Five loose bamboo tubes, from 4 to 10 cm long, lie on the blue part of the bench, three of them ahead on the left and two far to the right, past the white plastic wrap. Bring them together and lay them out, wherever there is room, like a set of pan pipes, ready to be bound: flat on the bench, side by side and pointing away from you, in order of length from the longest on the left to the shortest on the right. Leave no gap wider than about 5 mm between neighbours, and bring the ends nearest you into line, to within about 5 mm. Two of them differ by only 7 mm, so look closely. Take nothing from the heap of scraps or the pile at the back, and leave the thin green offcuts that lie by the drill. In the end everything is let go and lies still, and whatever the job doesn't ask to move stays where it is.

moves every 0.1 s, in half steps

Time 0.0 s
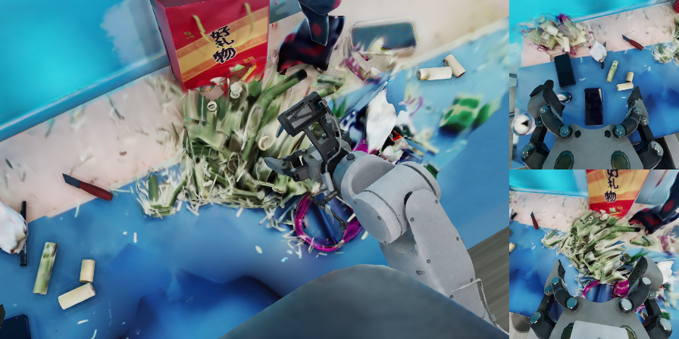C569 R516703343448556565579502561121e587700242 L388704268478561576596500528121e459696176

L505506503496508500460
L510512503491514500460
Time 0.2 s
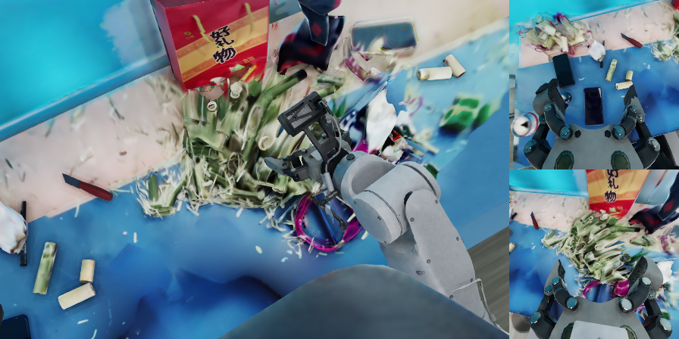C569 R516703343448556565579502561121e587700242 L389705268481562576597501524099e457695176

L519524508482530500460
L530534511475546500460e405470466
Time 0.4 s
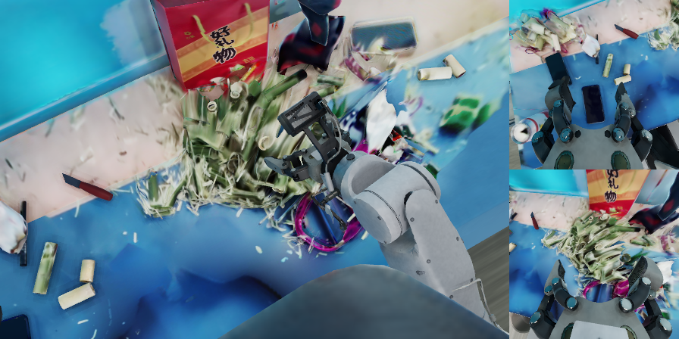C569 R516703343448556565579502561121e587700242 L392707269491567573599501511071e451694174

L532542512470554505461e385456465
L535550507465558511476
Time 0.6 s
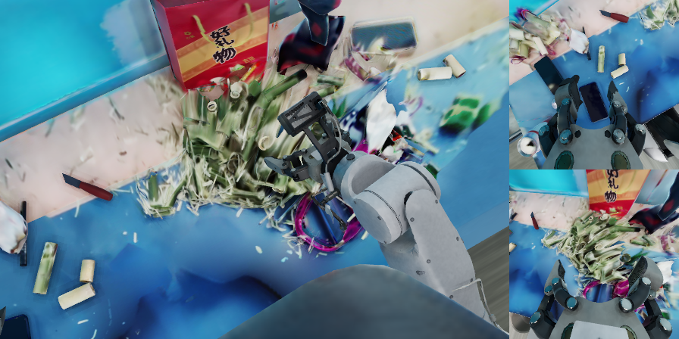C569 R516703343448556565579502561121e587700242 L396712270503575566599504491044e440690172

L537550511464558513491
L537546515468558515500e409446518
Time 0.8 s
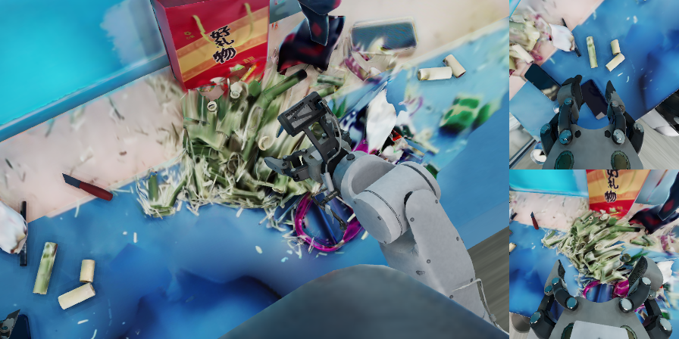C569 R516703343448556565579502561121e587700242 L400717271513583554595506469040e432685173

L536546517470560518500e416444522
L535550511472560524500
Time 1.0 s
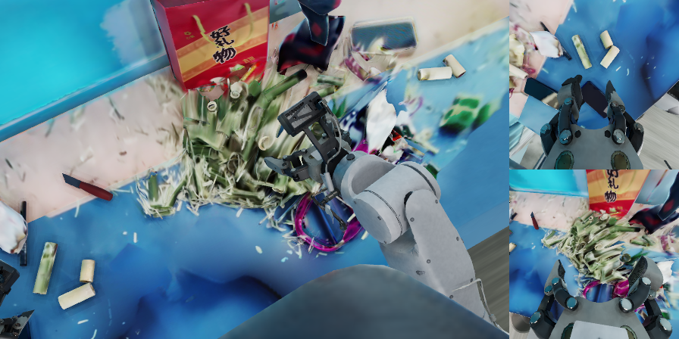C569 R516703343448556565579502561121e587700242 L403721272517588545588508453039e425681175

L538548513474558527500
L539548516476558528500e407402530
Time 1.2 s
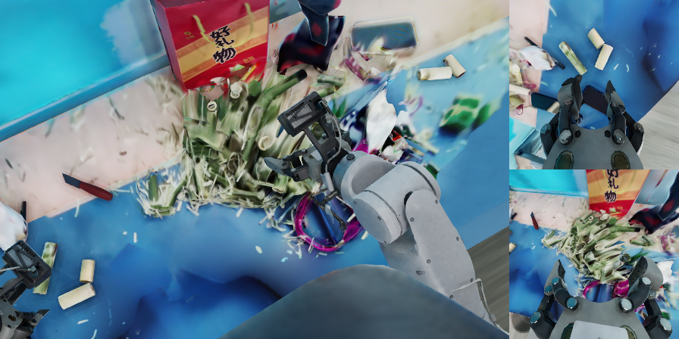C569 R516703343448556565579502561121e587700242 L408726274517593532572511431039e418674180

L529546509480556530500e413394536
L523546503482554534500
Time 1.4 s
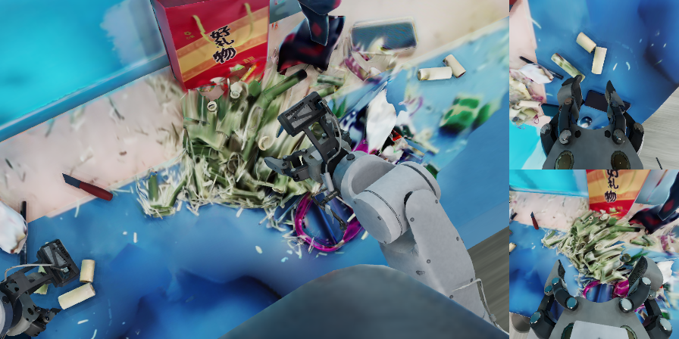C569 R516703343448556565579502561121e587700242 L411731275512597523556513418039e410665183

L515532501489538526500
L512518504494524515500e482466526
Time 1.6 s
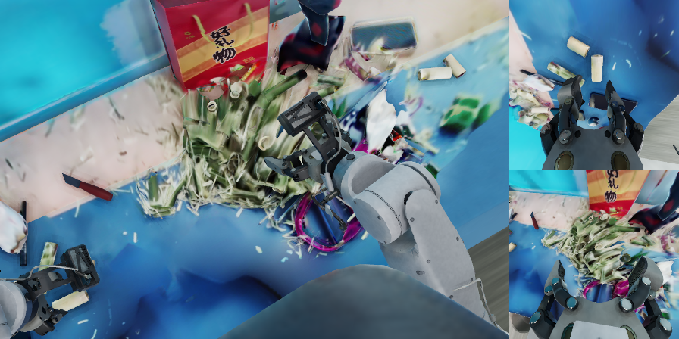C569 R516703343448556565579502561121e587700242 L413734276507598519544514411039e407660187

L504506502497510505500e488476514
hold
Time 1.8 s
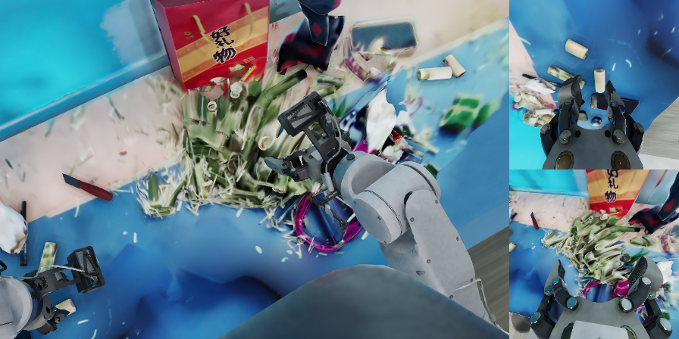C569 R516703343448556565579502561121e587700242 L414735276506598518541514410039e406658188

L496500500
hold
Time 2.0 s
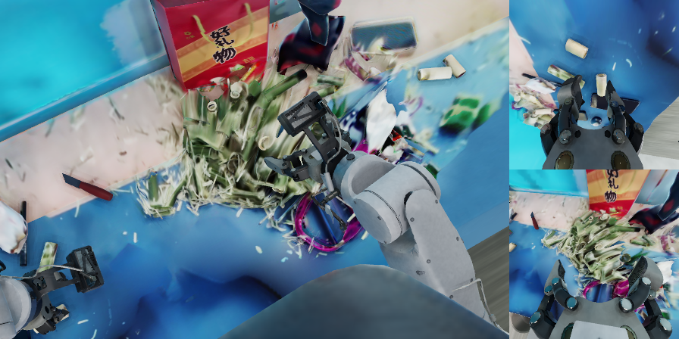C569 R516703343448556565579502561121e587700242 L414735276506598518542514410039e406658188

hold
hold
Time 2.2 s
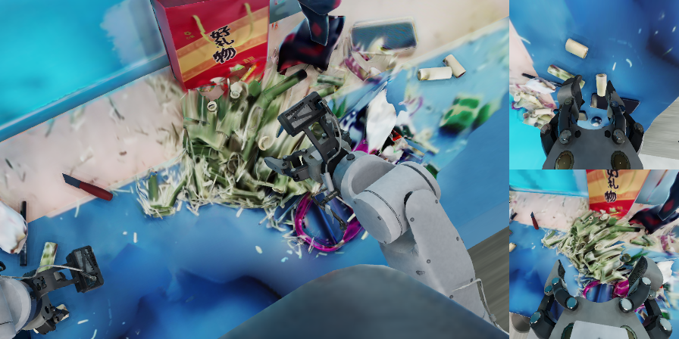C569 R516703343448556565579502561121e587700242 L414735276506598518542513410039e406658188

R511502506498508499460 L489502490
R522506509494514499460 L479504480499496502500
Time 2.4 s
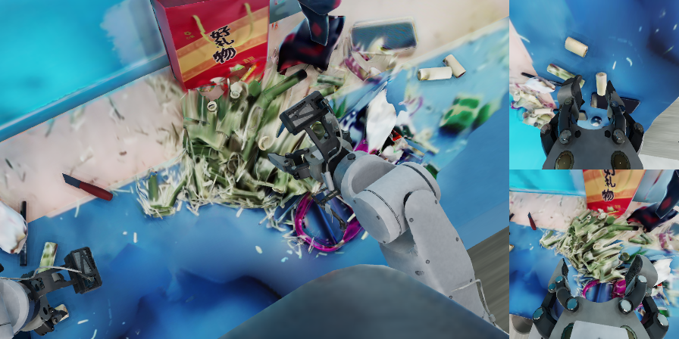C569 R517704344451557566581503558100e586700241 L412735275506598518542514410039e406658187

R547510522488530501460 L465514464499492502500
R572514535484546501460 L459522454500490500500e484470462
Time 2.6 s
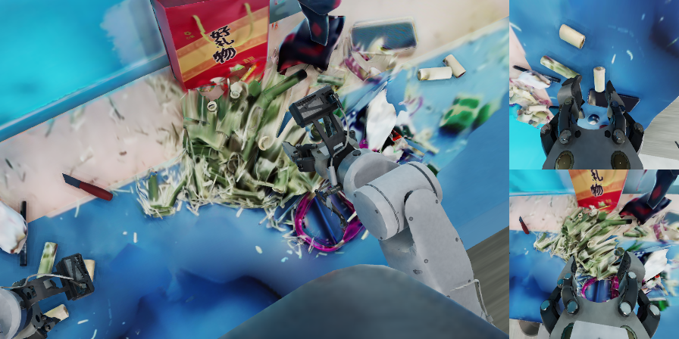C569 R524706346460561569588505547072e584701241 L409736272505598518545514412039e405656184

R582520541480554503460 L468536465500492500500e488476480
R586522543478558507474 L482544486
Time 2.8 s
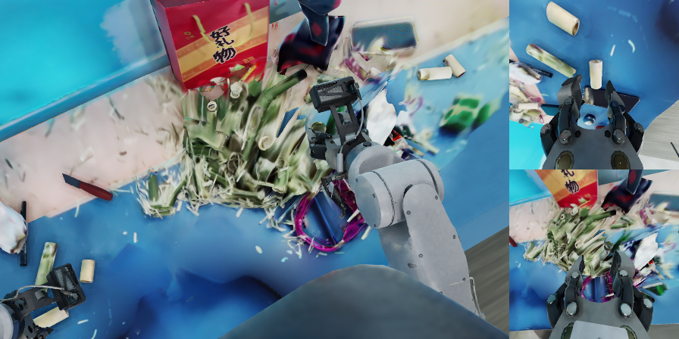C569 R533708350474566571596509528045e580701243 L405740269504598519547514413039e404654182

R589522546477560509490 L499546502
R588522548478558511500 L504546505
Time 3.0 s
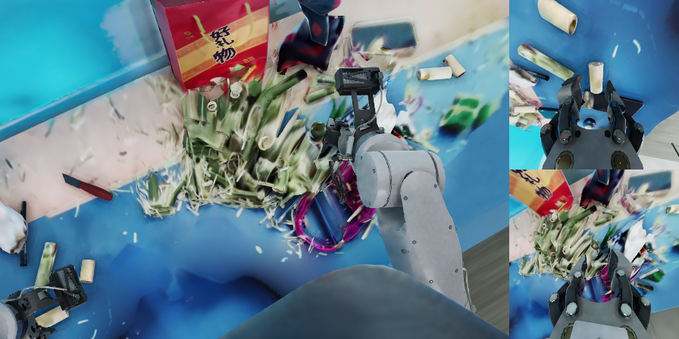C569 R540710353484570570599512511040e577701245 L405743269504598519547514413039e405655183

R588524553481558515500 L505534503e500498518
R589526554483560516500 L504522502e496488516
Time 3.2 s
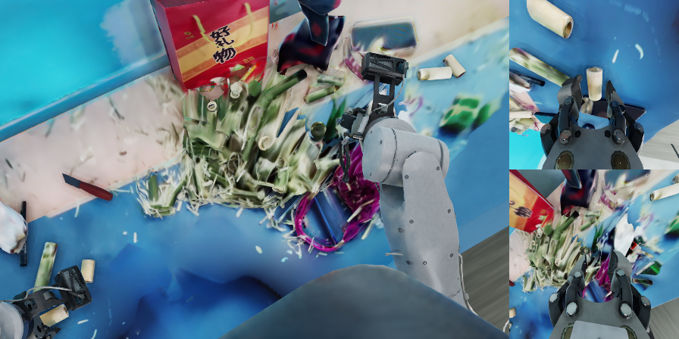C569 R552714359498575566597518483040e571700250 L406748269505598518547514413039e405656185

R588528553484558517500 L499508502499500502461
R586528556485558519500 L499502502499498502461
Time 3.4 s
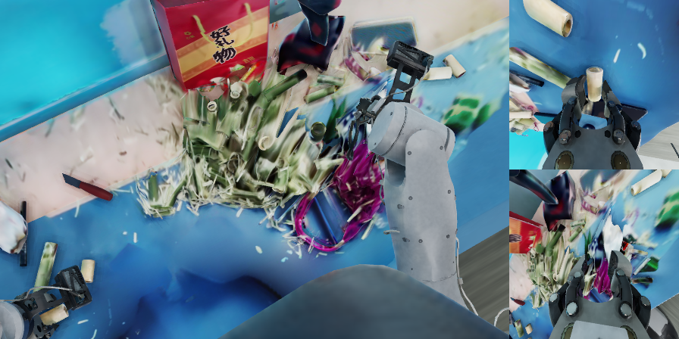C569 R561717365507579561590522462040e568699256 L405748270504598518547514413025e405655186

R587530559487558520500 L502500501500500500475
R586530561489558521500e442468571 L502500501500500500477e494484508
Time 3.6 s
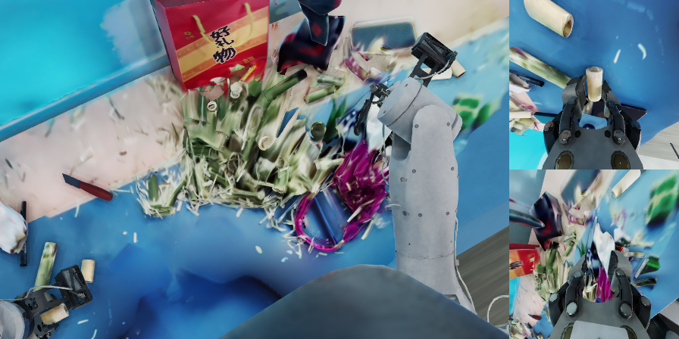C569 R570720370514582556578525443040e564697263 L406748270504598518548514413025e405654186

R586532563492558523500e439458577 L502500501500500500477e491480509
R575538564495558527500 L501500498500502500477
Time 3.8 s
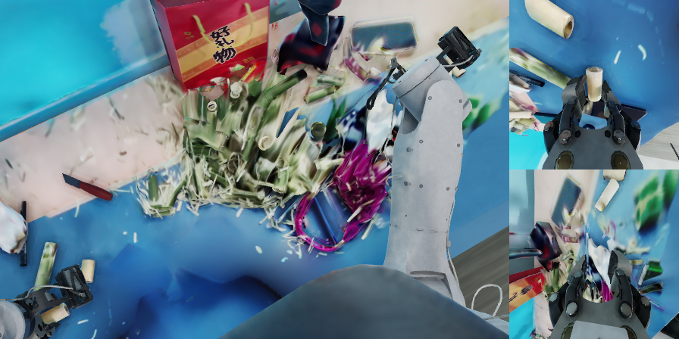C569 R579724377518584550562530427040e559693270 L406748270504598518547514413025e404653187

R573540568498556526500
R577540572500556525500e479432595
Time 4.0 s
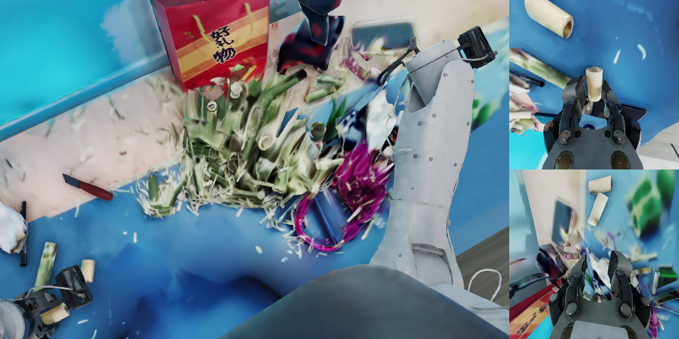C569 R587728383522586546544534417040e557687279 L406748270504598518547514413025e404652187

R571540571501552523500e481422596
R551540570503546524500 Le494484508
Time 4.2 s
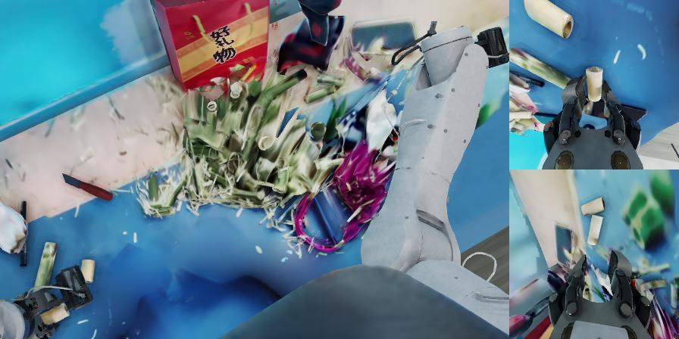C569 R594732390524587543525538411040e556680288 L406748270504598518547514413025e404652187

R533528553502532517500 Le493480510
R521516534502520513500
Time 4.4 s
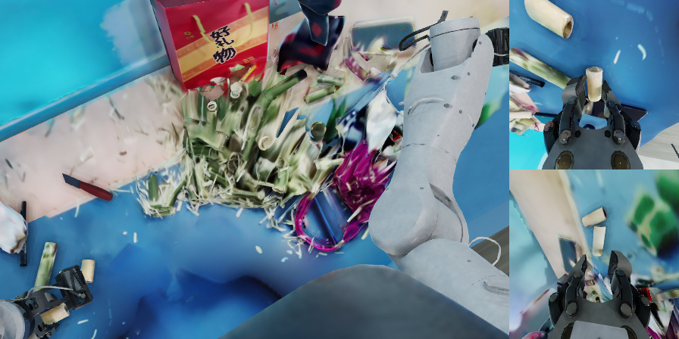C569 R598735395524588542514540409040e558674294 L406748270504598518547514413025e403650188

R507508517501510507500e498468526
R502502505e492480511
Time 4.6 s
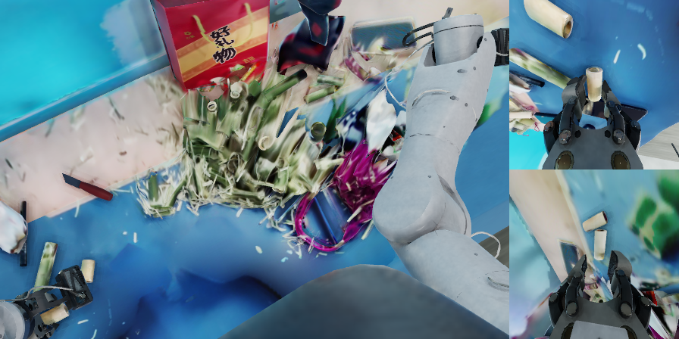C569 R599736396524588541511540409040e558672296 L406748270504598518547514413025e403650188

R494498503
R495502502
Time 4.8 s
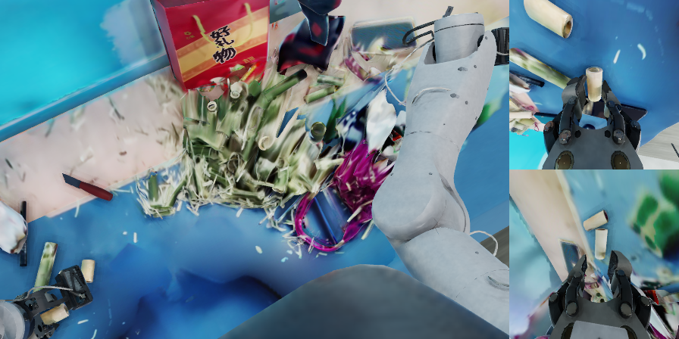C569 R598735397523588541510540409040e557671297 L406748270504598518547514413025e403650188

hold
hold
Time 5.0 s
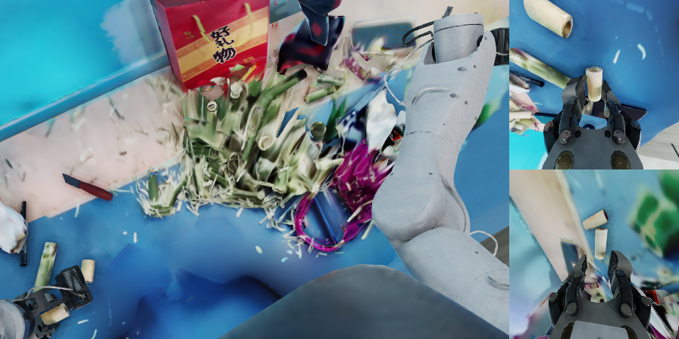C569 R598736397523588541510540409040e557671297 L406748270504598518547514413025e403650188

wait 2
R496510503498502499500 L499484497
R494518503494504499500 L498466495
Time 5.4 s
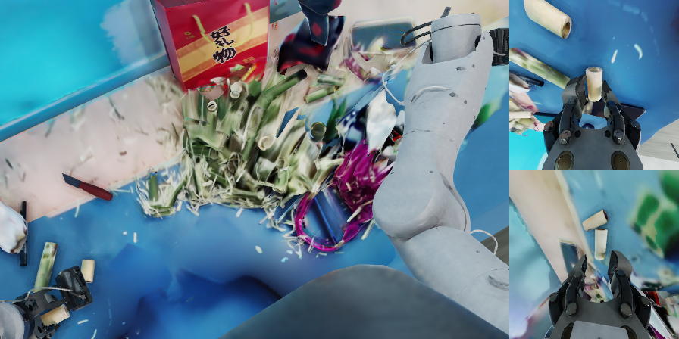C569 R598736397524588541510539409040e557670297 L406748269505598518547514413025e403649188

R494534511493504501500 L495448493
R501544516493506501500 L496440495
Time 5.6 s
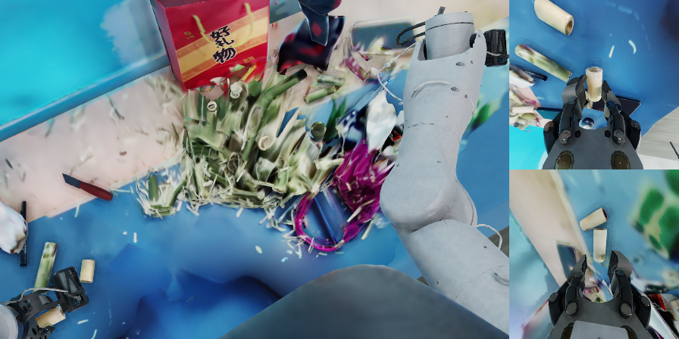C569 R598741398526589537508536407040e561667300 L406741268505598518547513413025e401647185

R504540514 L513454505498486499490
R506530514 L530468516496474498490
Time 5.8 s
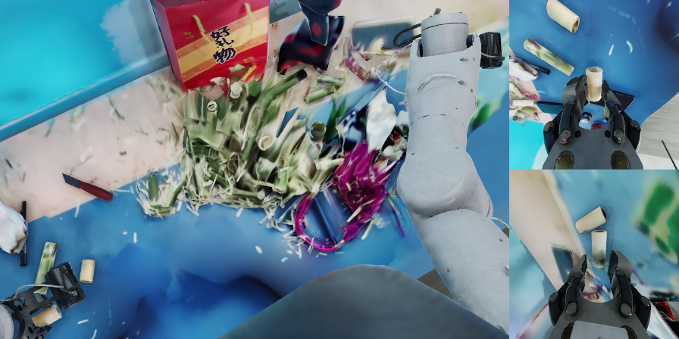C569 R598745399526590536507535407040e566664303 L407737268504599517554512417025e401645185

R509520509 L562482528494458495490
R506514505 L582486538493446492490
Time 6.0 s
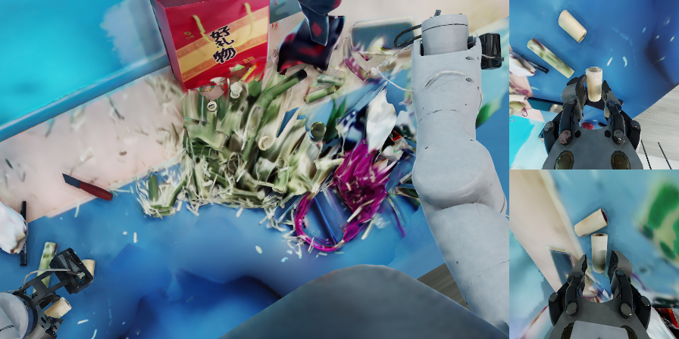C569 R599747400525590536507535407040e569663304 L414736271502599515569509428025e402647189

R504510505502500501488 L597490544492442489490
R504508502502500501488 L597494544494440490490
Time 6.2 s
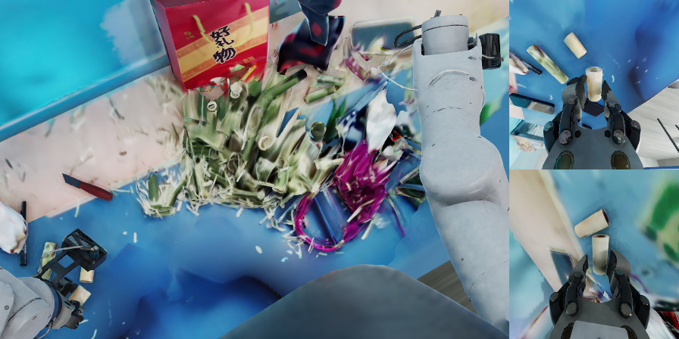C569 R599747401525590537507536407033e571662305 L423735275502599513584505446025e404650194

R504506497500500500465 L599500543495440488490
R502504496498500499471 L598502542496440486490
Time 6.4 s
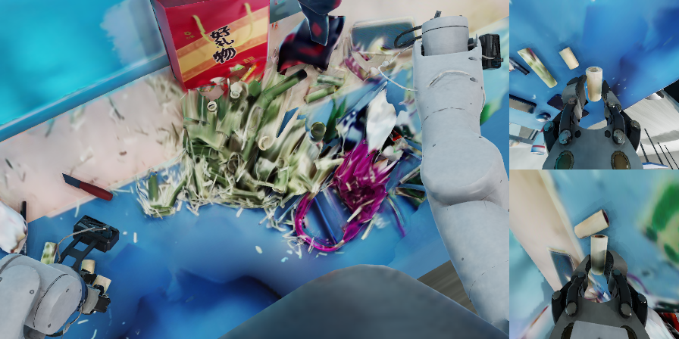C569 R599748401525590537507536407025e572662305 L433735279504599512594501467025e406653200

R504502497498500499476 L595504543497438485490
R501502498499500502476 L595504543498438486490
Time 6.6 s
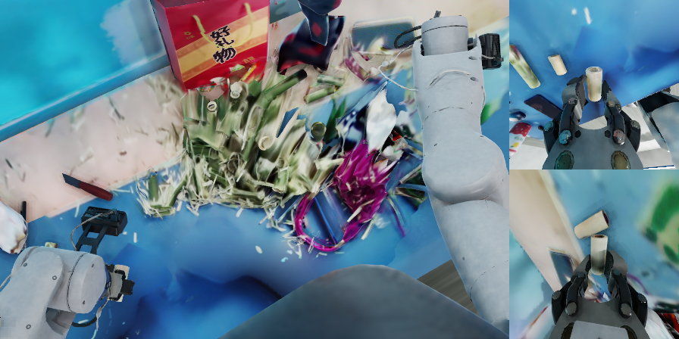C569 R599748401525590536508536407025e572662305 L442735284505599512599496491025e410657205

R501502498499500502476 L596506541498438486490
R501502498 L598506542501440485490e543534543
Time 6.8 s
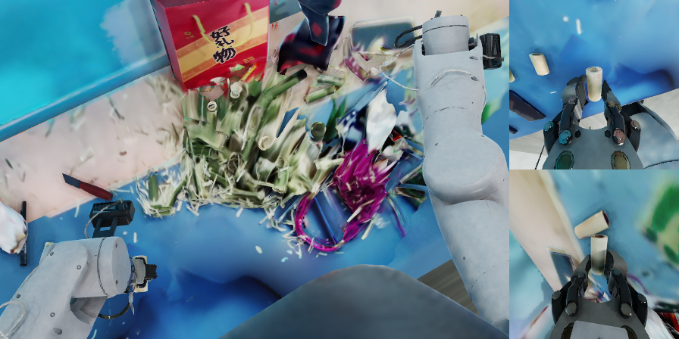C569 R599748401525590536508536407025e572662305 L449735287507599513599492509025e413660208

R502504496e505510496 L590506540503442486490e543536534
R502504496e503510495 L584506537504446488490
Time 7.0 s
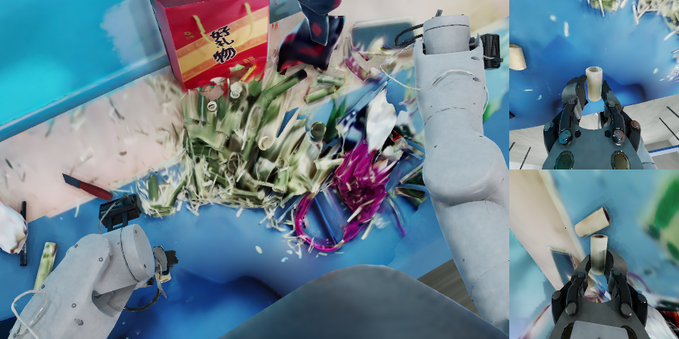C569 R598748401524590537507536407025e573662305 L460736292508598517593487535025e418665212

R507504495 L563504526503462490490
R505502496 L544504516502478492490
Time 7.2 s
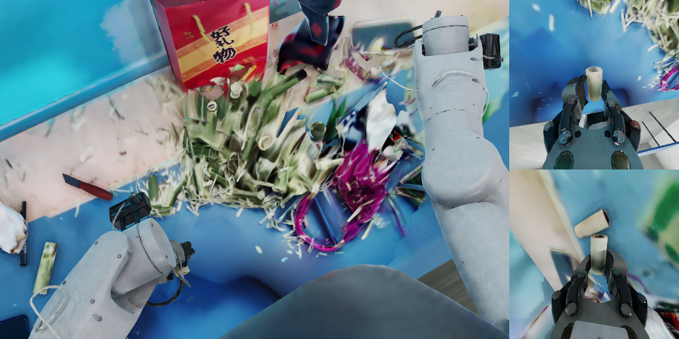C569 R599748401524590537507536407025e573663305 L466736295509598519587483546025e422668214

R505502496 L515502510501488498490
R504502497 L508502502
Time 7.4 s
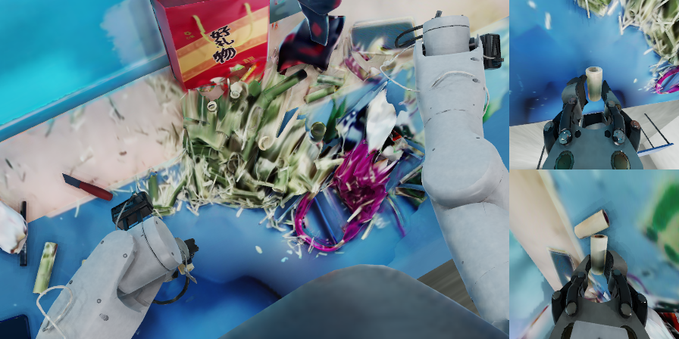C569 R599748401524590536507536407025e573663305 L467736295508598519586483548025e424670214

R502502496
R502502496
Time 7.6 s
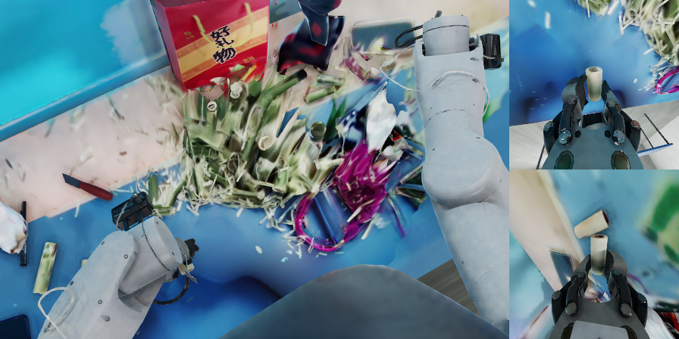C569 R599748401524590536507536407025e573663305 L467737295508598519586483548025e424670214

R502502496
R502502496
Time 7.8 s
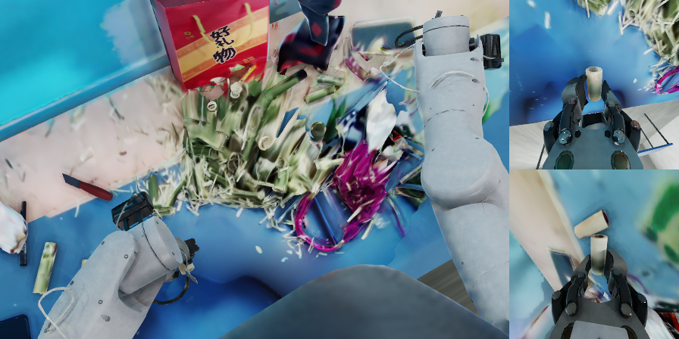C569 R599748401524590537507536407025e573663304 L468737295509598519586483548025e424670214

R502502496
hold
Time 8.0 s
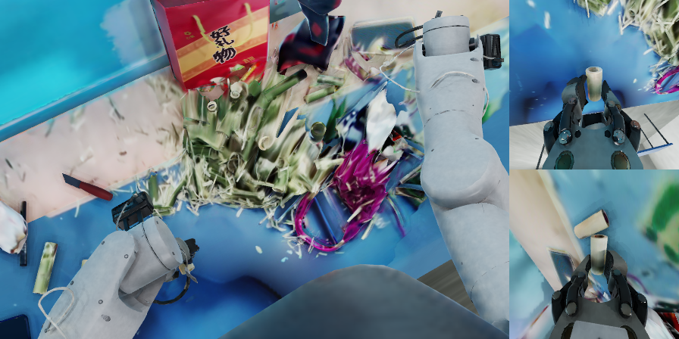C569 R599748401524590537507536407025e572663304 L468737295509598519586483549025e424670214

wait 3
R497488492 L496506512
R493472487 L491514522
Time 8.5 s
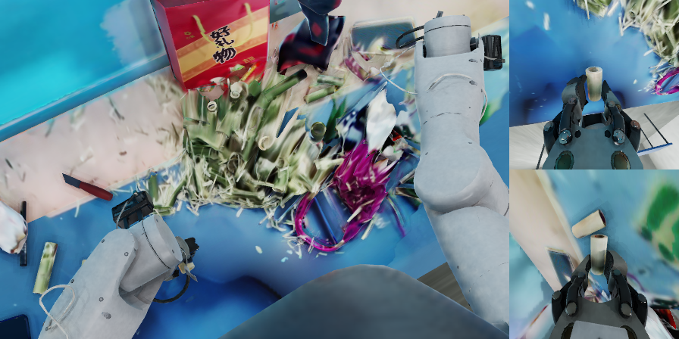C569 R599746399524590535507535406025e569665303 L467738296509598519586483548024e425671215

R483446480 L491524527499500497490
R478428473504496497490 L492532528
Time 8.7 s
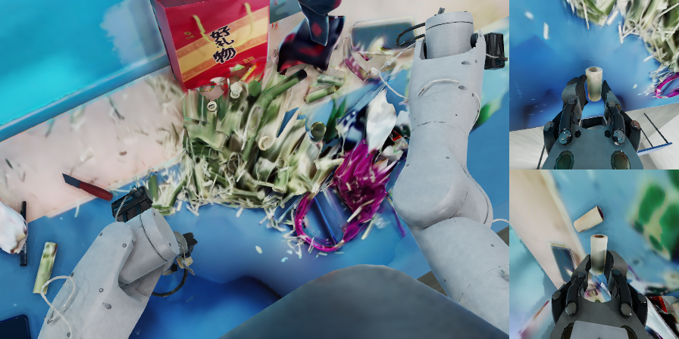C569 R597741397524591535508534406025e563670299 L466740299510598519586482548024e427671216

R464422452511478497490 L498536517
R454426433514462498490e438584399 L504536505
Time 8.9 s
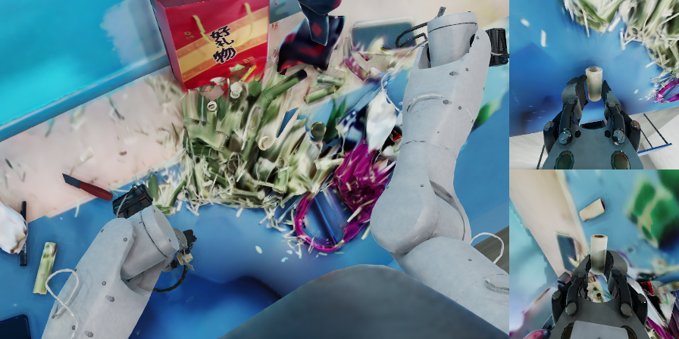C569 R593733392520589541517538409025e557677291 L466744301510598519586482549024e429672217

R445440415517448498490e449582387 L506526501
R441448410520444501490 L504518500e521518495
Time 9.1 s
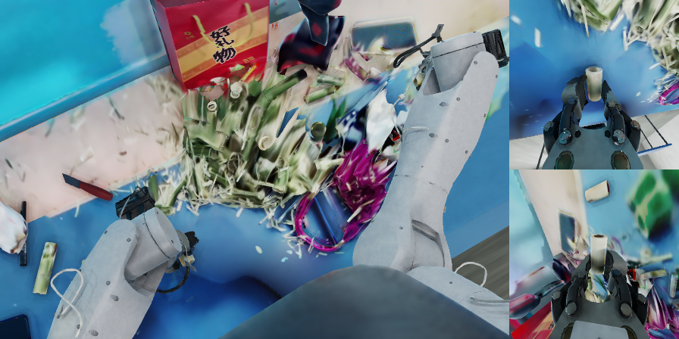C569 R588728386513587548530542415025e553683283 L466746301510598518586482549024e430673217

R430464409515444501490 L504508502e516518495
R423472414512446499490 L505506498
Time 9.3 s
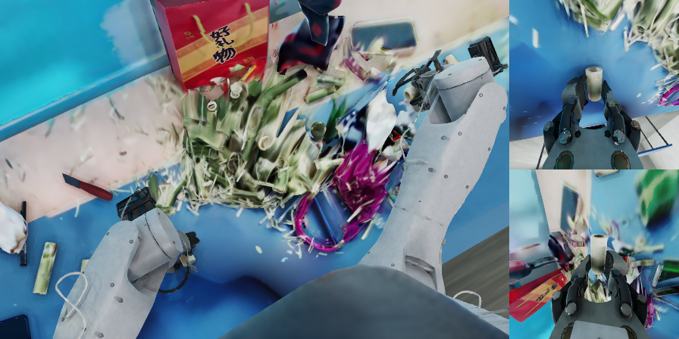C569 R579723375499584555550548428025e551690271 L467747301510598519586482549024e432675216

R407480419509446500490 L502502501500500500514
R400486423506446501490 L499500502500500500508
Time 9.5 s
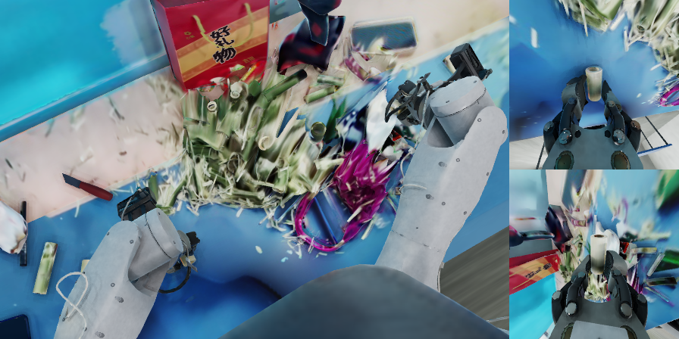C569 R569721367487582556563550441025e550693263 L467747301510598518585482549029e432675216

R394490426506446501490 L497484501500500500506
R393492428506448501490 L495468497
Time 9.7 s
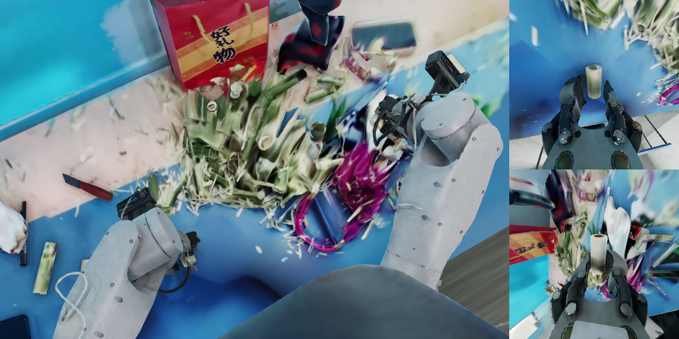C569 R559720360476581554573552455025e550695256 L467746300510598518585482549032e431675216

R388496430504448500490e563534436 L489448499502502501504
R387498432504448500490e619542445 L488438498
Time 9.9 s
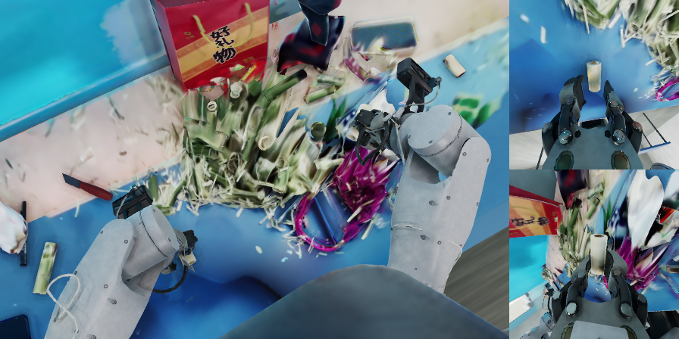C569 R545719353465579551578555470025e555698250 L466741300510598518585482549034e429673216

R398508428505448491490 L467448494501508503500e470478493
R397508430505450491490 L449464489500516504500e465476489
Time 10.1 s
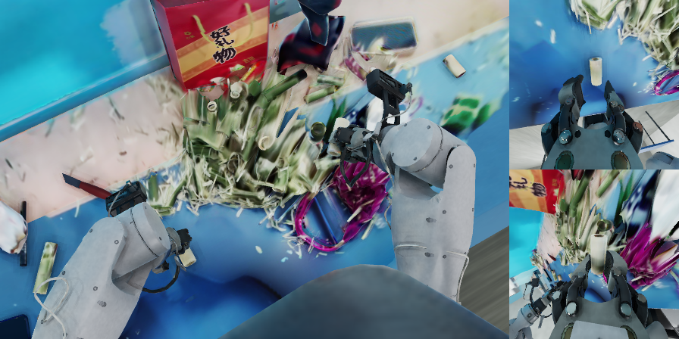C569 R535720346458579545584553485025e564700246 L463736299510598517588483545036e426670215

R383504430504450497490e549508488 L411478480499524511500
R388508430503452495490e542504497 L385484474498534512500
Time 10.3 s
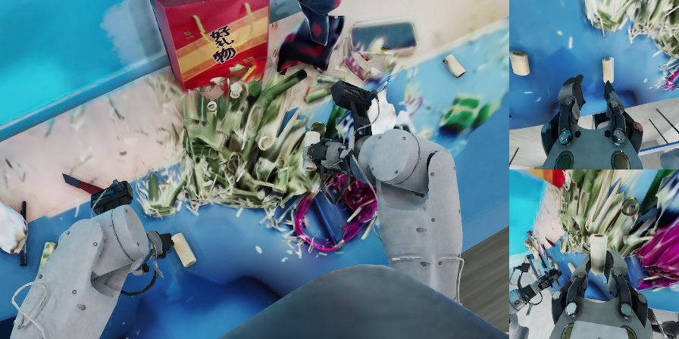C569 R523720339452579538585552500025e568701245 L453734296509598516593486535036e421667213

R391512427502456492490 L369492470497538514500
R386514424502458492490 L367498469497538514500
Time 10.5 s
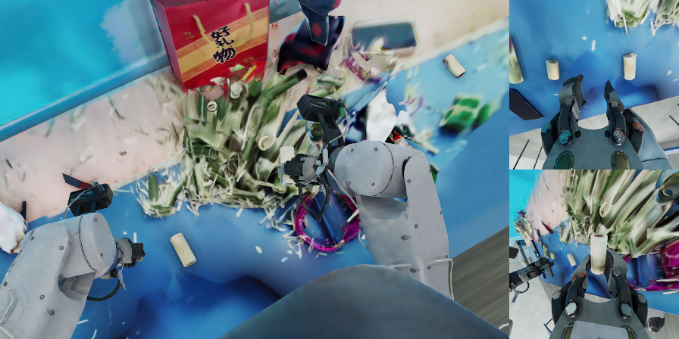C569 R512721332449580531586550514025e570701245 L441734293506599514598491520036e416663210

R385520422501462489490e506500514 L375502471497534514500
R382522420499464488490e505498525 L383504473500530513500e463458472
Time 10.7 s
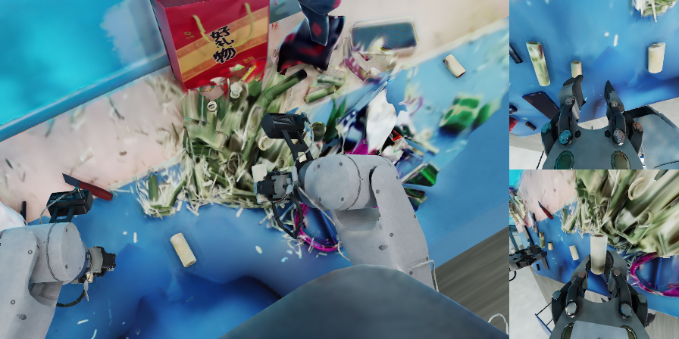C569 R503723325448581526585548521025e569701245 L431734291504599513599495510036e413661207

R388526421501466485490 L417502481502520510500e472464481
R390528422502470483490 L444500486499512506500
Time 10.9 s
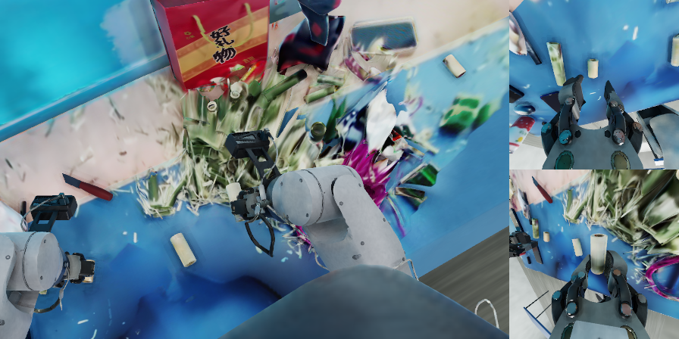C569 R490727316451585519585541534025e567700248 L421735289501599513600499501036e410657205

R388532416500474482490 L478498495499506502500
R387534414500478482490e450488521 L491498500
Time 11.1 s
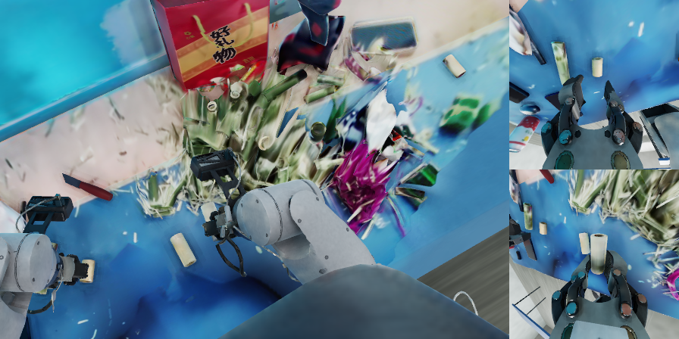C569 R479730307456588515584536540025e562700249 L419735288501599512600499499036e409656204

R397534417501484480490e448486522
R408534425502486479490 Le492482503
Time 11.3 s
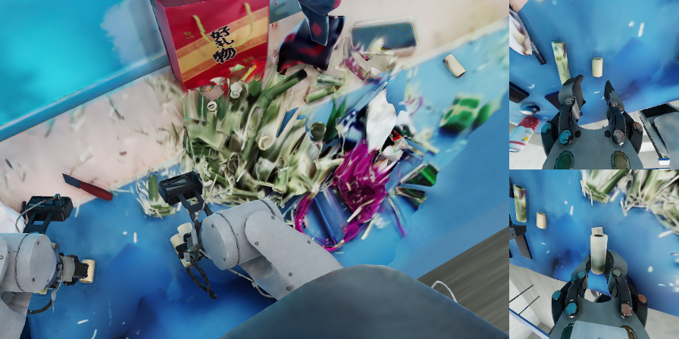C569 R470734299462591514585529544025e557698251 L419735288501599512600499499036e409656205

R431524446501490485490 Le492480503
R453514464500494491490 L494498499
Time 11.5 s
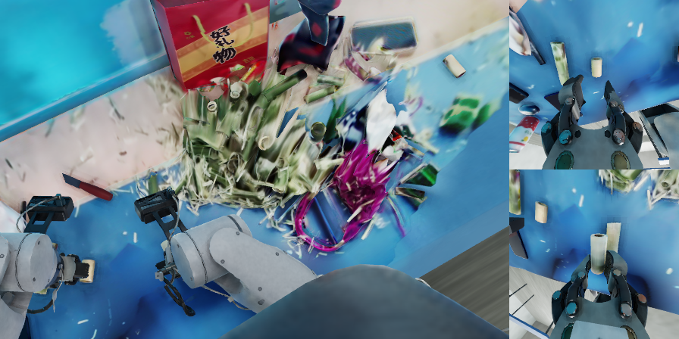C569 R463737294466593513585525547025e552697251 L419735288501599512600499499036e408654205

R480506487
R491500495
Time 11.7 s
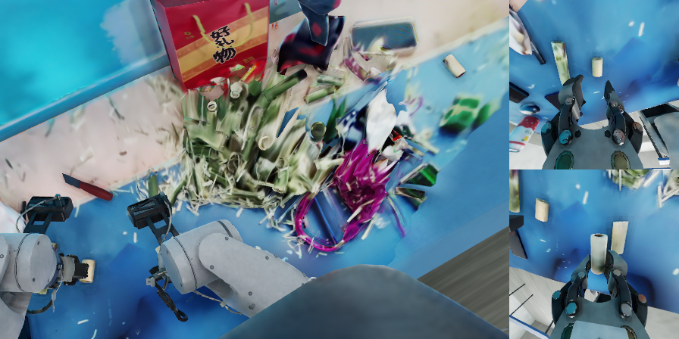C569 R462737292467594512585524547025e551696251 L419735288501599512600499499036e408654205

R498498504
R498498504
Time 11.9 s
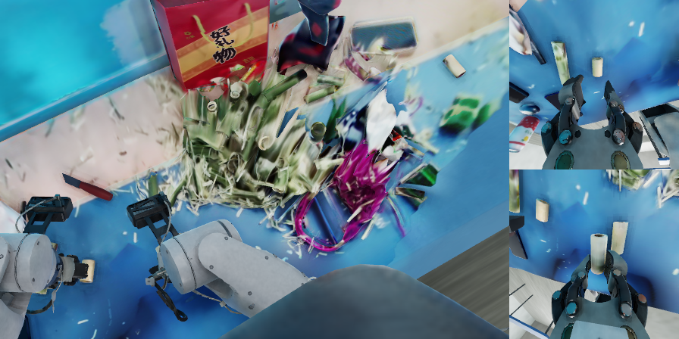C569 R462737293467594512585524547025e551696251 L419735288501599512600499499036e408654205

hold
hold
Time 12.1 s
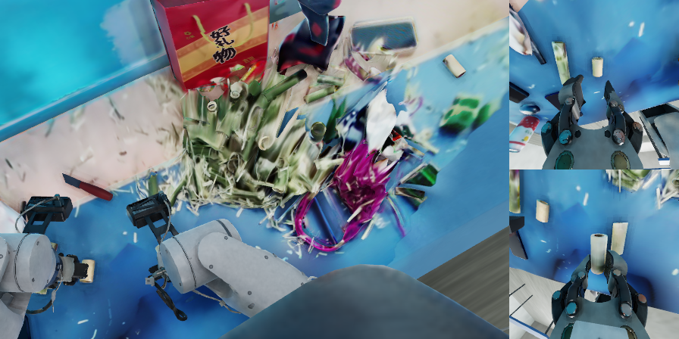C569 R462737293467594513585524547025e550696251 L419734288501599512600499499036e408654205

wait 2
R492506507500498500490 L504510505
R483514516500494500490 L509520509
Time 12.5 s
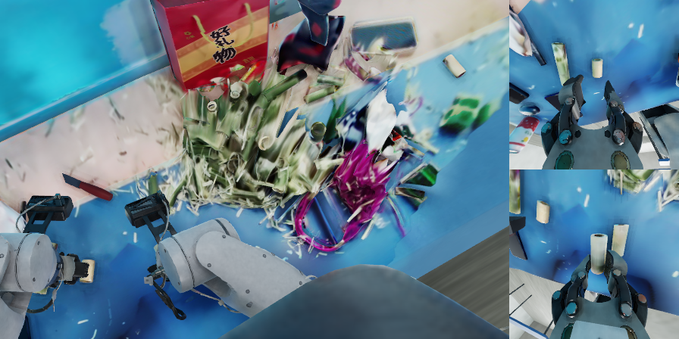C569 R460738294467593512584524549025e550696252 L419735289501599513600499499036e409654206

R477526517498494499490 L510544512
R477534517498496499490 L508564511
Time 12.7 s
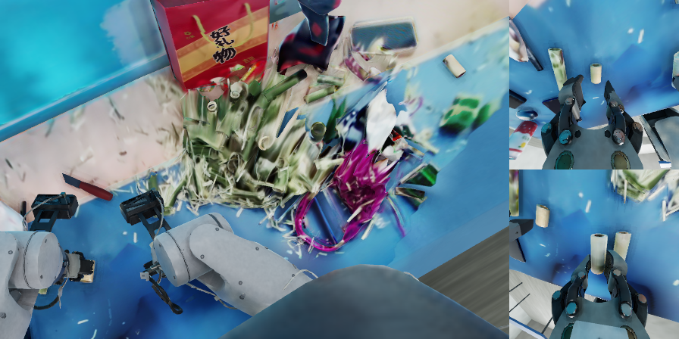C569 R458741296467594511583524550025e548695253 L420740291501599513600499499036e410656207

R486536506e499494524 L504560505
R492536498e507498522 L504546502
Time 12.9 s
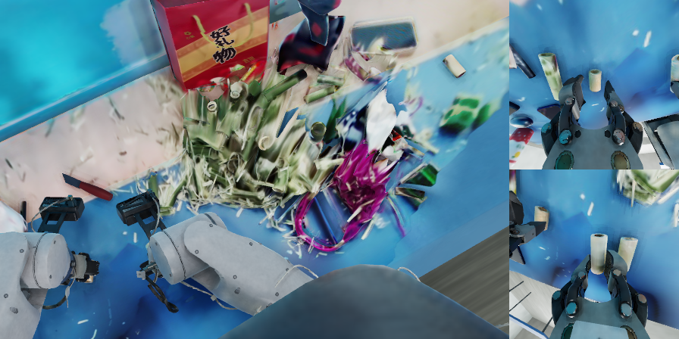C569 R456744296466593510583525550025e547694255 L421745291501599513600499499036e412658209

R499530502 L502530501
R500522500 L503522499
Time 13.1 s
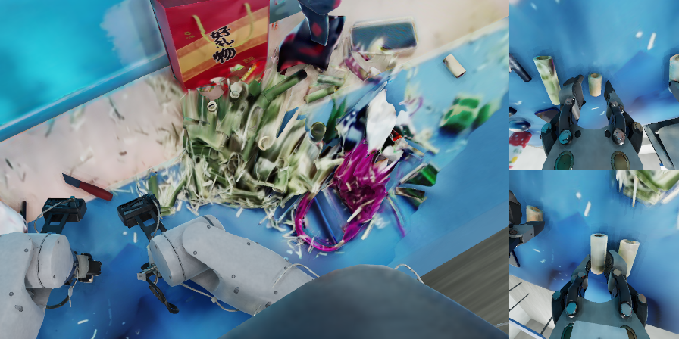C569 R456747296467594511583524550025e548694256 L421748291501599513600499500036e413659210

R501510498 L500512500499502502465
R499504497 L500506500499502502465
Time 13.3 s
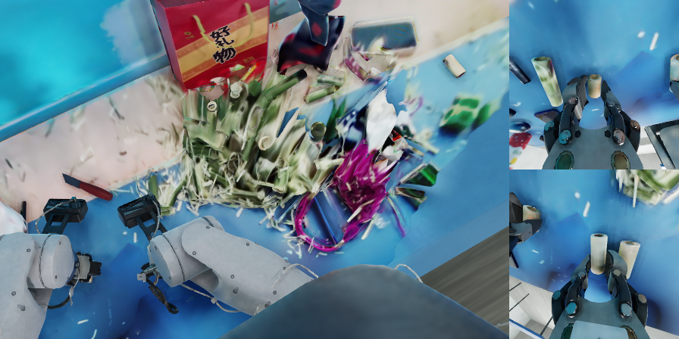C569 R456748296467594511583524550025e548694256 L421748292500599513600500499022e413659210

R501502498500498500514e507500513 L501502498500500500478
R501502498500498500506e507500513 L501502498500500500480
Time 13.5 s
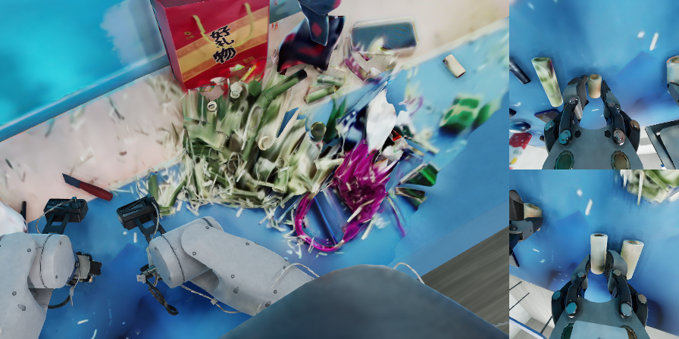C569 R455748295466594510583524551026e548694256 L421748292500599513600500499022e414659210

R504502505 L501502498500500500480
L501502498500500500480
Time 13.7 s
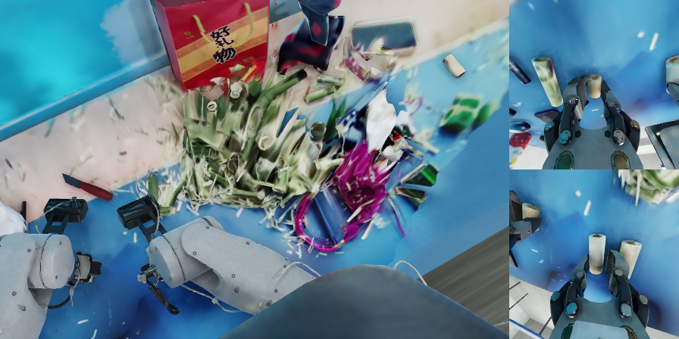C569 R456748295467594511583524551031e548694257 L421748292500599513600500499022e413659210

hold
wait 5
R504482502 L499490497
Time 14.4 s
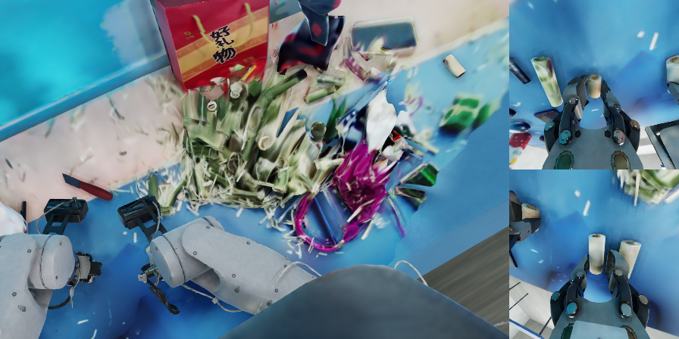C569 R456748296467594511583523551031e548694257 L421748291500599513600500499022e413659210

R507466504 L499480497
R511444513502500501506 L499458497
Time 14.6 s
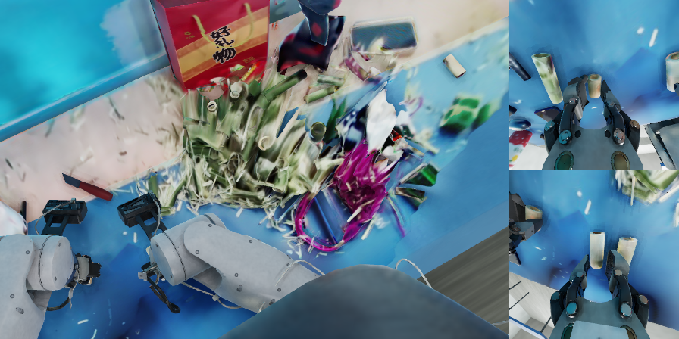C569 R457744295467594510583524551032e549694259 L421746290500599512600500499022e412658209

R517430516503500499506 L499440497
R542428536505502498500 L504446500
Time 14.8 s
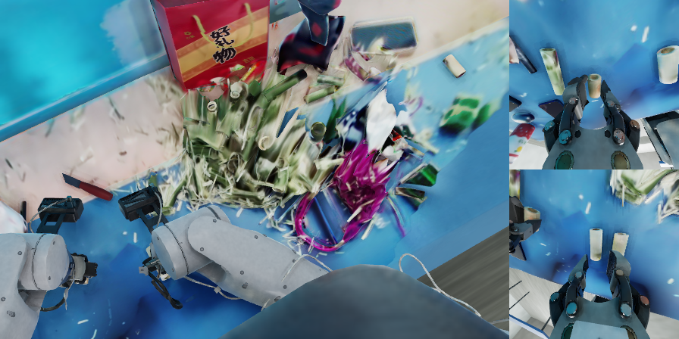C569 R459736296467594510583524551036e552693264 L421741290500599512600500499022e411657208

R566432555508502497500 L512462504501498498490
R600446584514502494500 L538474509500492496490
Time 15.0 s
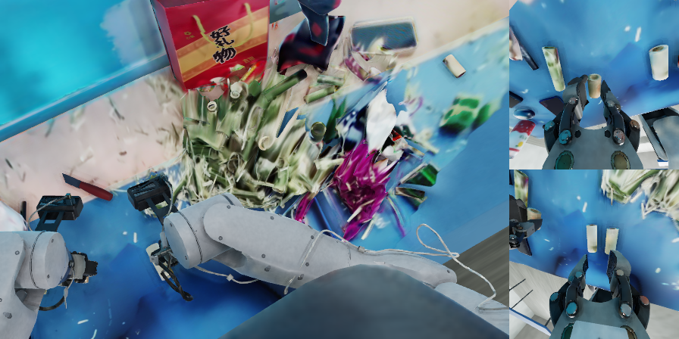C569 R466730301467594511583523550036e560690276 L423738290500599512600499501022e410656207

R621452604521500491500 L561478514501486494490
R624462595515502492500 L593484521503482490490
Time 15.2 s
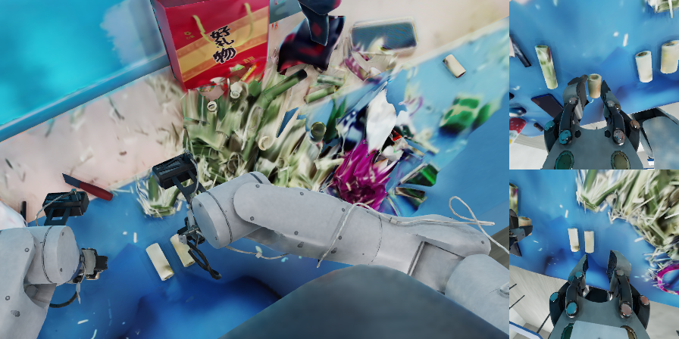C569 R478726310470594516584518551036e572685286 L429736292502599513600497508022e411657209

R625466593515502492500 L608492523502478488490
R626474587514502491500 L618496521503480486490
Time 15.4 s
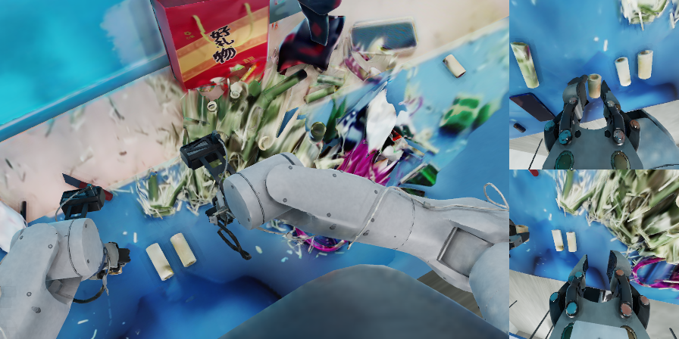C569 R490723318472594520584514552036e582681290 L440735294505599514598493517021e414659211

R627478585514504494500 L619498524503478486490
R629486581513504493500 L619500524503478486490e537524533
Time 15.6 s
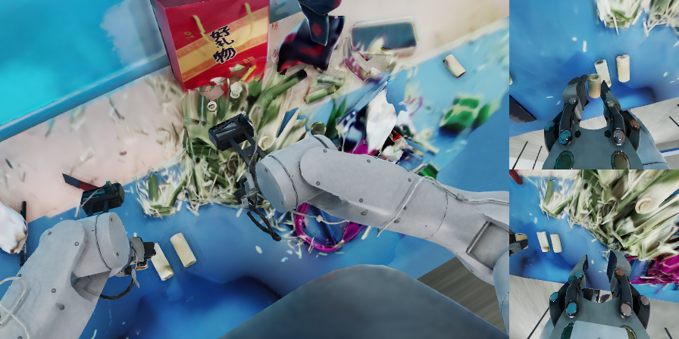C569 R502720326474593525585510552036e592678291 L451735296508598516596488526021e417662214

R631492578511504492500e606454499 L618502526503478486490e542528531
R631494578513504493500e607444495 L614504524504478488490
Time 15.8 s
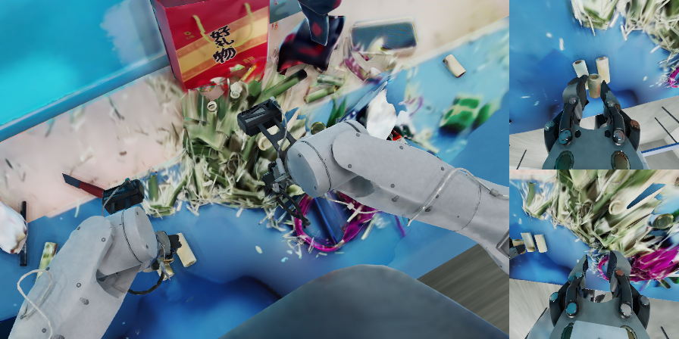C569 R514720334476593528585507552036e602674290 L463736299510598518593484534021e422665217

R639494580514502491500 L617504523504478488490
R636498576512502490500 L602504520506482489490
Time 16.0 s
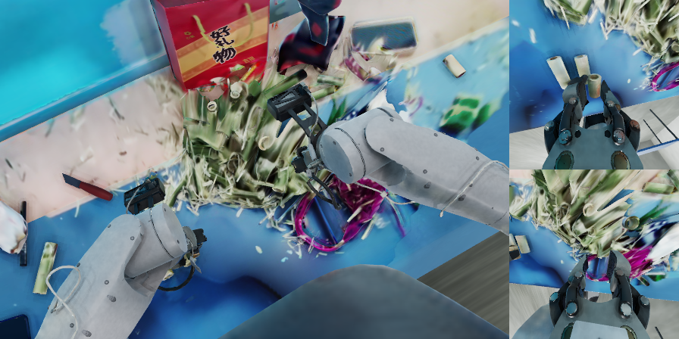C569 R527719341478592533585502552036e612669289 L474736301512597520589480541021e427669219

R636500576512504490500 L588504517505484491490
R637504574512504490500 L560502511501488494490
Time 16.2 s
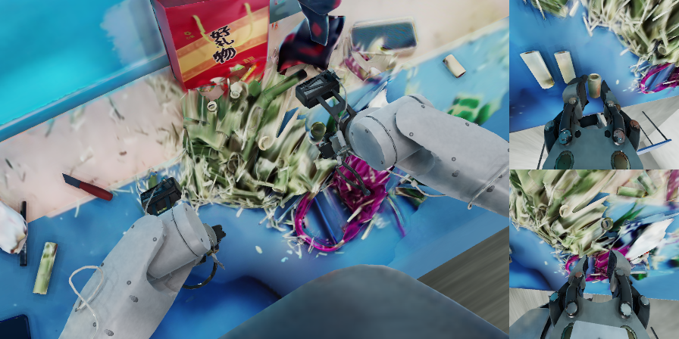C569 R539719349480591537585498552036e619664286 L481737302513597522586478546021e432673220

R637506574512504490500 L541500508501494494490
R636512576512504490500 L520502504500496496490
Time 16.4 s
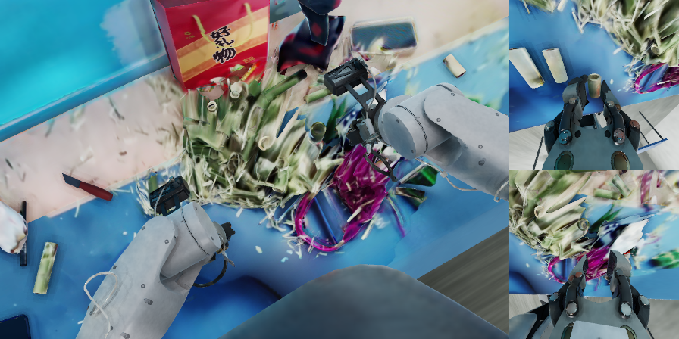C569 R552719356482589541586494551036e626658284 L484737303514596523585476547021e436676220

R636514576510504489500 L509502500
R636520576509504491500
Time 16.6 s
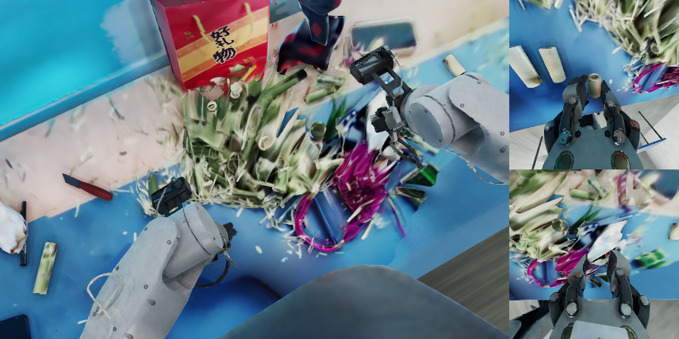C569 R564721364484588544586490551036e630653282 L485737303514596523585476547021e437677220

R634522580511502492500
R633528579510502489500 Le509510496
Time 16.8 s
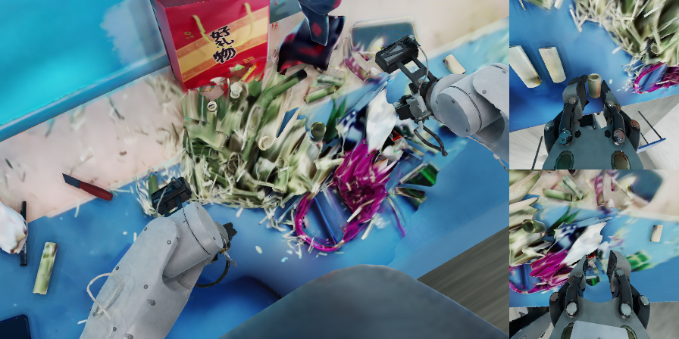C569 R577723372486587548585486551036e632650281 L485737303514596523585476547021e438677219

R629530577510504489500 Le510510494
R624536578509504491500
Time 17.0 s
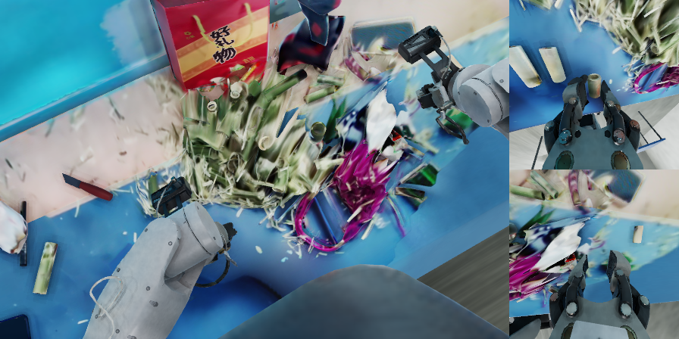C569 R589725380489585551585481550036e632650281 L485737303514596523585476547021e439678219

R622542578508502493500
R608542575509502496500
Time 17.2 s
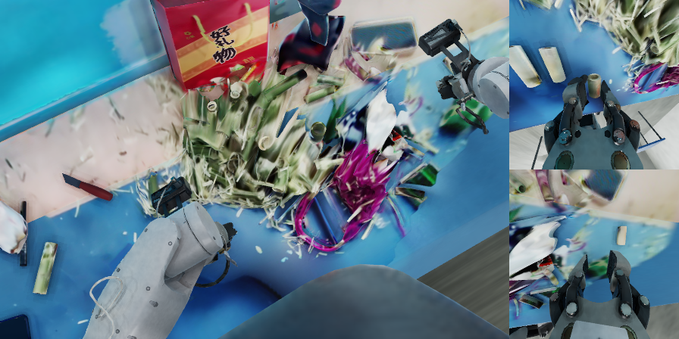C569 R601729388491584554584477550036e629654282 L485737303514596523585476547021e439678219

R598542572509504496500e458554521
R566532550505504498500e460544520
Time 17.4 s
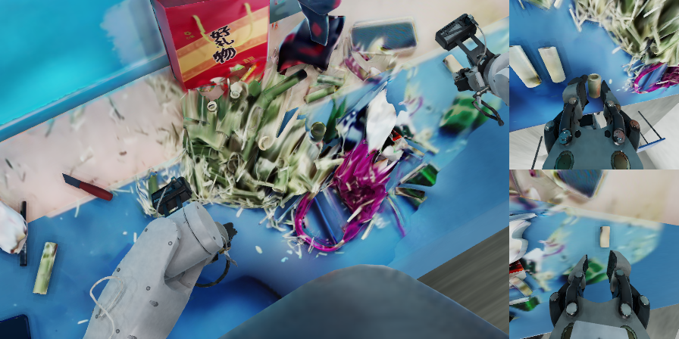C569 R611733394493582557583473549036e626658284 L485737303514596523585476547021e439678219

R537522533
R516508517
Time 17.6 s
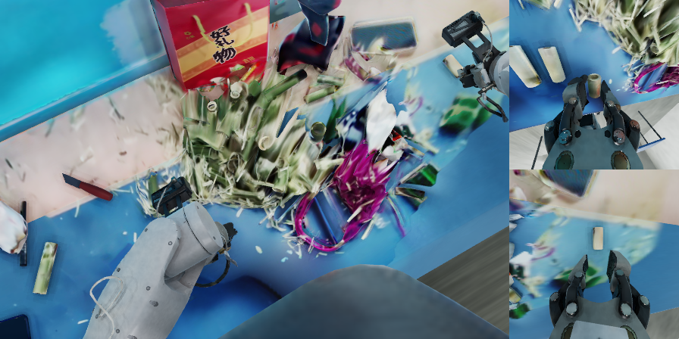C569 R614735397493582557584474548036e623660285 L485737303515596523585476547021e439678219

R506504505
hold
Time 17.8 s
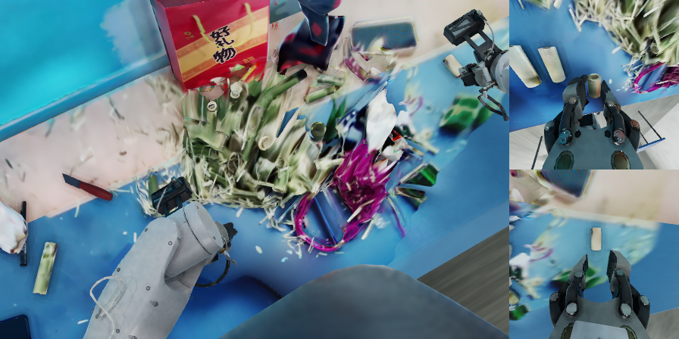C569 R614735398493582557584474547036e622660286 L485737303515596523585476547021e439678219

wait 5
R497510505 L493506510
R496520512501498498500 L488514519
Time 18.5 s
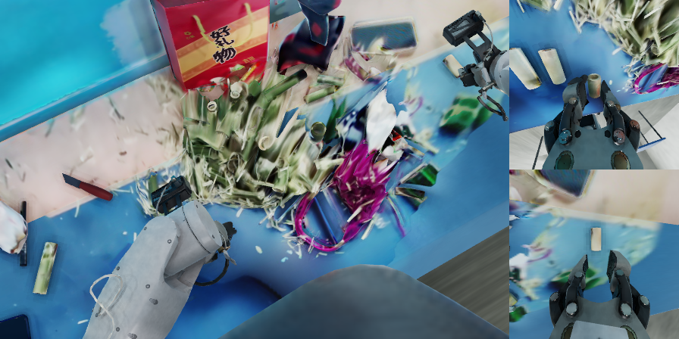C569 R614736398493582557584474547036e622661286 L485738304515596523585476547021e439678219

R492538523 L488528523
R492550532 L492536523
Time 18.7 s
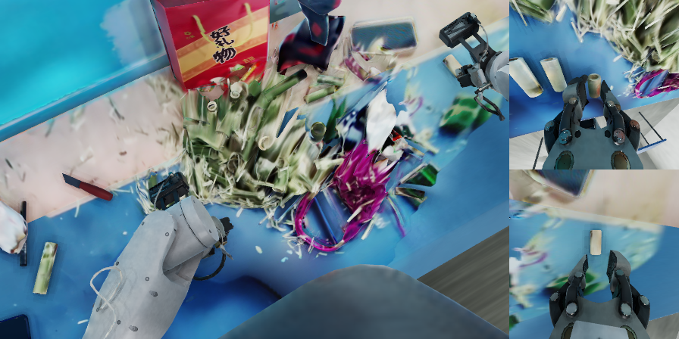C569 R614740401494581558583472548036e617663289 L483741307514596523585476547021e441678221

R490544528 L501540512
R490532524 L507538504
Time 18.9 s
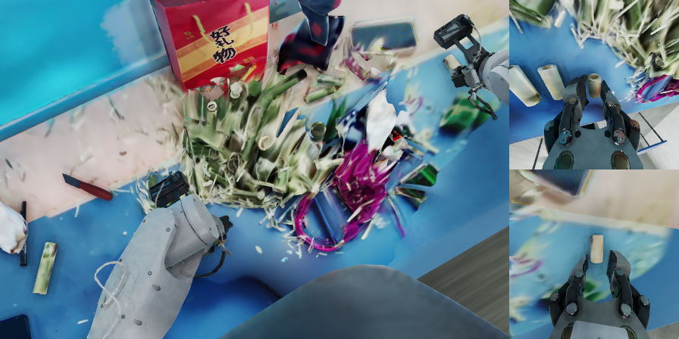C569 R613745403493582557583473548036e610665293 L483745308514596523585476547021e443679221

R492520519 L509528500e528518494
R493514512 L506518501e524516492
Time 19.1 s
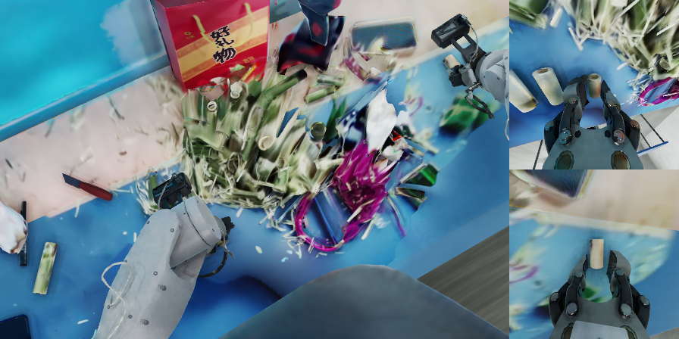C569 R613747405493582557583473548036e606664296 L483747308514596523585477547021e445680221

R495508506499500502490 L505510498
R494506503499500502490 L503506499
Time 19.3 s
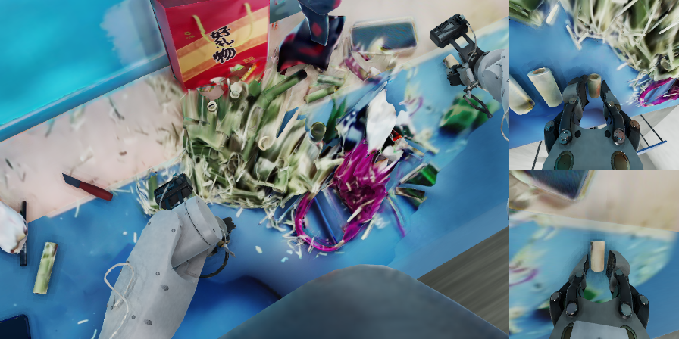C569 R613747405493582557583473548033e603664298 L484748308514596523585476547021e447681220

R497504501500502500467 L501504498501500498514
R497502501500500500472 L501502498500500500508
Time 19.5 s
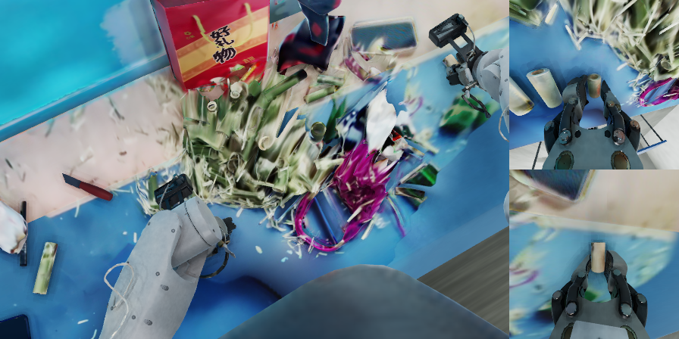C569 R612748406493582557584473548024e602664298 L484748308515596523585476547026e447681220

R498500499500500500477 L500500500500500500506
R501500498500500500477 L500500500
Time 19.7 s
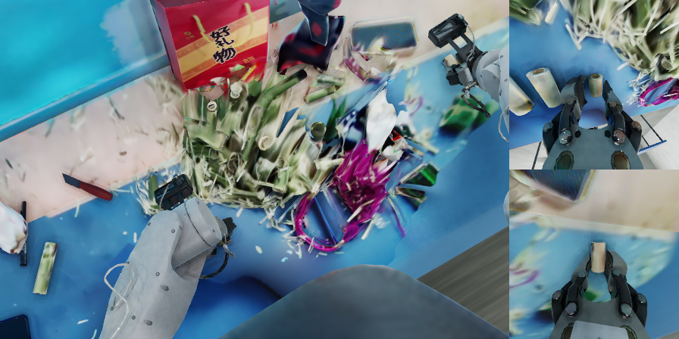C569 R612748406493582557583473548024e602664298 L484748308515596523585476547029e447681220

R501500498500500500477
hold
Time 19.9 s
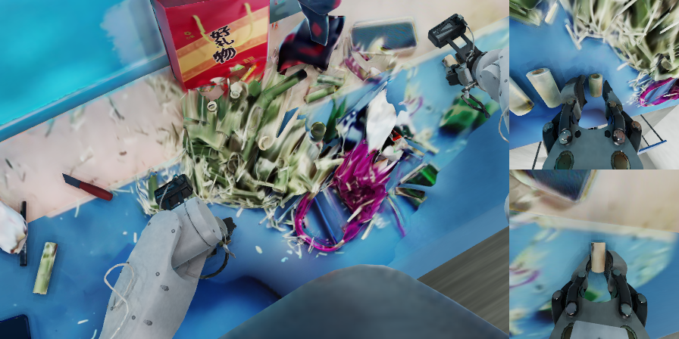C569 R612748406493582557583473548024e602664298 L484748308515596523585476547029e447681220

hold
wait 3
R503488490 L496484498
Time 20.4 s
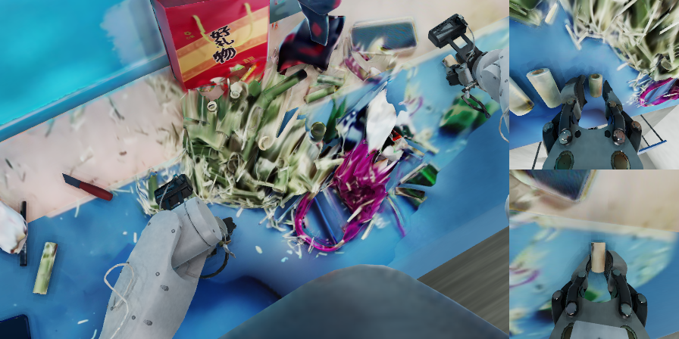C569 R612747405493582557584474548024e604664297 L484748308515596523585476547029e447681220

R503474481 L493466496
R505452469 L488450496500500500508
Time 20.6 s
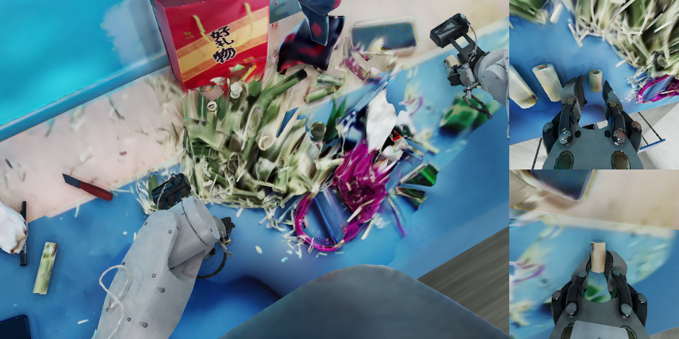C569 R612744403493582557584474547024e611665293 L483744307515596522585476548030e445680220

R507440456 L485442494500500500508
R479436441500498500490 L460454495501506503505
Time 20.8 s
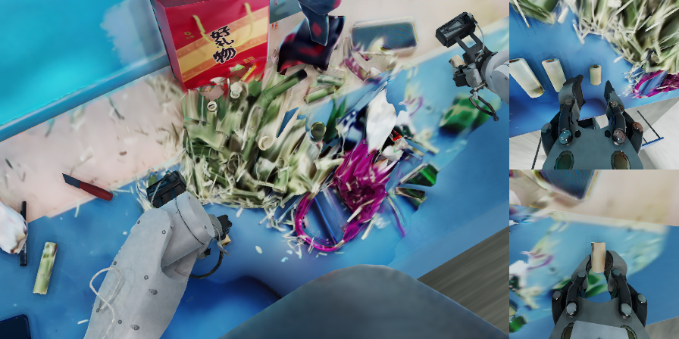C569 R611738398493582557585475546024e620662287 L481739307516596522585476547036e441678220

R451438429497498501490 L437468492500512504500
R417442418495494504490 L397480485497520510500
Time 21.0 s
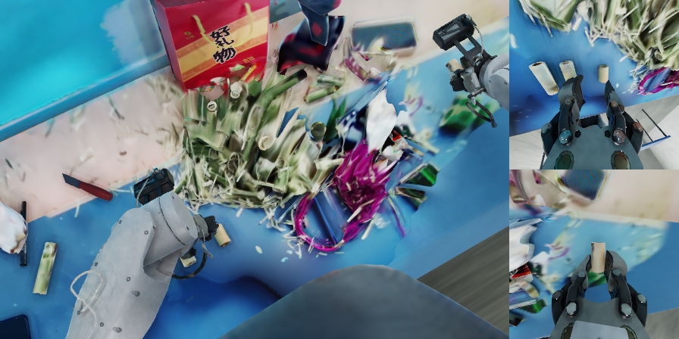C569 R605731391491582557586477546024e627658282 L474736305515597521588477541036e436676219

R404446416495494504490 L372484482496526512500
R393458415495494504490 L355490480496526512500
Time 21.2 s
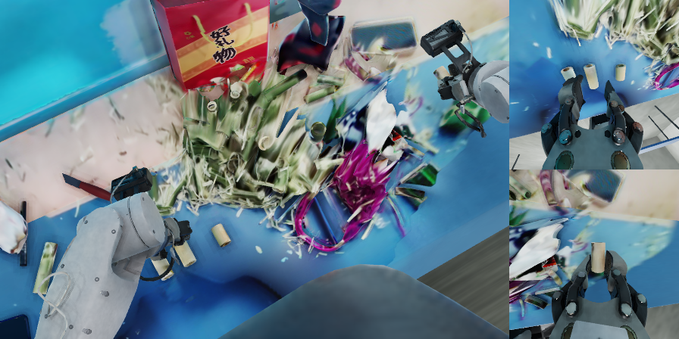C569 R595726383489583555586480547024e632652279 L461735303514597518593481531036e429673217

R388464416495496506490e520476483 L353494479496526512500
R383474418494496508490e507504488 L353496479497526514500
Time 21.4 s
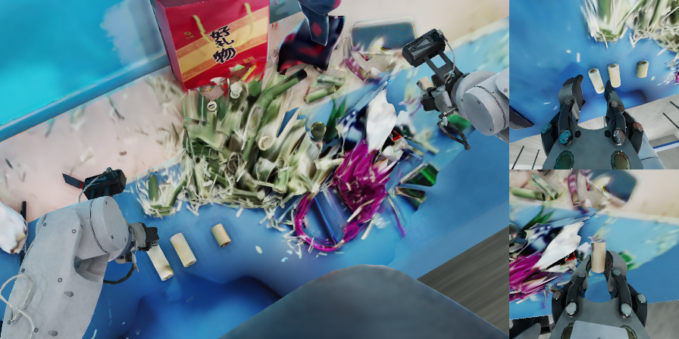C569 R587724377488583554586481548024e634650278 L450735301512598516596484524036e425670215

R375478423494498511490 L355496480497526514500
R374486422494498511490 L355500480498526512500e453450487
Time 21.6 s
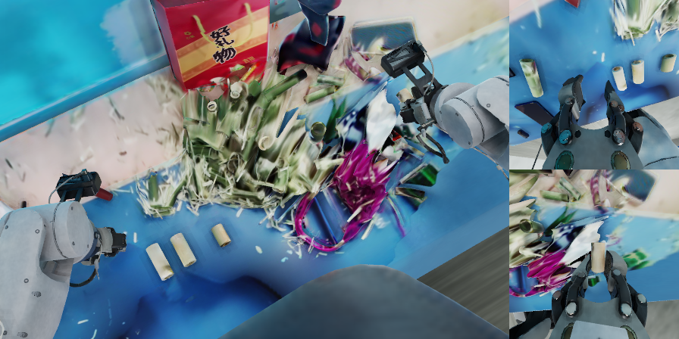C569 R572721367485584552587486548024e633652277 L433734299509599514599490510036e419665213

R369486427496496512490 L353500479498526512500e456450488
R366490428495496513490 L355500478499524515500
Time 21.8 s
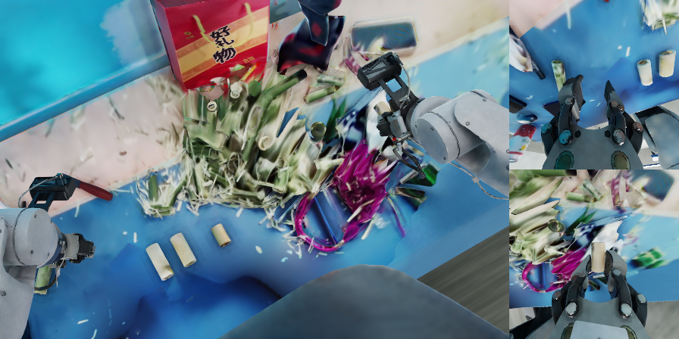C569 R563721361483585550587488548024e632656277 L421735297507599513600493502036e416661212

R364492428495498513490 L370500481500522513500
R364494428495498513490 L408502486500514509500
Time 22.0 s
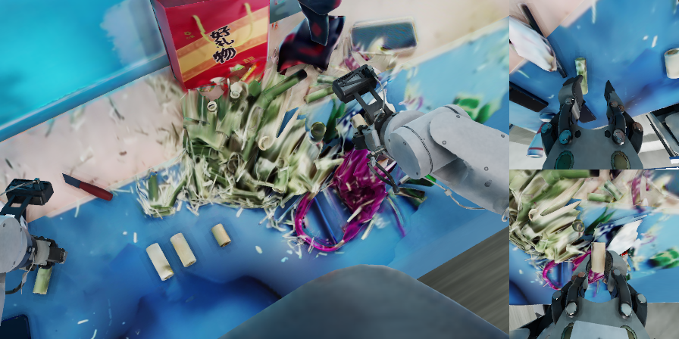C569 R548720352480585548588493548024e626663279 L407735295503599513600498491036e413658211

R359494428495496513490 L439500491499506506500
R362498428496496512490e424572512 L472500497
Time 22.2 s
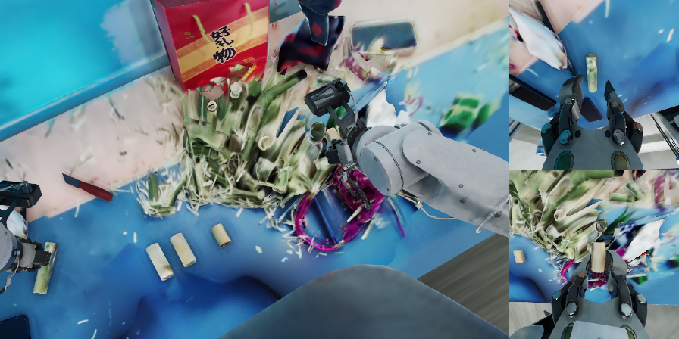C569 R539720347478585547588496548024e622668280 L403735294502599513599499489036e413657211

R363500426495496513490e418570509 L487500500
R362506419494498515490 Le492484503
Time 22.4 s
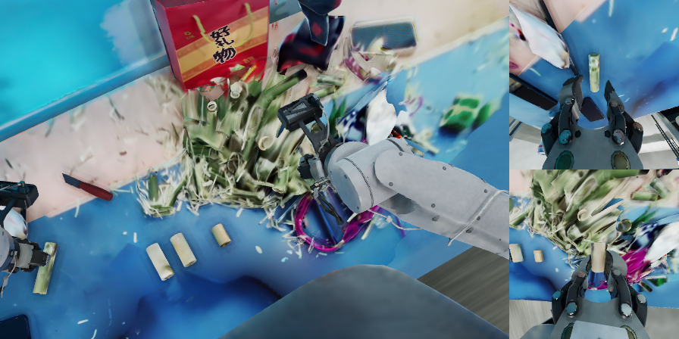C569 R523721338474585546588501548024e612676281 L401735295502599513599499489036e413657211

R367510417495498513490 Le492482503
R373518411494496511490 L494498499
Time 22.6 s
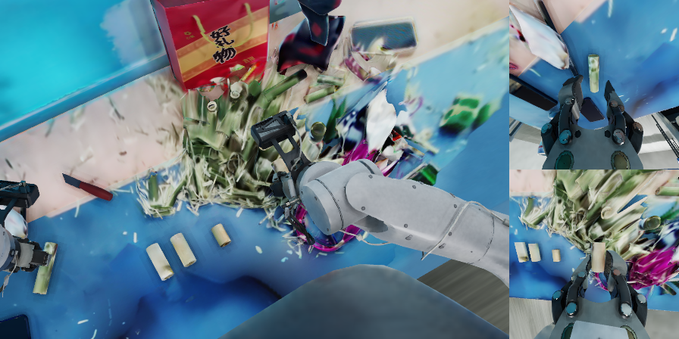C569 R511723330471585545588505548024e604681282 L401735295502599512599500489036e412655211

R377526411494496511490 L496498498
R384536407494496511490e409562454
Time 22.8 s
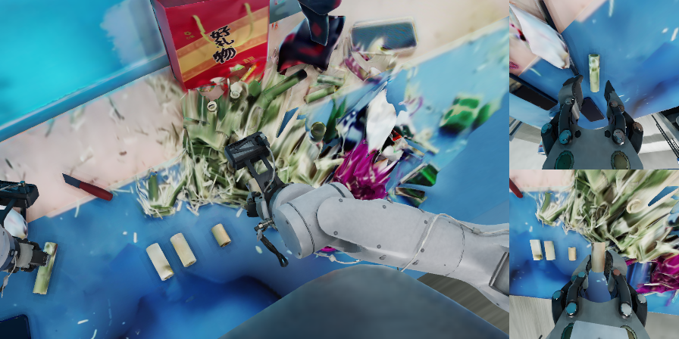C569 R499725322468584544587508548024e595686280 L401735294501599512599500489036e412655211

R389542406494498511490e409566432
R402552399490498511490
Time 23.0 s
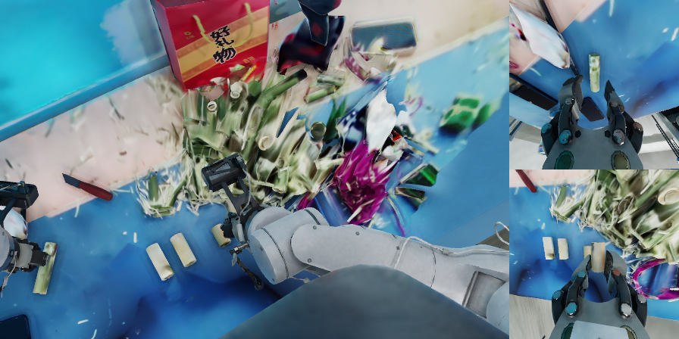C569 R491728316465583543587511548024e589691275 L401735294501599512599500489036e412655211

R413554403491498509490
R443542432495500504490e451534425 Le494484503
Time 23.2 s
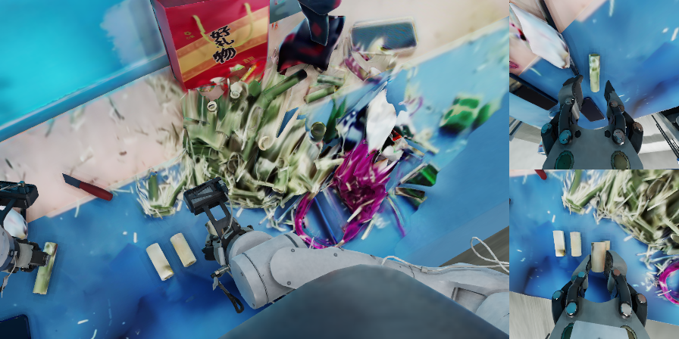C569 R482735305462583541586515549024e582696267 L401735294502599513599500490036e411654211

R465530455e464528427 Le494484503
R483516476 L496498500
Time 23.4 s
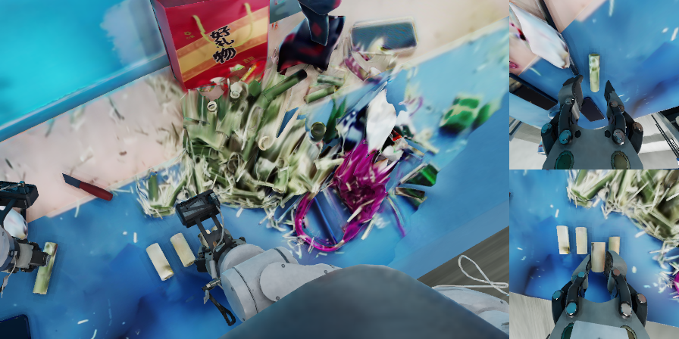C569 R479737301462583540586516548024e579698261 L401735294501599512599500489036e411653212

R492506489
hold
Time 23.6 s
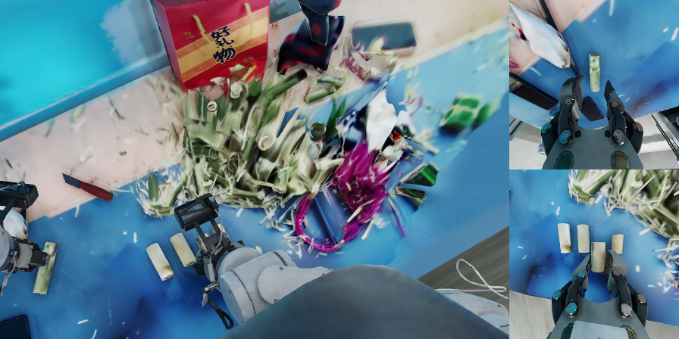C569 R479737301462584540586516548024e578699260 L401735294501599512599500489036e411653212

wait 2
R492506511499498502490 L502508514
R486512522 L504516527
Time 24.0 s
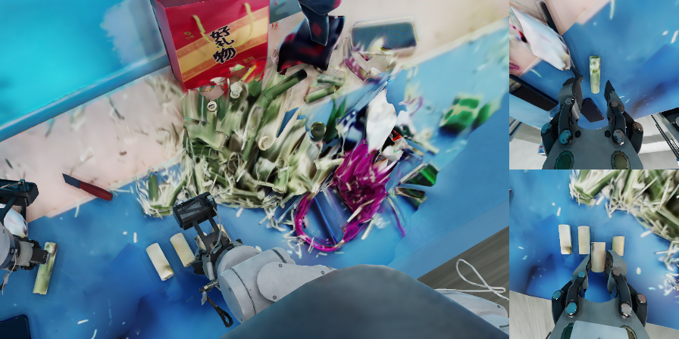C569 R478738302461584539586517549024e577699260 L401736296501599513599500490036e412653214

R483522527500498500490e475506474 L505534534
R480528526500496500490e470508466 L504548536
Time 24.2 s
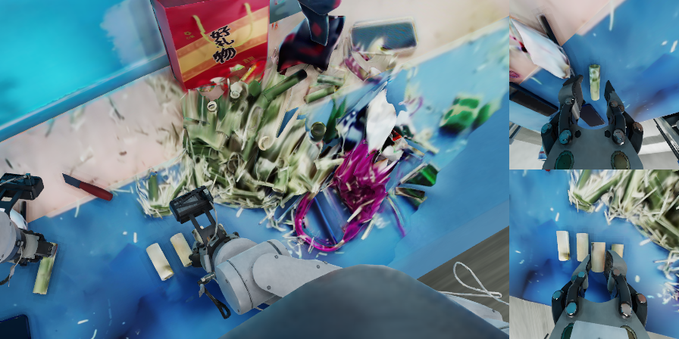C569 R476740305461583539585516551024e575699258 L402740300502599513599500489036e416654218

R485536508 L502552522
R492538498 L502548510
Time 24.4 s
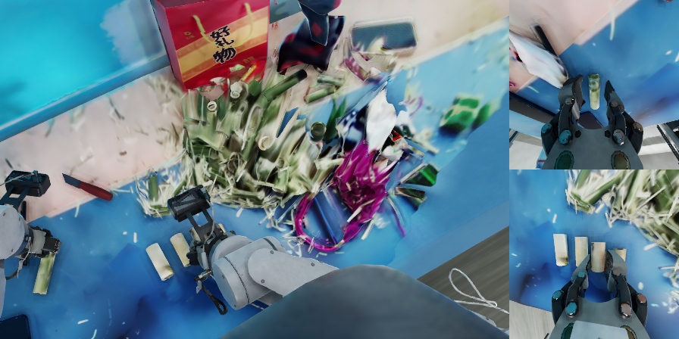C569 R474744306460583539585517550024e573700255 L402744302501599513599500489036e419656223

R497530494 L498538499
R498520495e491504470 L502528496
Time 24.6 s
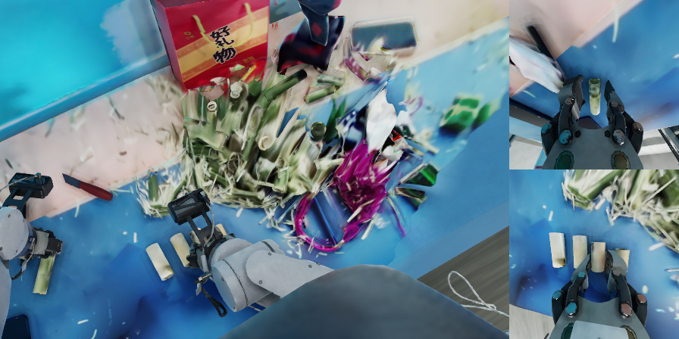C569 R474747306461583539585517551024e572700254 L402747303501599513599500490036e421656224

R496510498e490504472 L501514498498502499464
R498506495 L501506498498502499464
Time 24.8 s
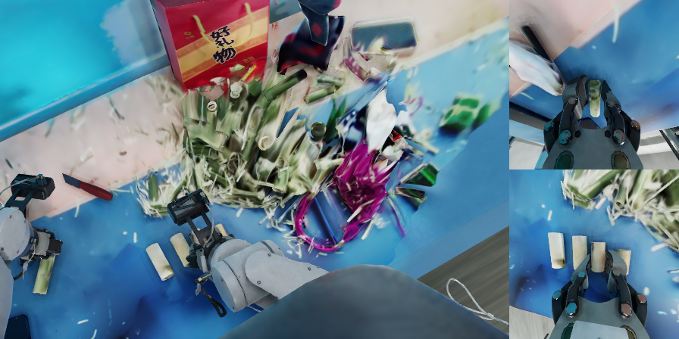C569 R474748305461584538585517550024e571700251 L402749302502599512599499489023e422657225

R499502497499500502514 L498502499500500500477
R500500500502500501505 L498502499500500500479
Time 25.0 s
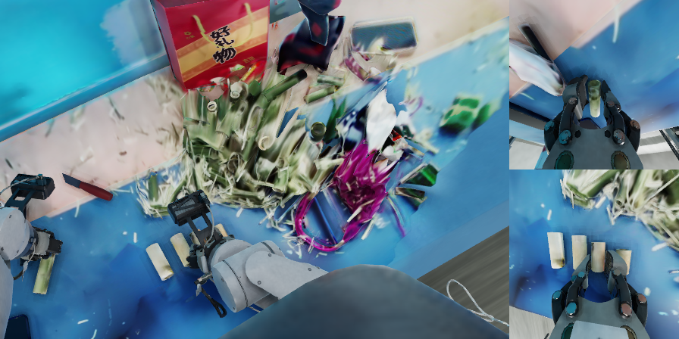C569 R474748305460583538585517550027e571700251 L402749302502599512599499489022e423657225

L499502497500500500479
L499502497500500500479
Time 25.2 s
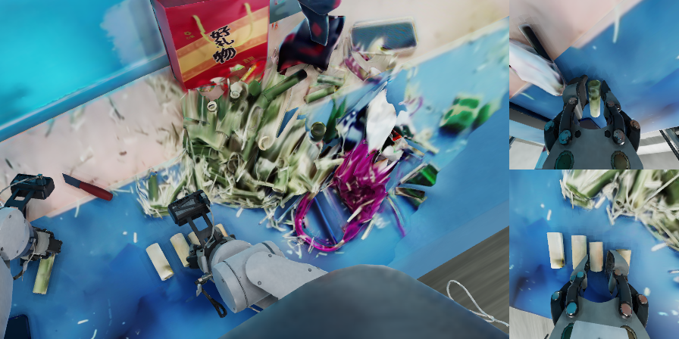C569 R474748305460583539585517550029e572700251 L402749303502599513599499489022e422657225

hold
hold
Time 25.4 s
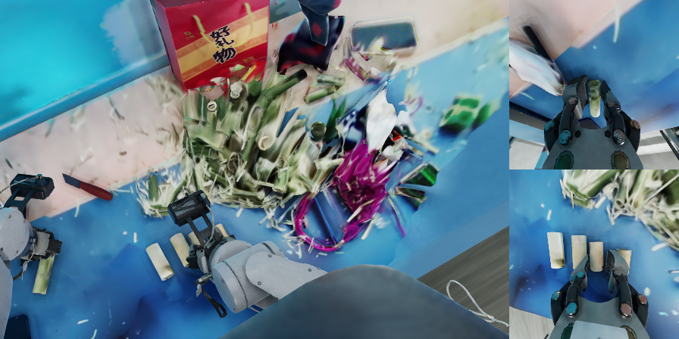C569 R474748305460583539585517550029e572700251 L402749302502599513599499489022e422657225

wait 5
R501486503 L499486497
R503472504 L500472496
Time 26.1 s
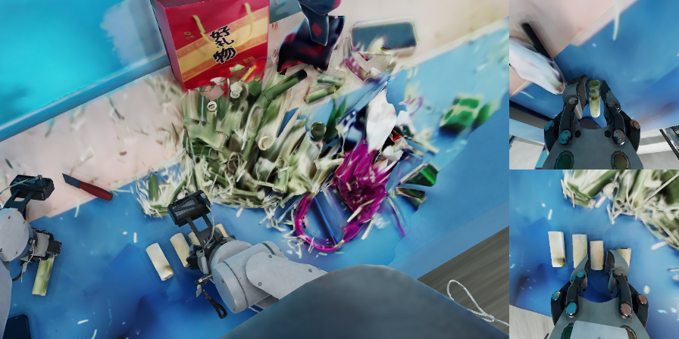C569 R474746305461583538585517550029e572700251 L402747301502599512599499489022e421656224

R505450507 L499450497
R509438509 L499434497
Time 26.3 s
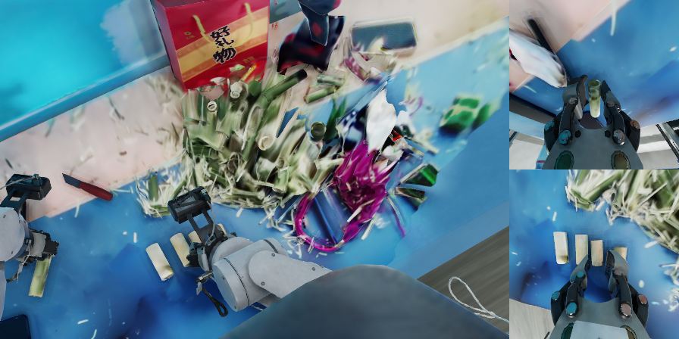C569 R475741305461584538585517550029e572700253 L402743301502599512599499489022e418655221

R524440519499498502500e508500506 L516444499503492499490
R537450528496496503500e519500508 L534460500501484498490
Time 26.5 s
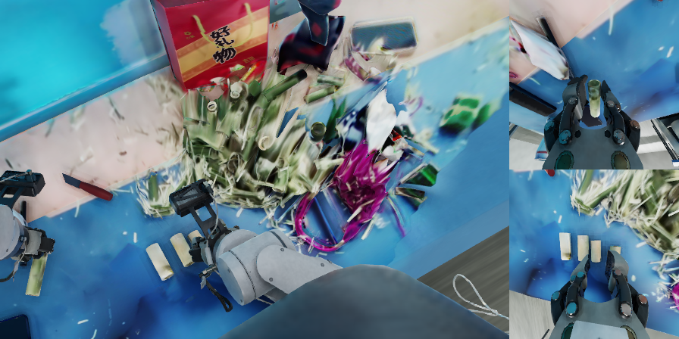C569 R478736307460584537584518552029e574700254 L404738300501599512600499494022e415654218

R571458546493494501500 L574478496501472494490
R594458558491490500500 L599486496500460491490
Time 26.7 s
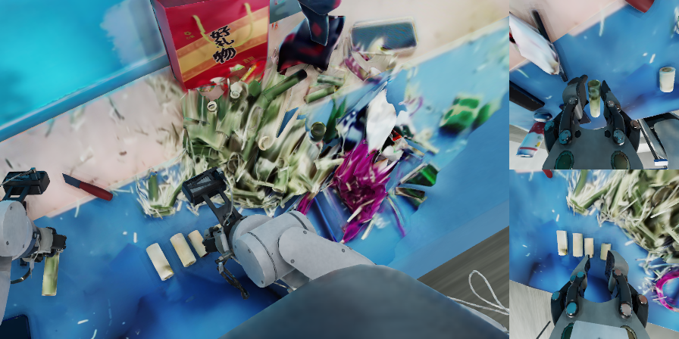C569 R485732310458585532582521554029e578699256 L411736300501599513600498508022e415655216

R610460574491490500500 L621498493502458488490
R614464576491488500500 L623502494504456488490
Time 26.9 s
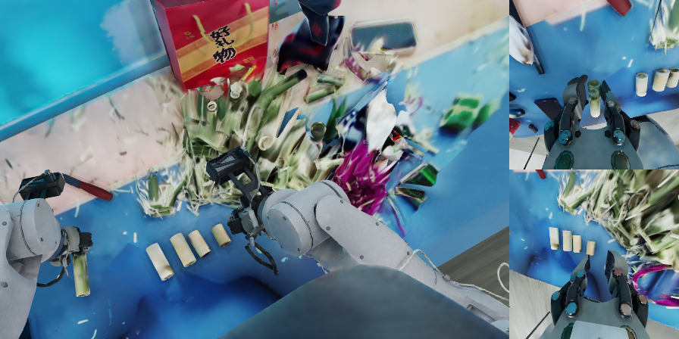C569 R495728316456586525579523557029e585698260 L423736299503599514597494525022e415658214

R610470571492490498500e584466555 L615506492503458490490
R602474565494492499500e584460555 L608506496503462490490
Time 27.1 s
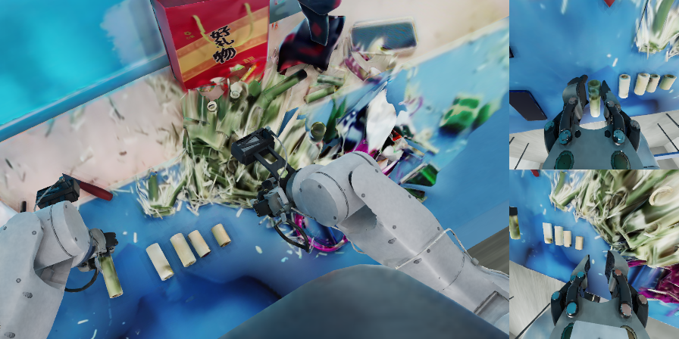C569 R502726321455587521577526559029e591696264 L431736298503599515593492537022e416661213

R575482551497494496500 L580504499504474493490
R550490538499498497500 L554502501503486495490
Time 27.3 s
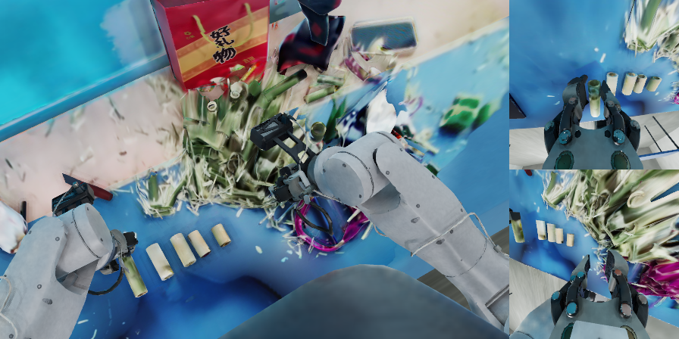C569 R511723326455587519575526561029e598692268 L441737298504599516587489548022e418664212

R521496516e526482520 L523498503502494496490
R511498508e518486516 L510498503
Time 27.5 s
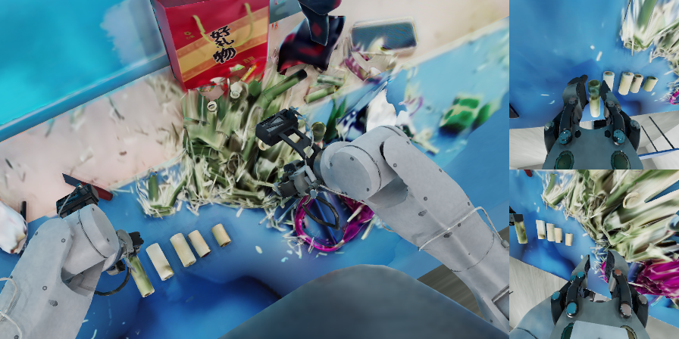C569 R513723328454587518575526561029e600691269 L443737298504598517586488549022e419665212

R505502503 L503498504
hold
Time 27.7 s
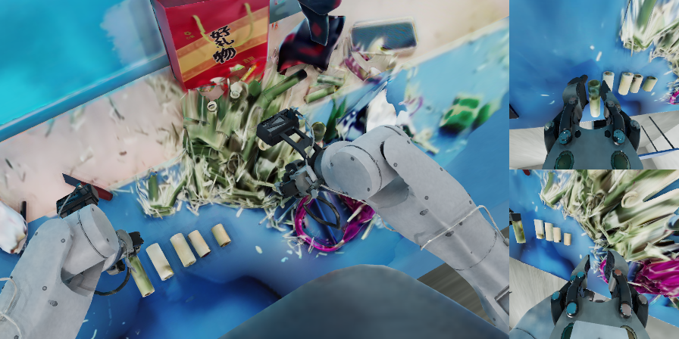C569 R513723328455587518575526561029e601690270 L443737298505598517586488549022e419665212

L501498503
L501498503
L501498503
L501498503
L501498503
L502498501
L502498501
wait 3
L498504512
L493512521
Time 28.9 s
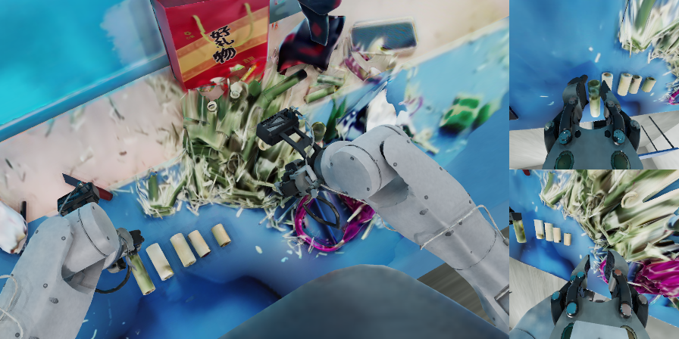C569 R513723328455587518575526561029e601690270 L443738300505598517587487548022e420665213

L491528525
L494538524
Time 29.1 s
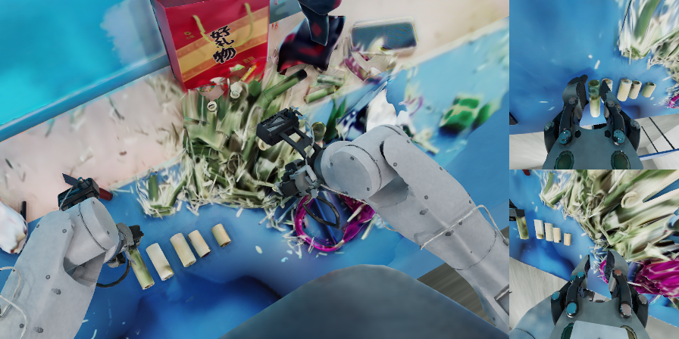C569 R513723328455587518575526561029e601690270 L442741303505598518587487548022e422666216

L500540513
L504540502
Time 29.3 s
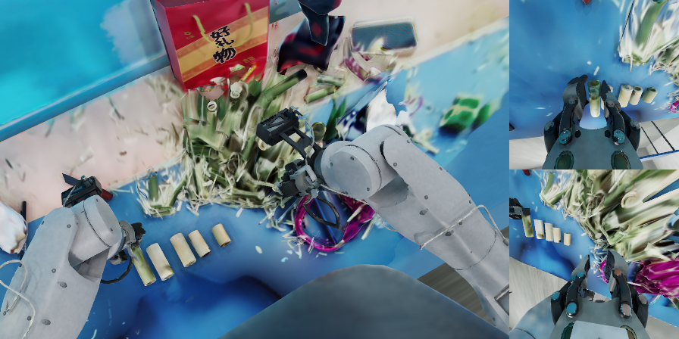C569 R513723328455587518575526561029e601690270 L442744304505598518586487549022e424667217

L502532496
L502524496
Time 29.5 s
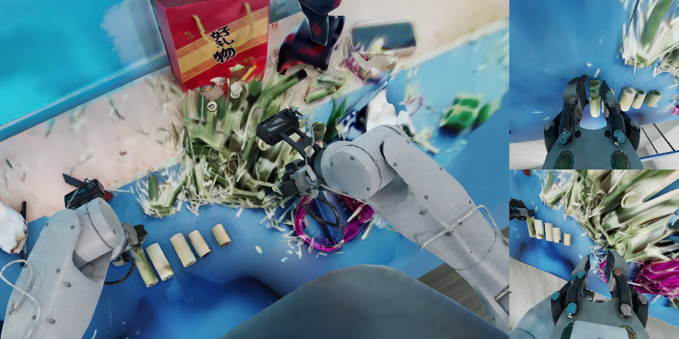C569 R513723328455587518575526561029e601690270 L442747304505598517586487549022e425668217

L508512502
L515506506
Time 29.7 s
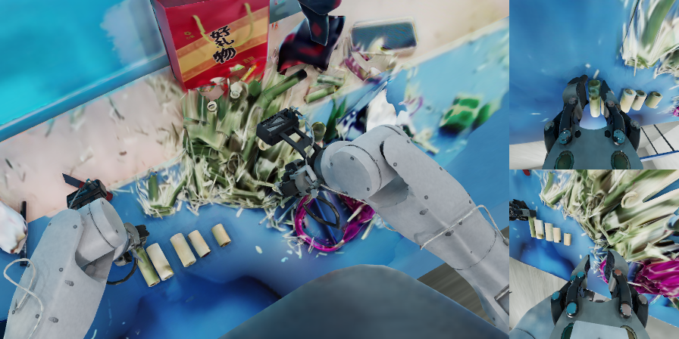C569 R513723328455587518575526561029e601690270 L443748304505598517586487549022e426669218

L518502509
L517502511
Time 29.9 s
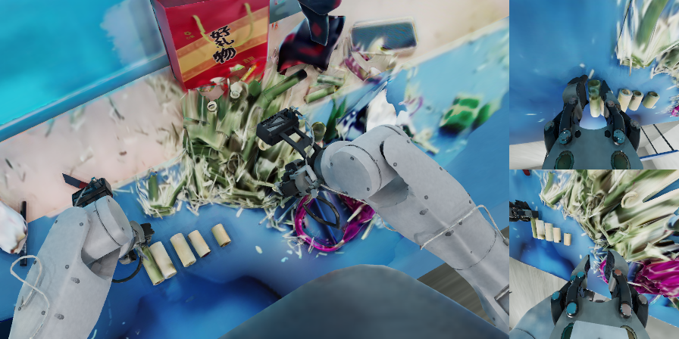C569 R513723328455587518575526561029e601690270 L446748305505598517586487549022e427669219

L517500511
L517502511
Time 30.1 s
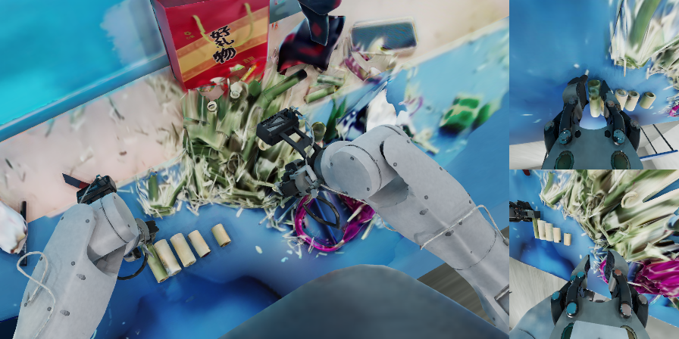C569 R513723328455587518575526561029e601690270 L448748306505598517586487549022e428669220

L517502511
L517500511
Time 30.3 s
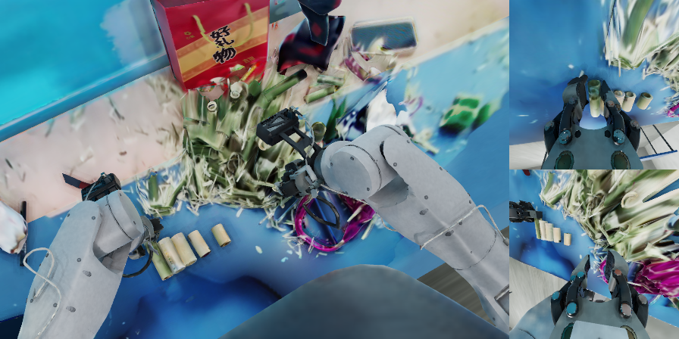C569 R513723328455587518575526561029e601690270 L449748307505598517586487549022e429669221

L519500512
L519500512
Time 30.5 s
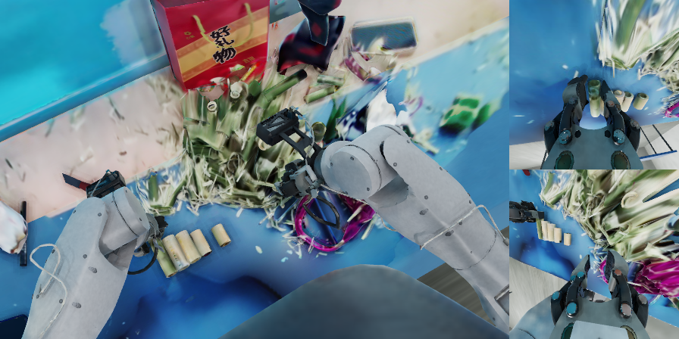C569 R513723328455587518575526561029e601690270 L452748309505598517586487549022e431669223

L517502511
L513502509
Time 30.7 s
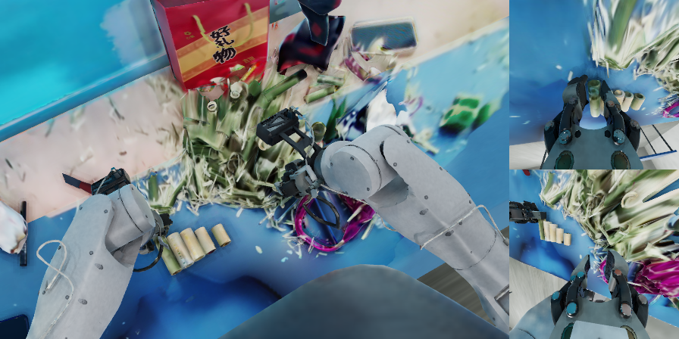C569 R513723328455587518575526561029e601690270 L454748310505598517586487549022e432669224

L510500507
L508500506e517508507
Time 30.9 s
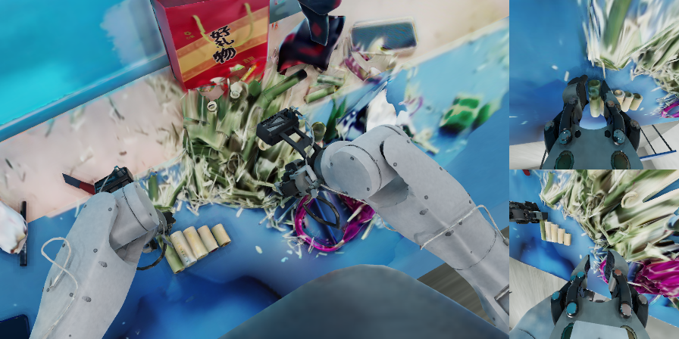C569 R513723328455587518575526561029e601690270 L454748311505598517586487549022e433669225

L506500505e515508506
L511504501
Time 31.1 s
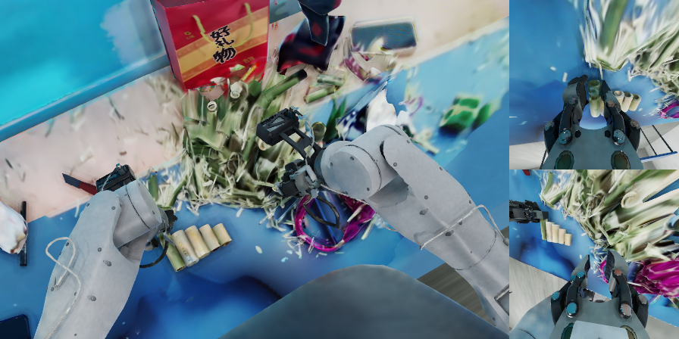C569 R513723328455587518575526561029e601690270 L455748311505598518586487549022e434670225

L504504500
L502502501
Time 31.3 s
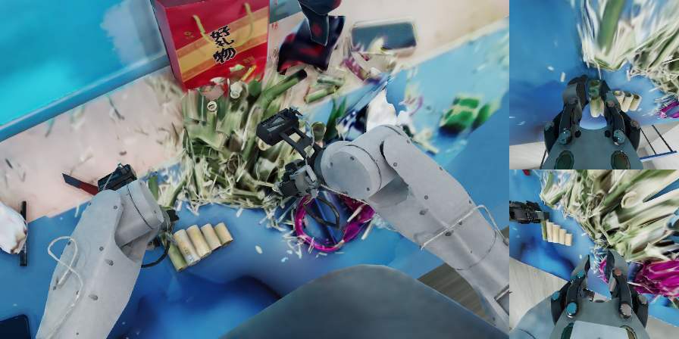C569 R513723328455587518575526561029e601690270 L456748311505598517586487549022e435670225

hold
hold
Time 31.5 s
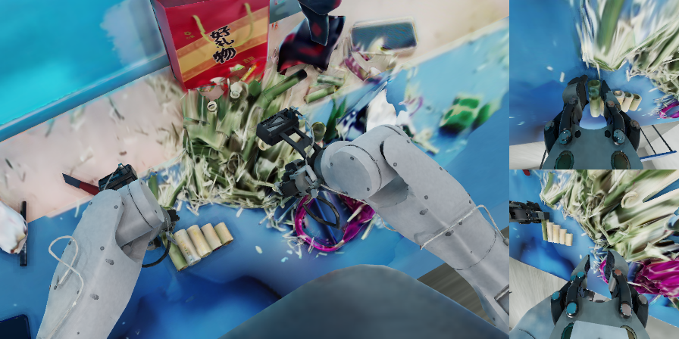C569 R513723328455587518575526561029e601690270 L456748311505598517586487549022e435670225

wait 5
L500502500500500500514
L500504500500500500510
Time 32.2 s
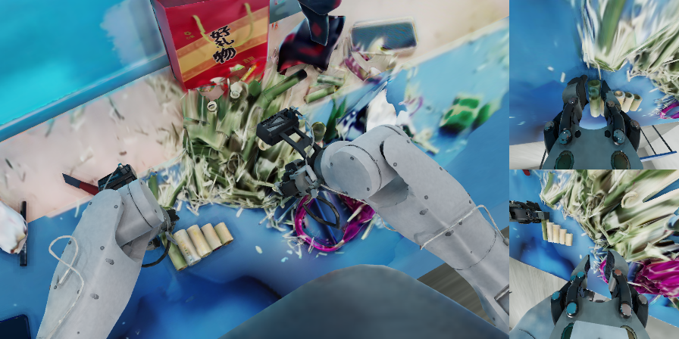C569 R513723328455587518575526561029e601690270 L456748311505598517586487549027e435670225

L498490499500500500508
L496476498
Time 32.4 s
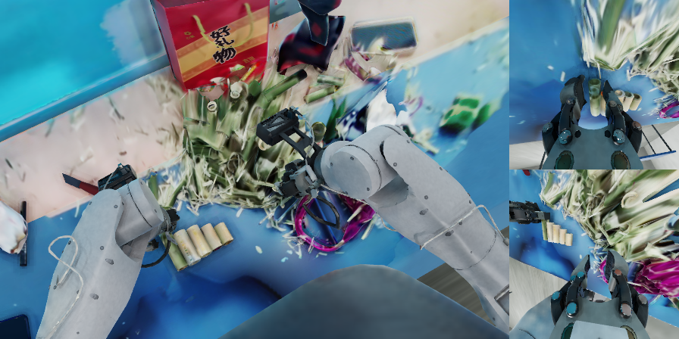C569 R513723328455587518575526561029e601690270 L456747311505598517586487549031e434670225

L494452499
L493438496
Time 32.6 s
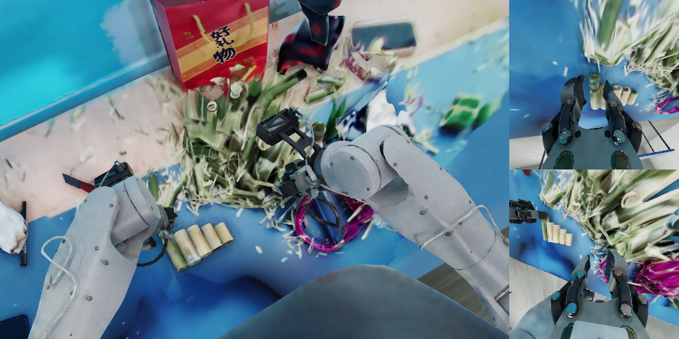C569 R513723328455587518575526561029e601690270 L456744311505599516586487549031e433669225

L485438485506508501500
L479446471511514501500
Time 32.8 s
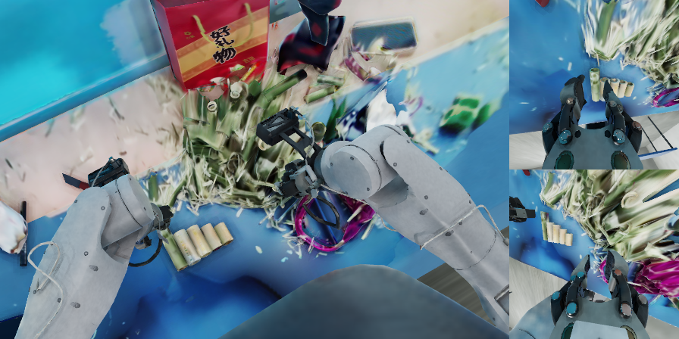C569 R513723328455587518575526561029e601690270 L454736309505598519588486546031e427667221

L466454439521522500500
L462456417529528497500
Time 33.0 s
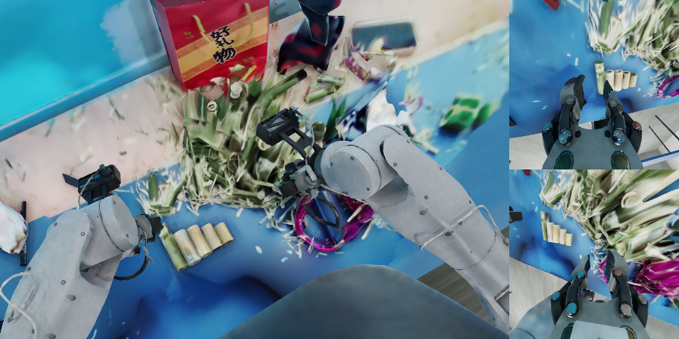C569 R513723328455587518575526561029e601690270 L452731305507597525591483539031e422666215

L460468409528528494500
L465474416526526493500
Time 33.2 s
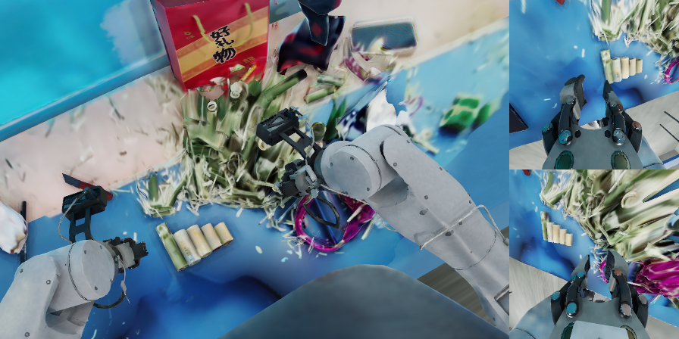C569 R513723328455587518575526561029e601690270 L447727295513592536594477524031e413666198

L475484440518516496500
L483492459508510497500
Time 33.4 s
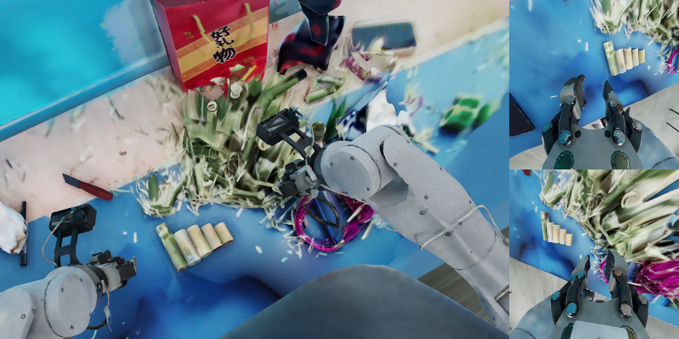C569 R513723328455587518575526561029e601690270 L444725289516590540595475517031e411665189

L497496480504506497500
L497500492
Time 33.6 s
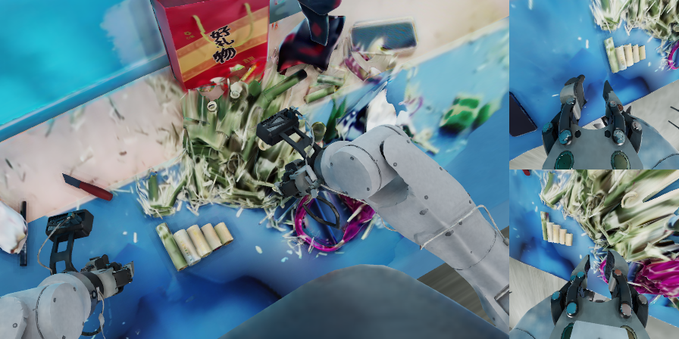C569 R513723328455587518575526561029e601690270 L444725288517590541595474516031e410664187

L504500497
hold
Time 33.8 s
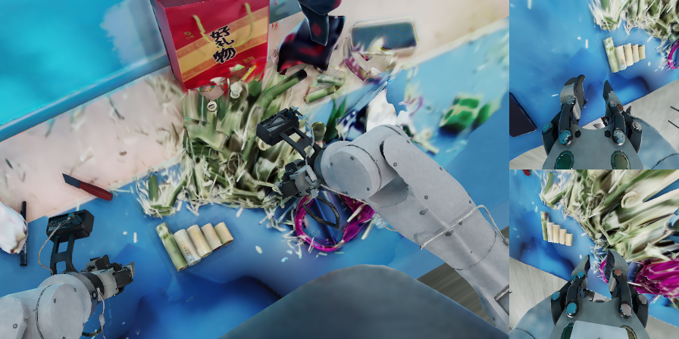C569 R513723328455587518575526561029e601690270 L444725288518590541595474516031e410664187

hold
hold
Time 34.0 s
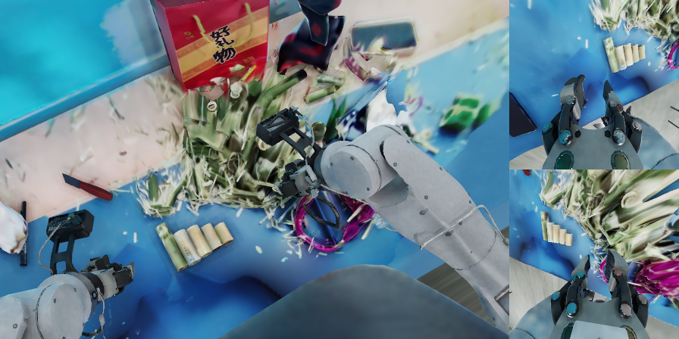C569 R513723328455587518575526561029e601690270 L444725288518590541595474516031e410664187

hold
hold
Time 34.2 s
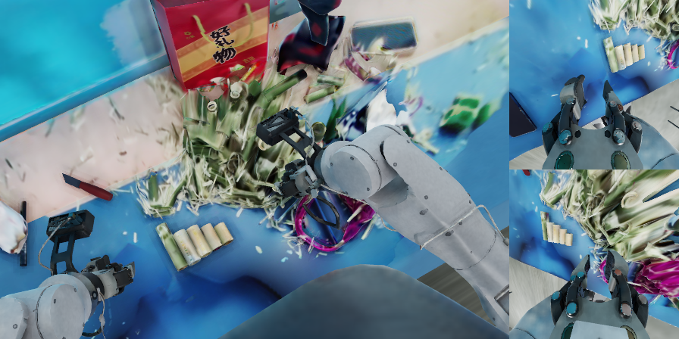C569 R513723328455587518575526561029e601690270 L444725288518589541595474516031e410664187

hold
hold
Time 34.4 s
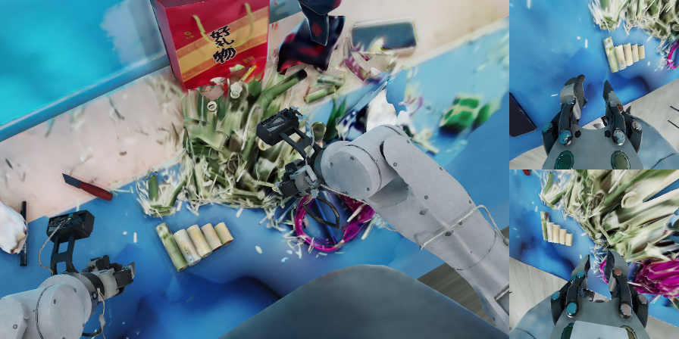C569 R513723328455587518575526561029e601690270 L444725288518589541595474516031e410664187

hold
hold
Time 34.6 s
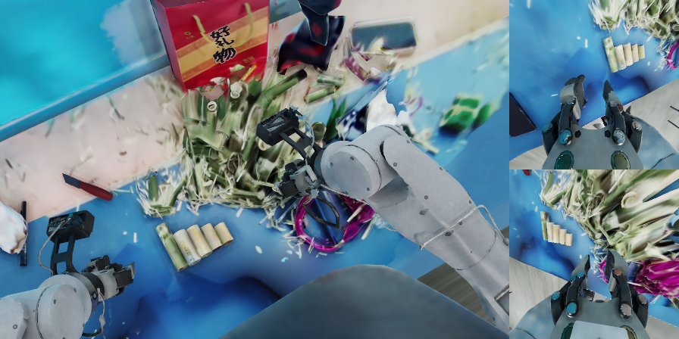C569 R513723328455587518575526561029e601690270 L444725288518589541595474516031e410664187

hold
hold
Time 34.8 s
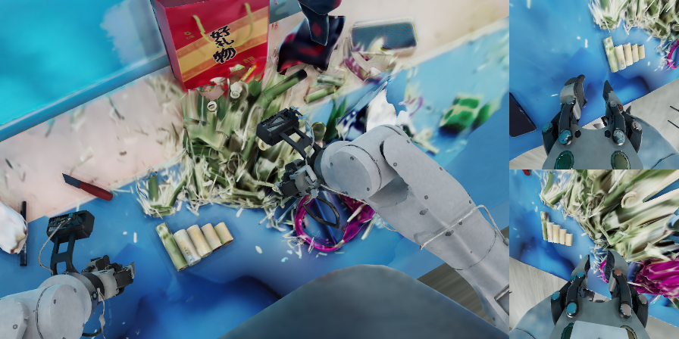C569 R513723328455587518575526561029e601690270 L444725288518589541595474516031e410664187

done
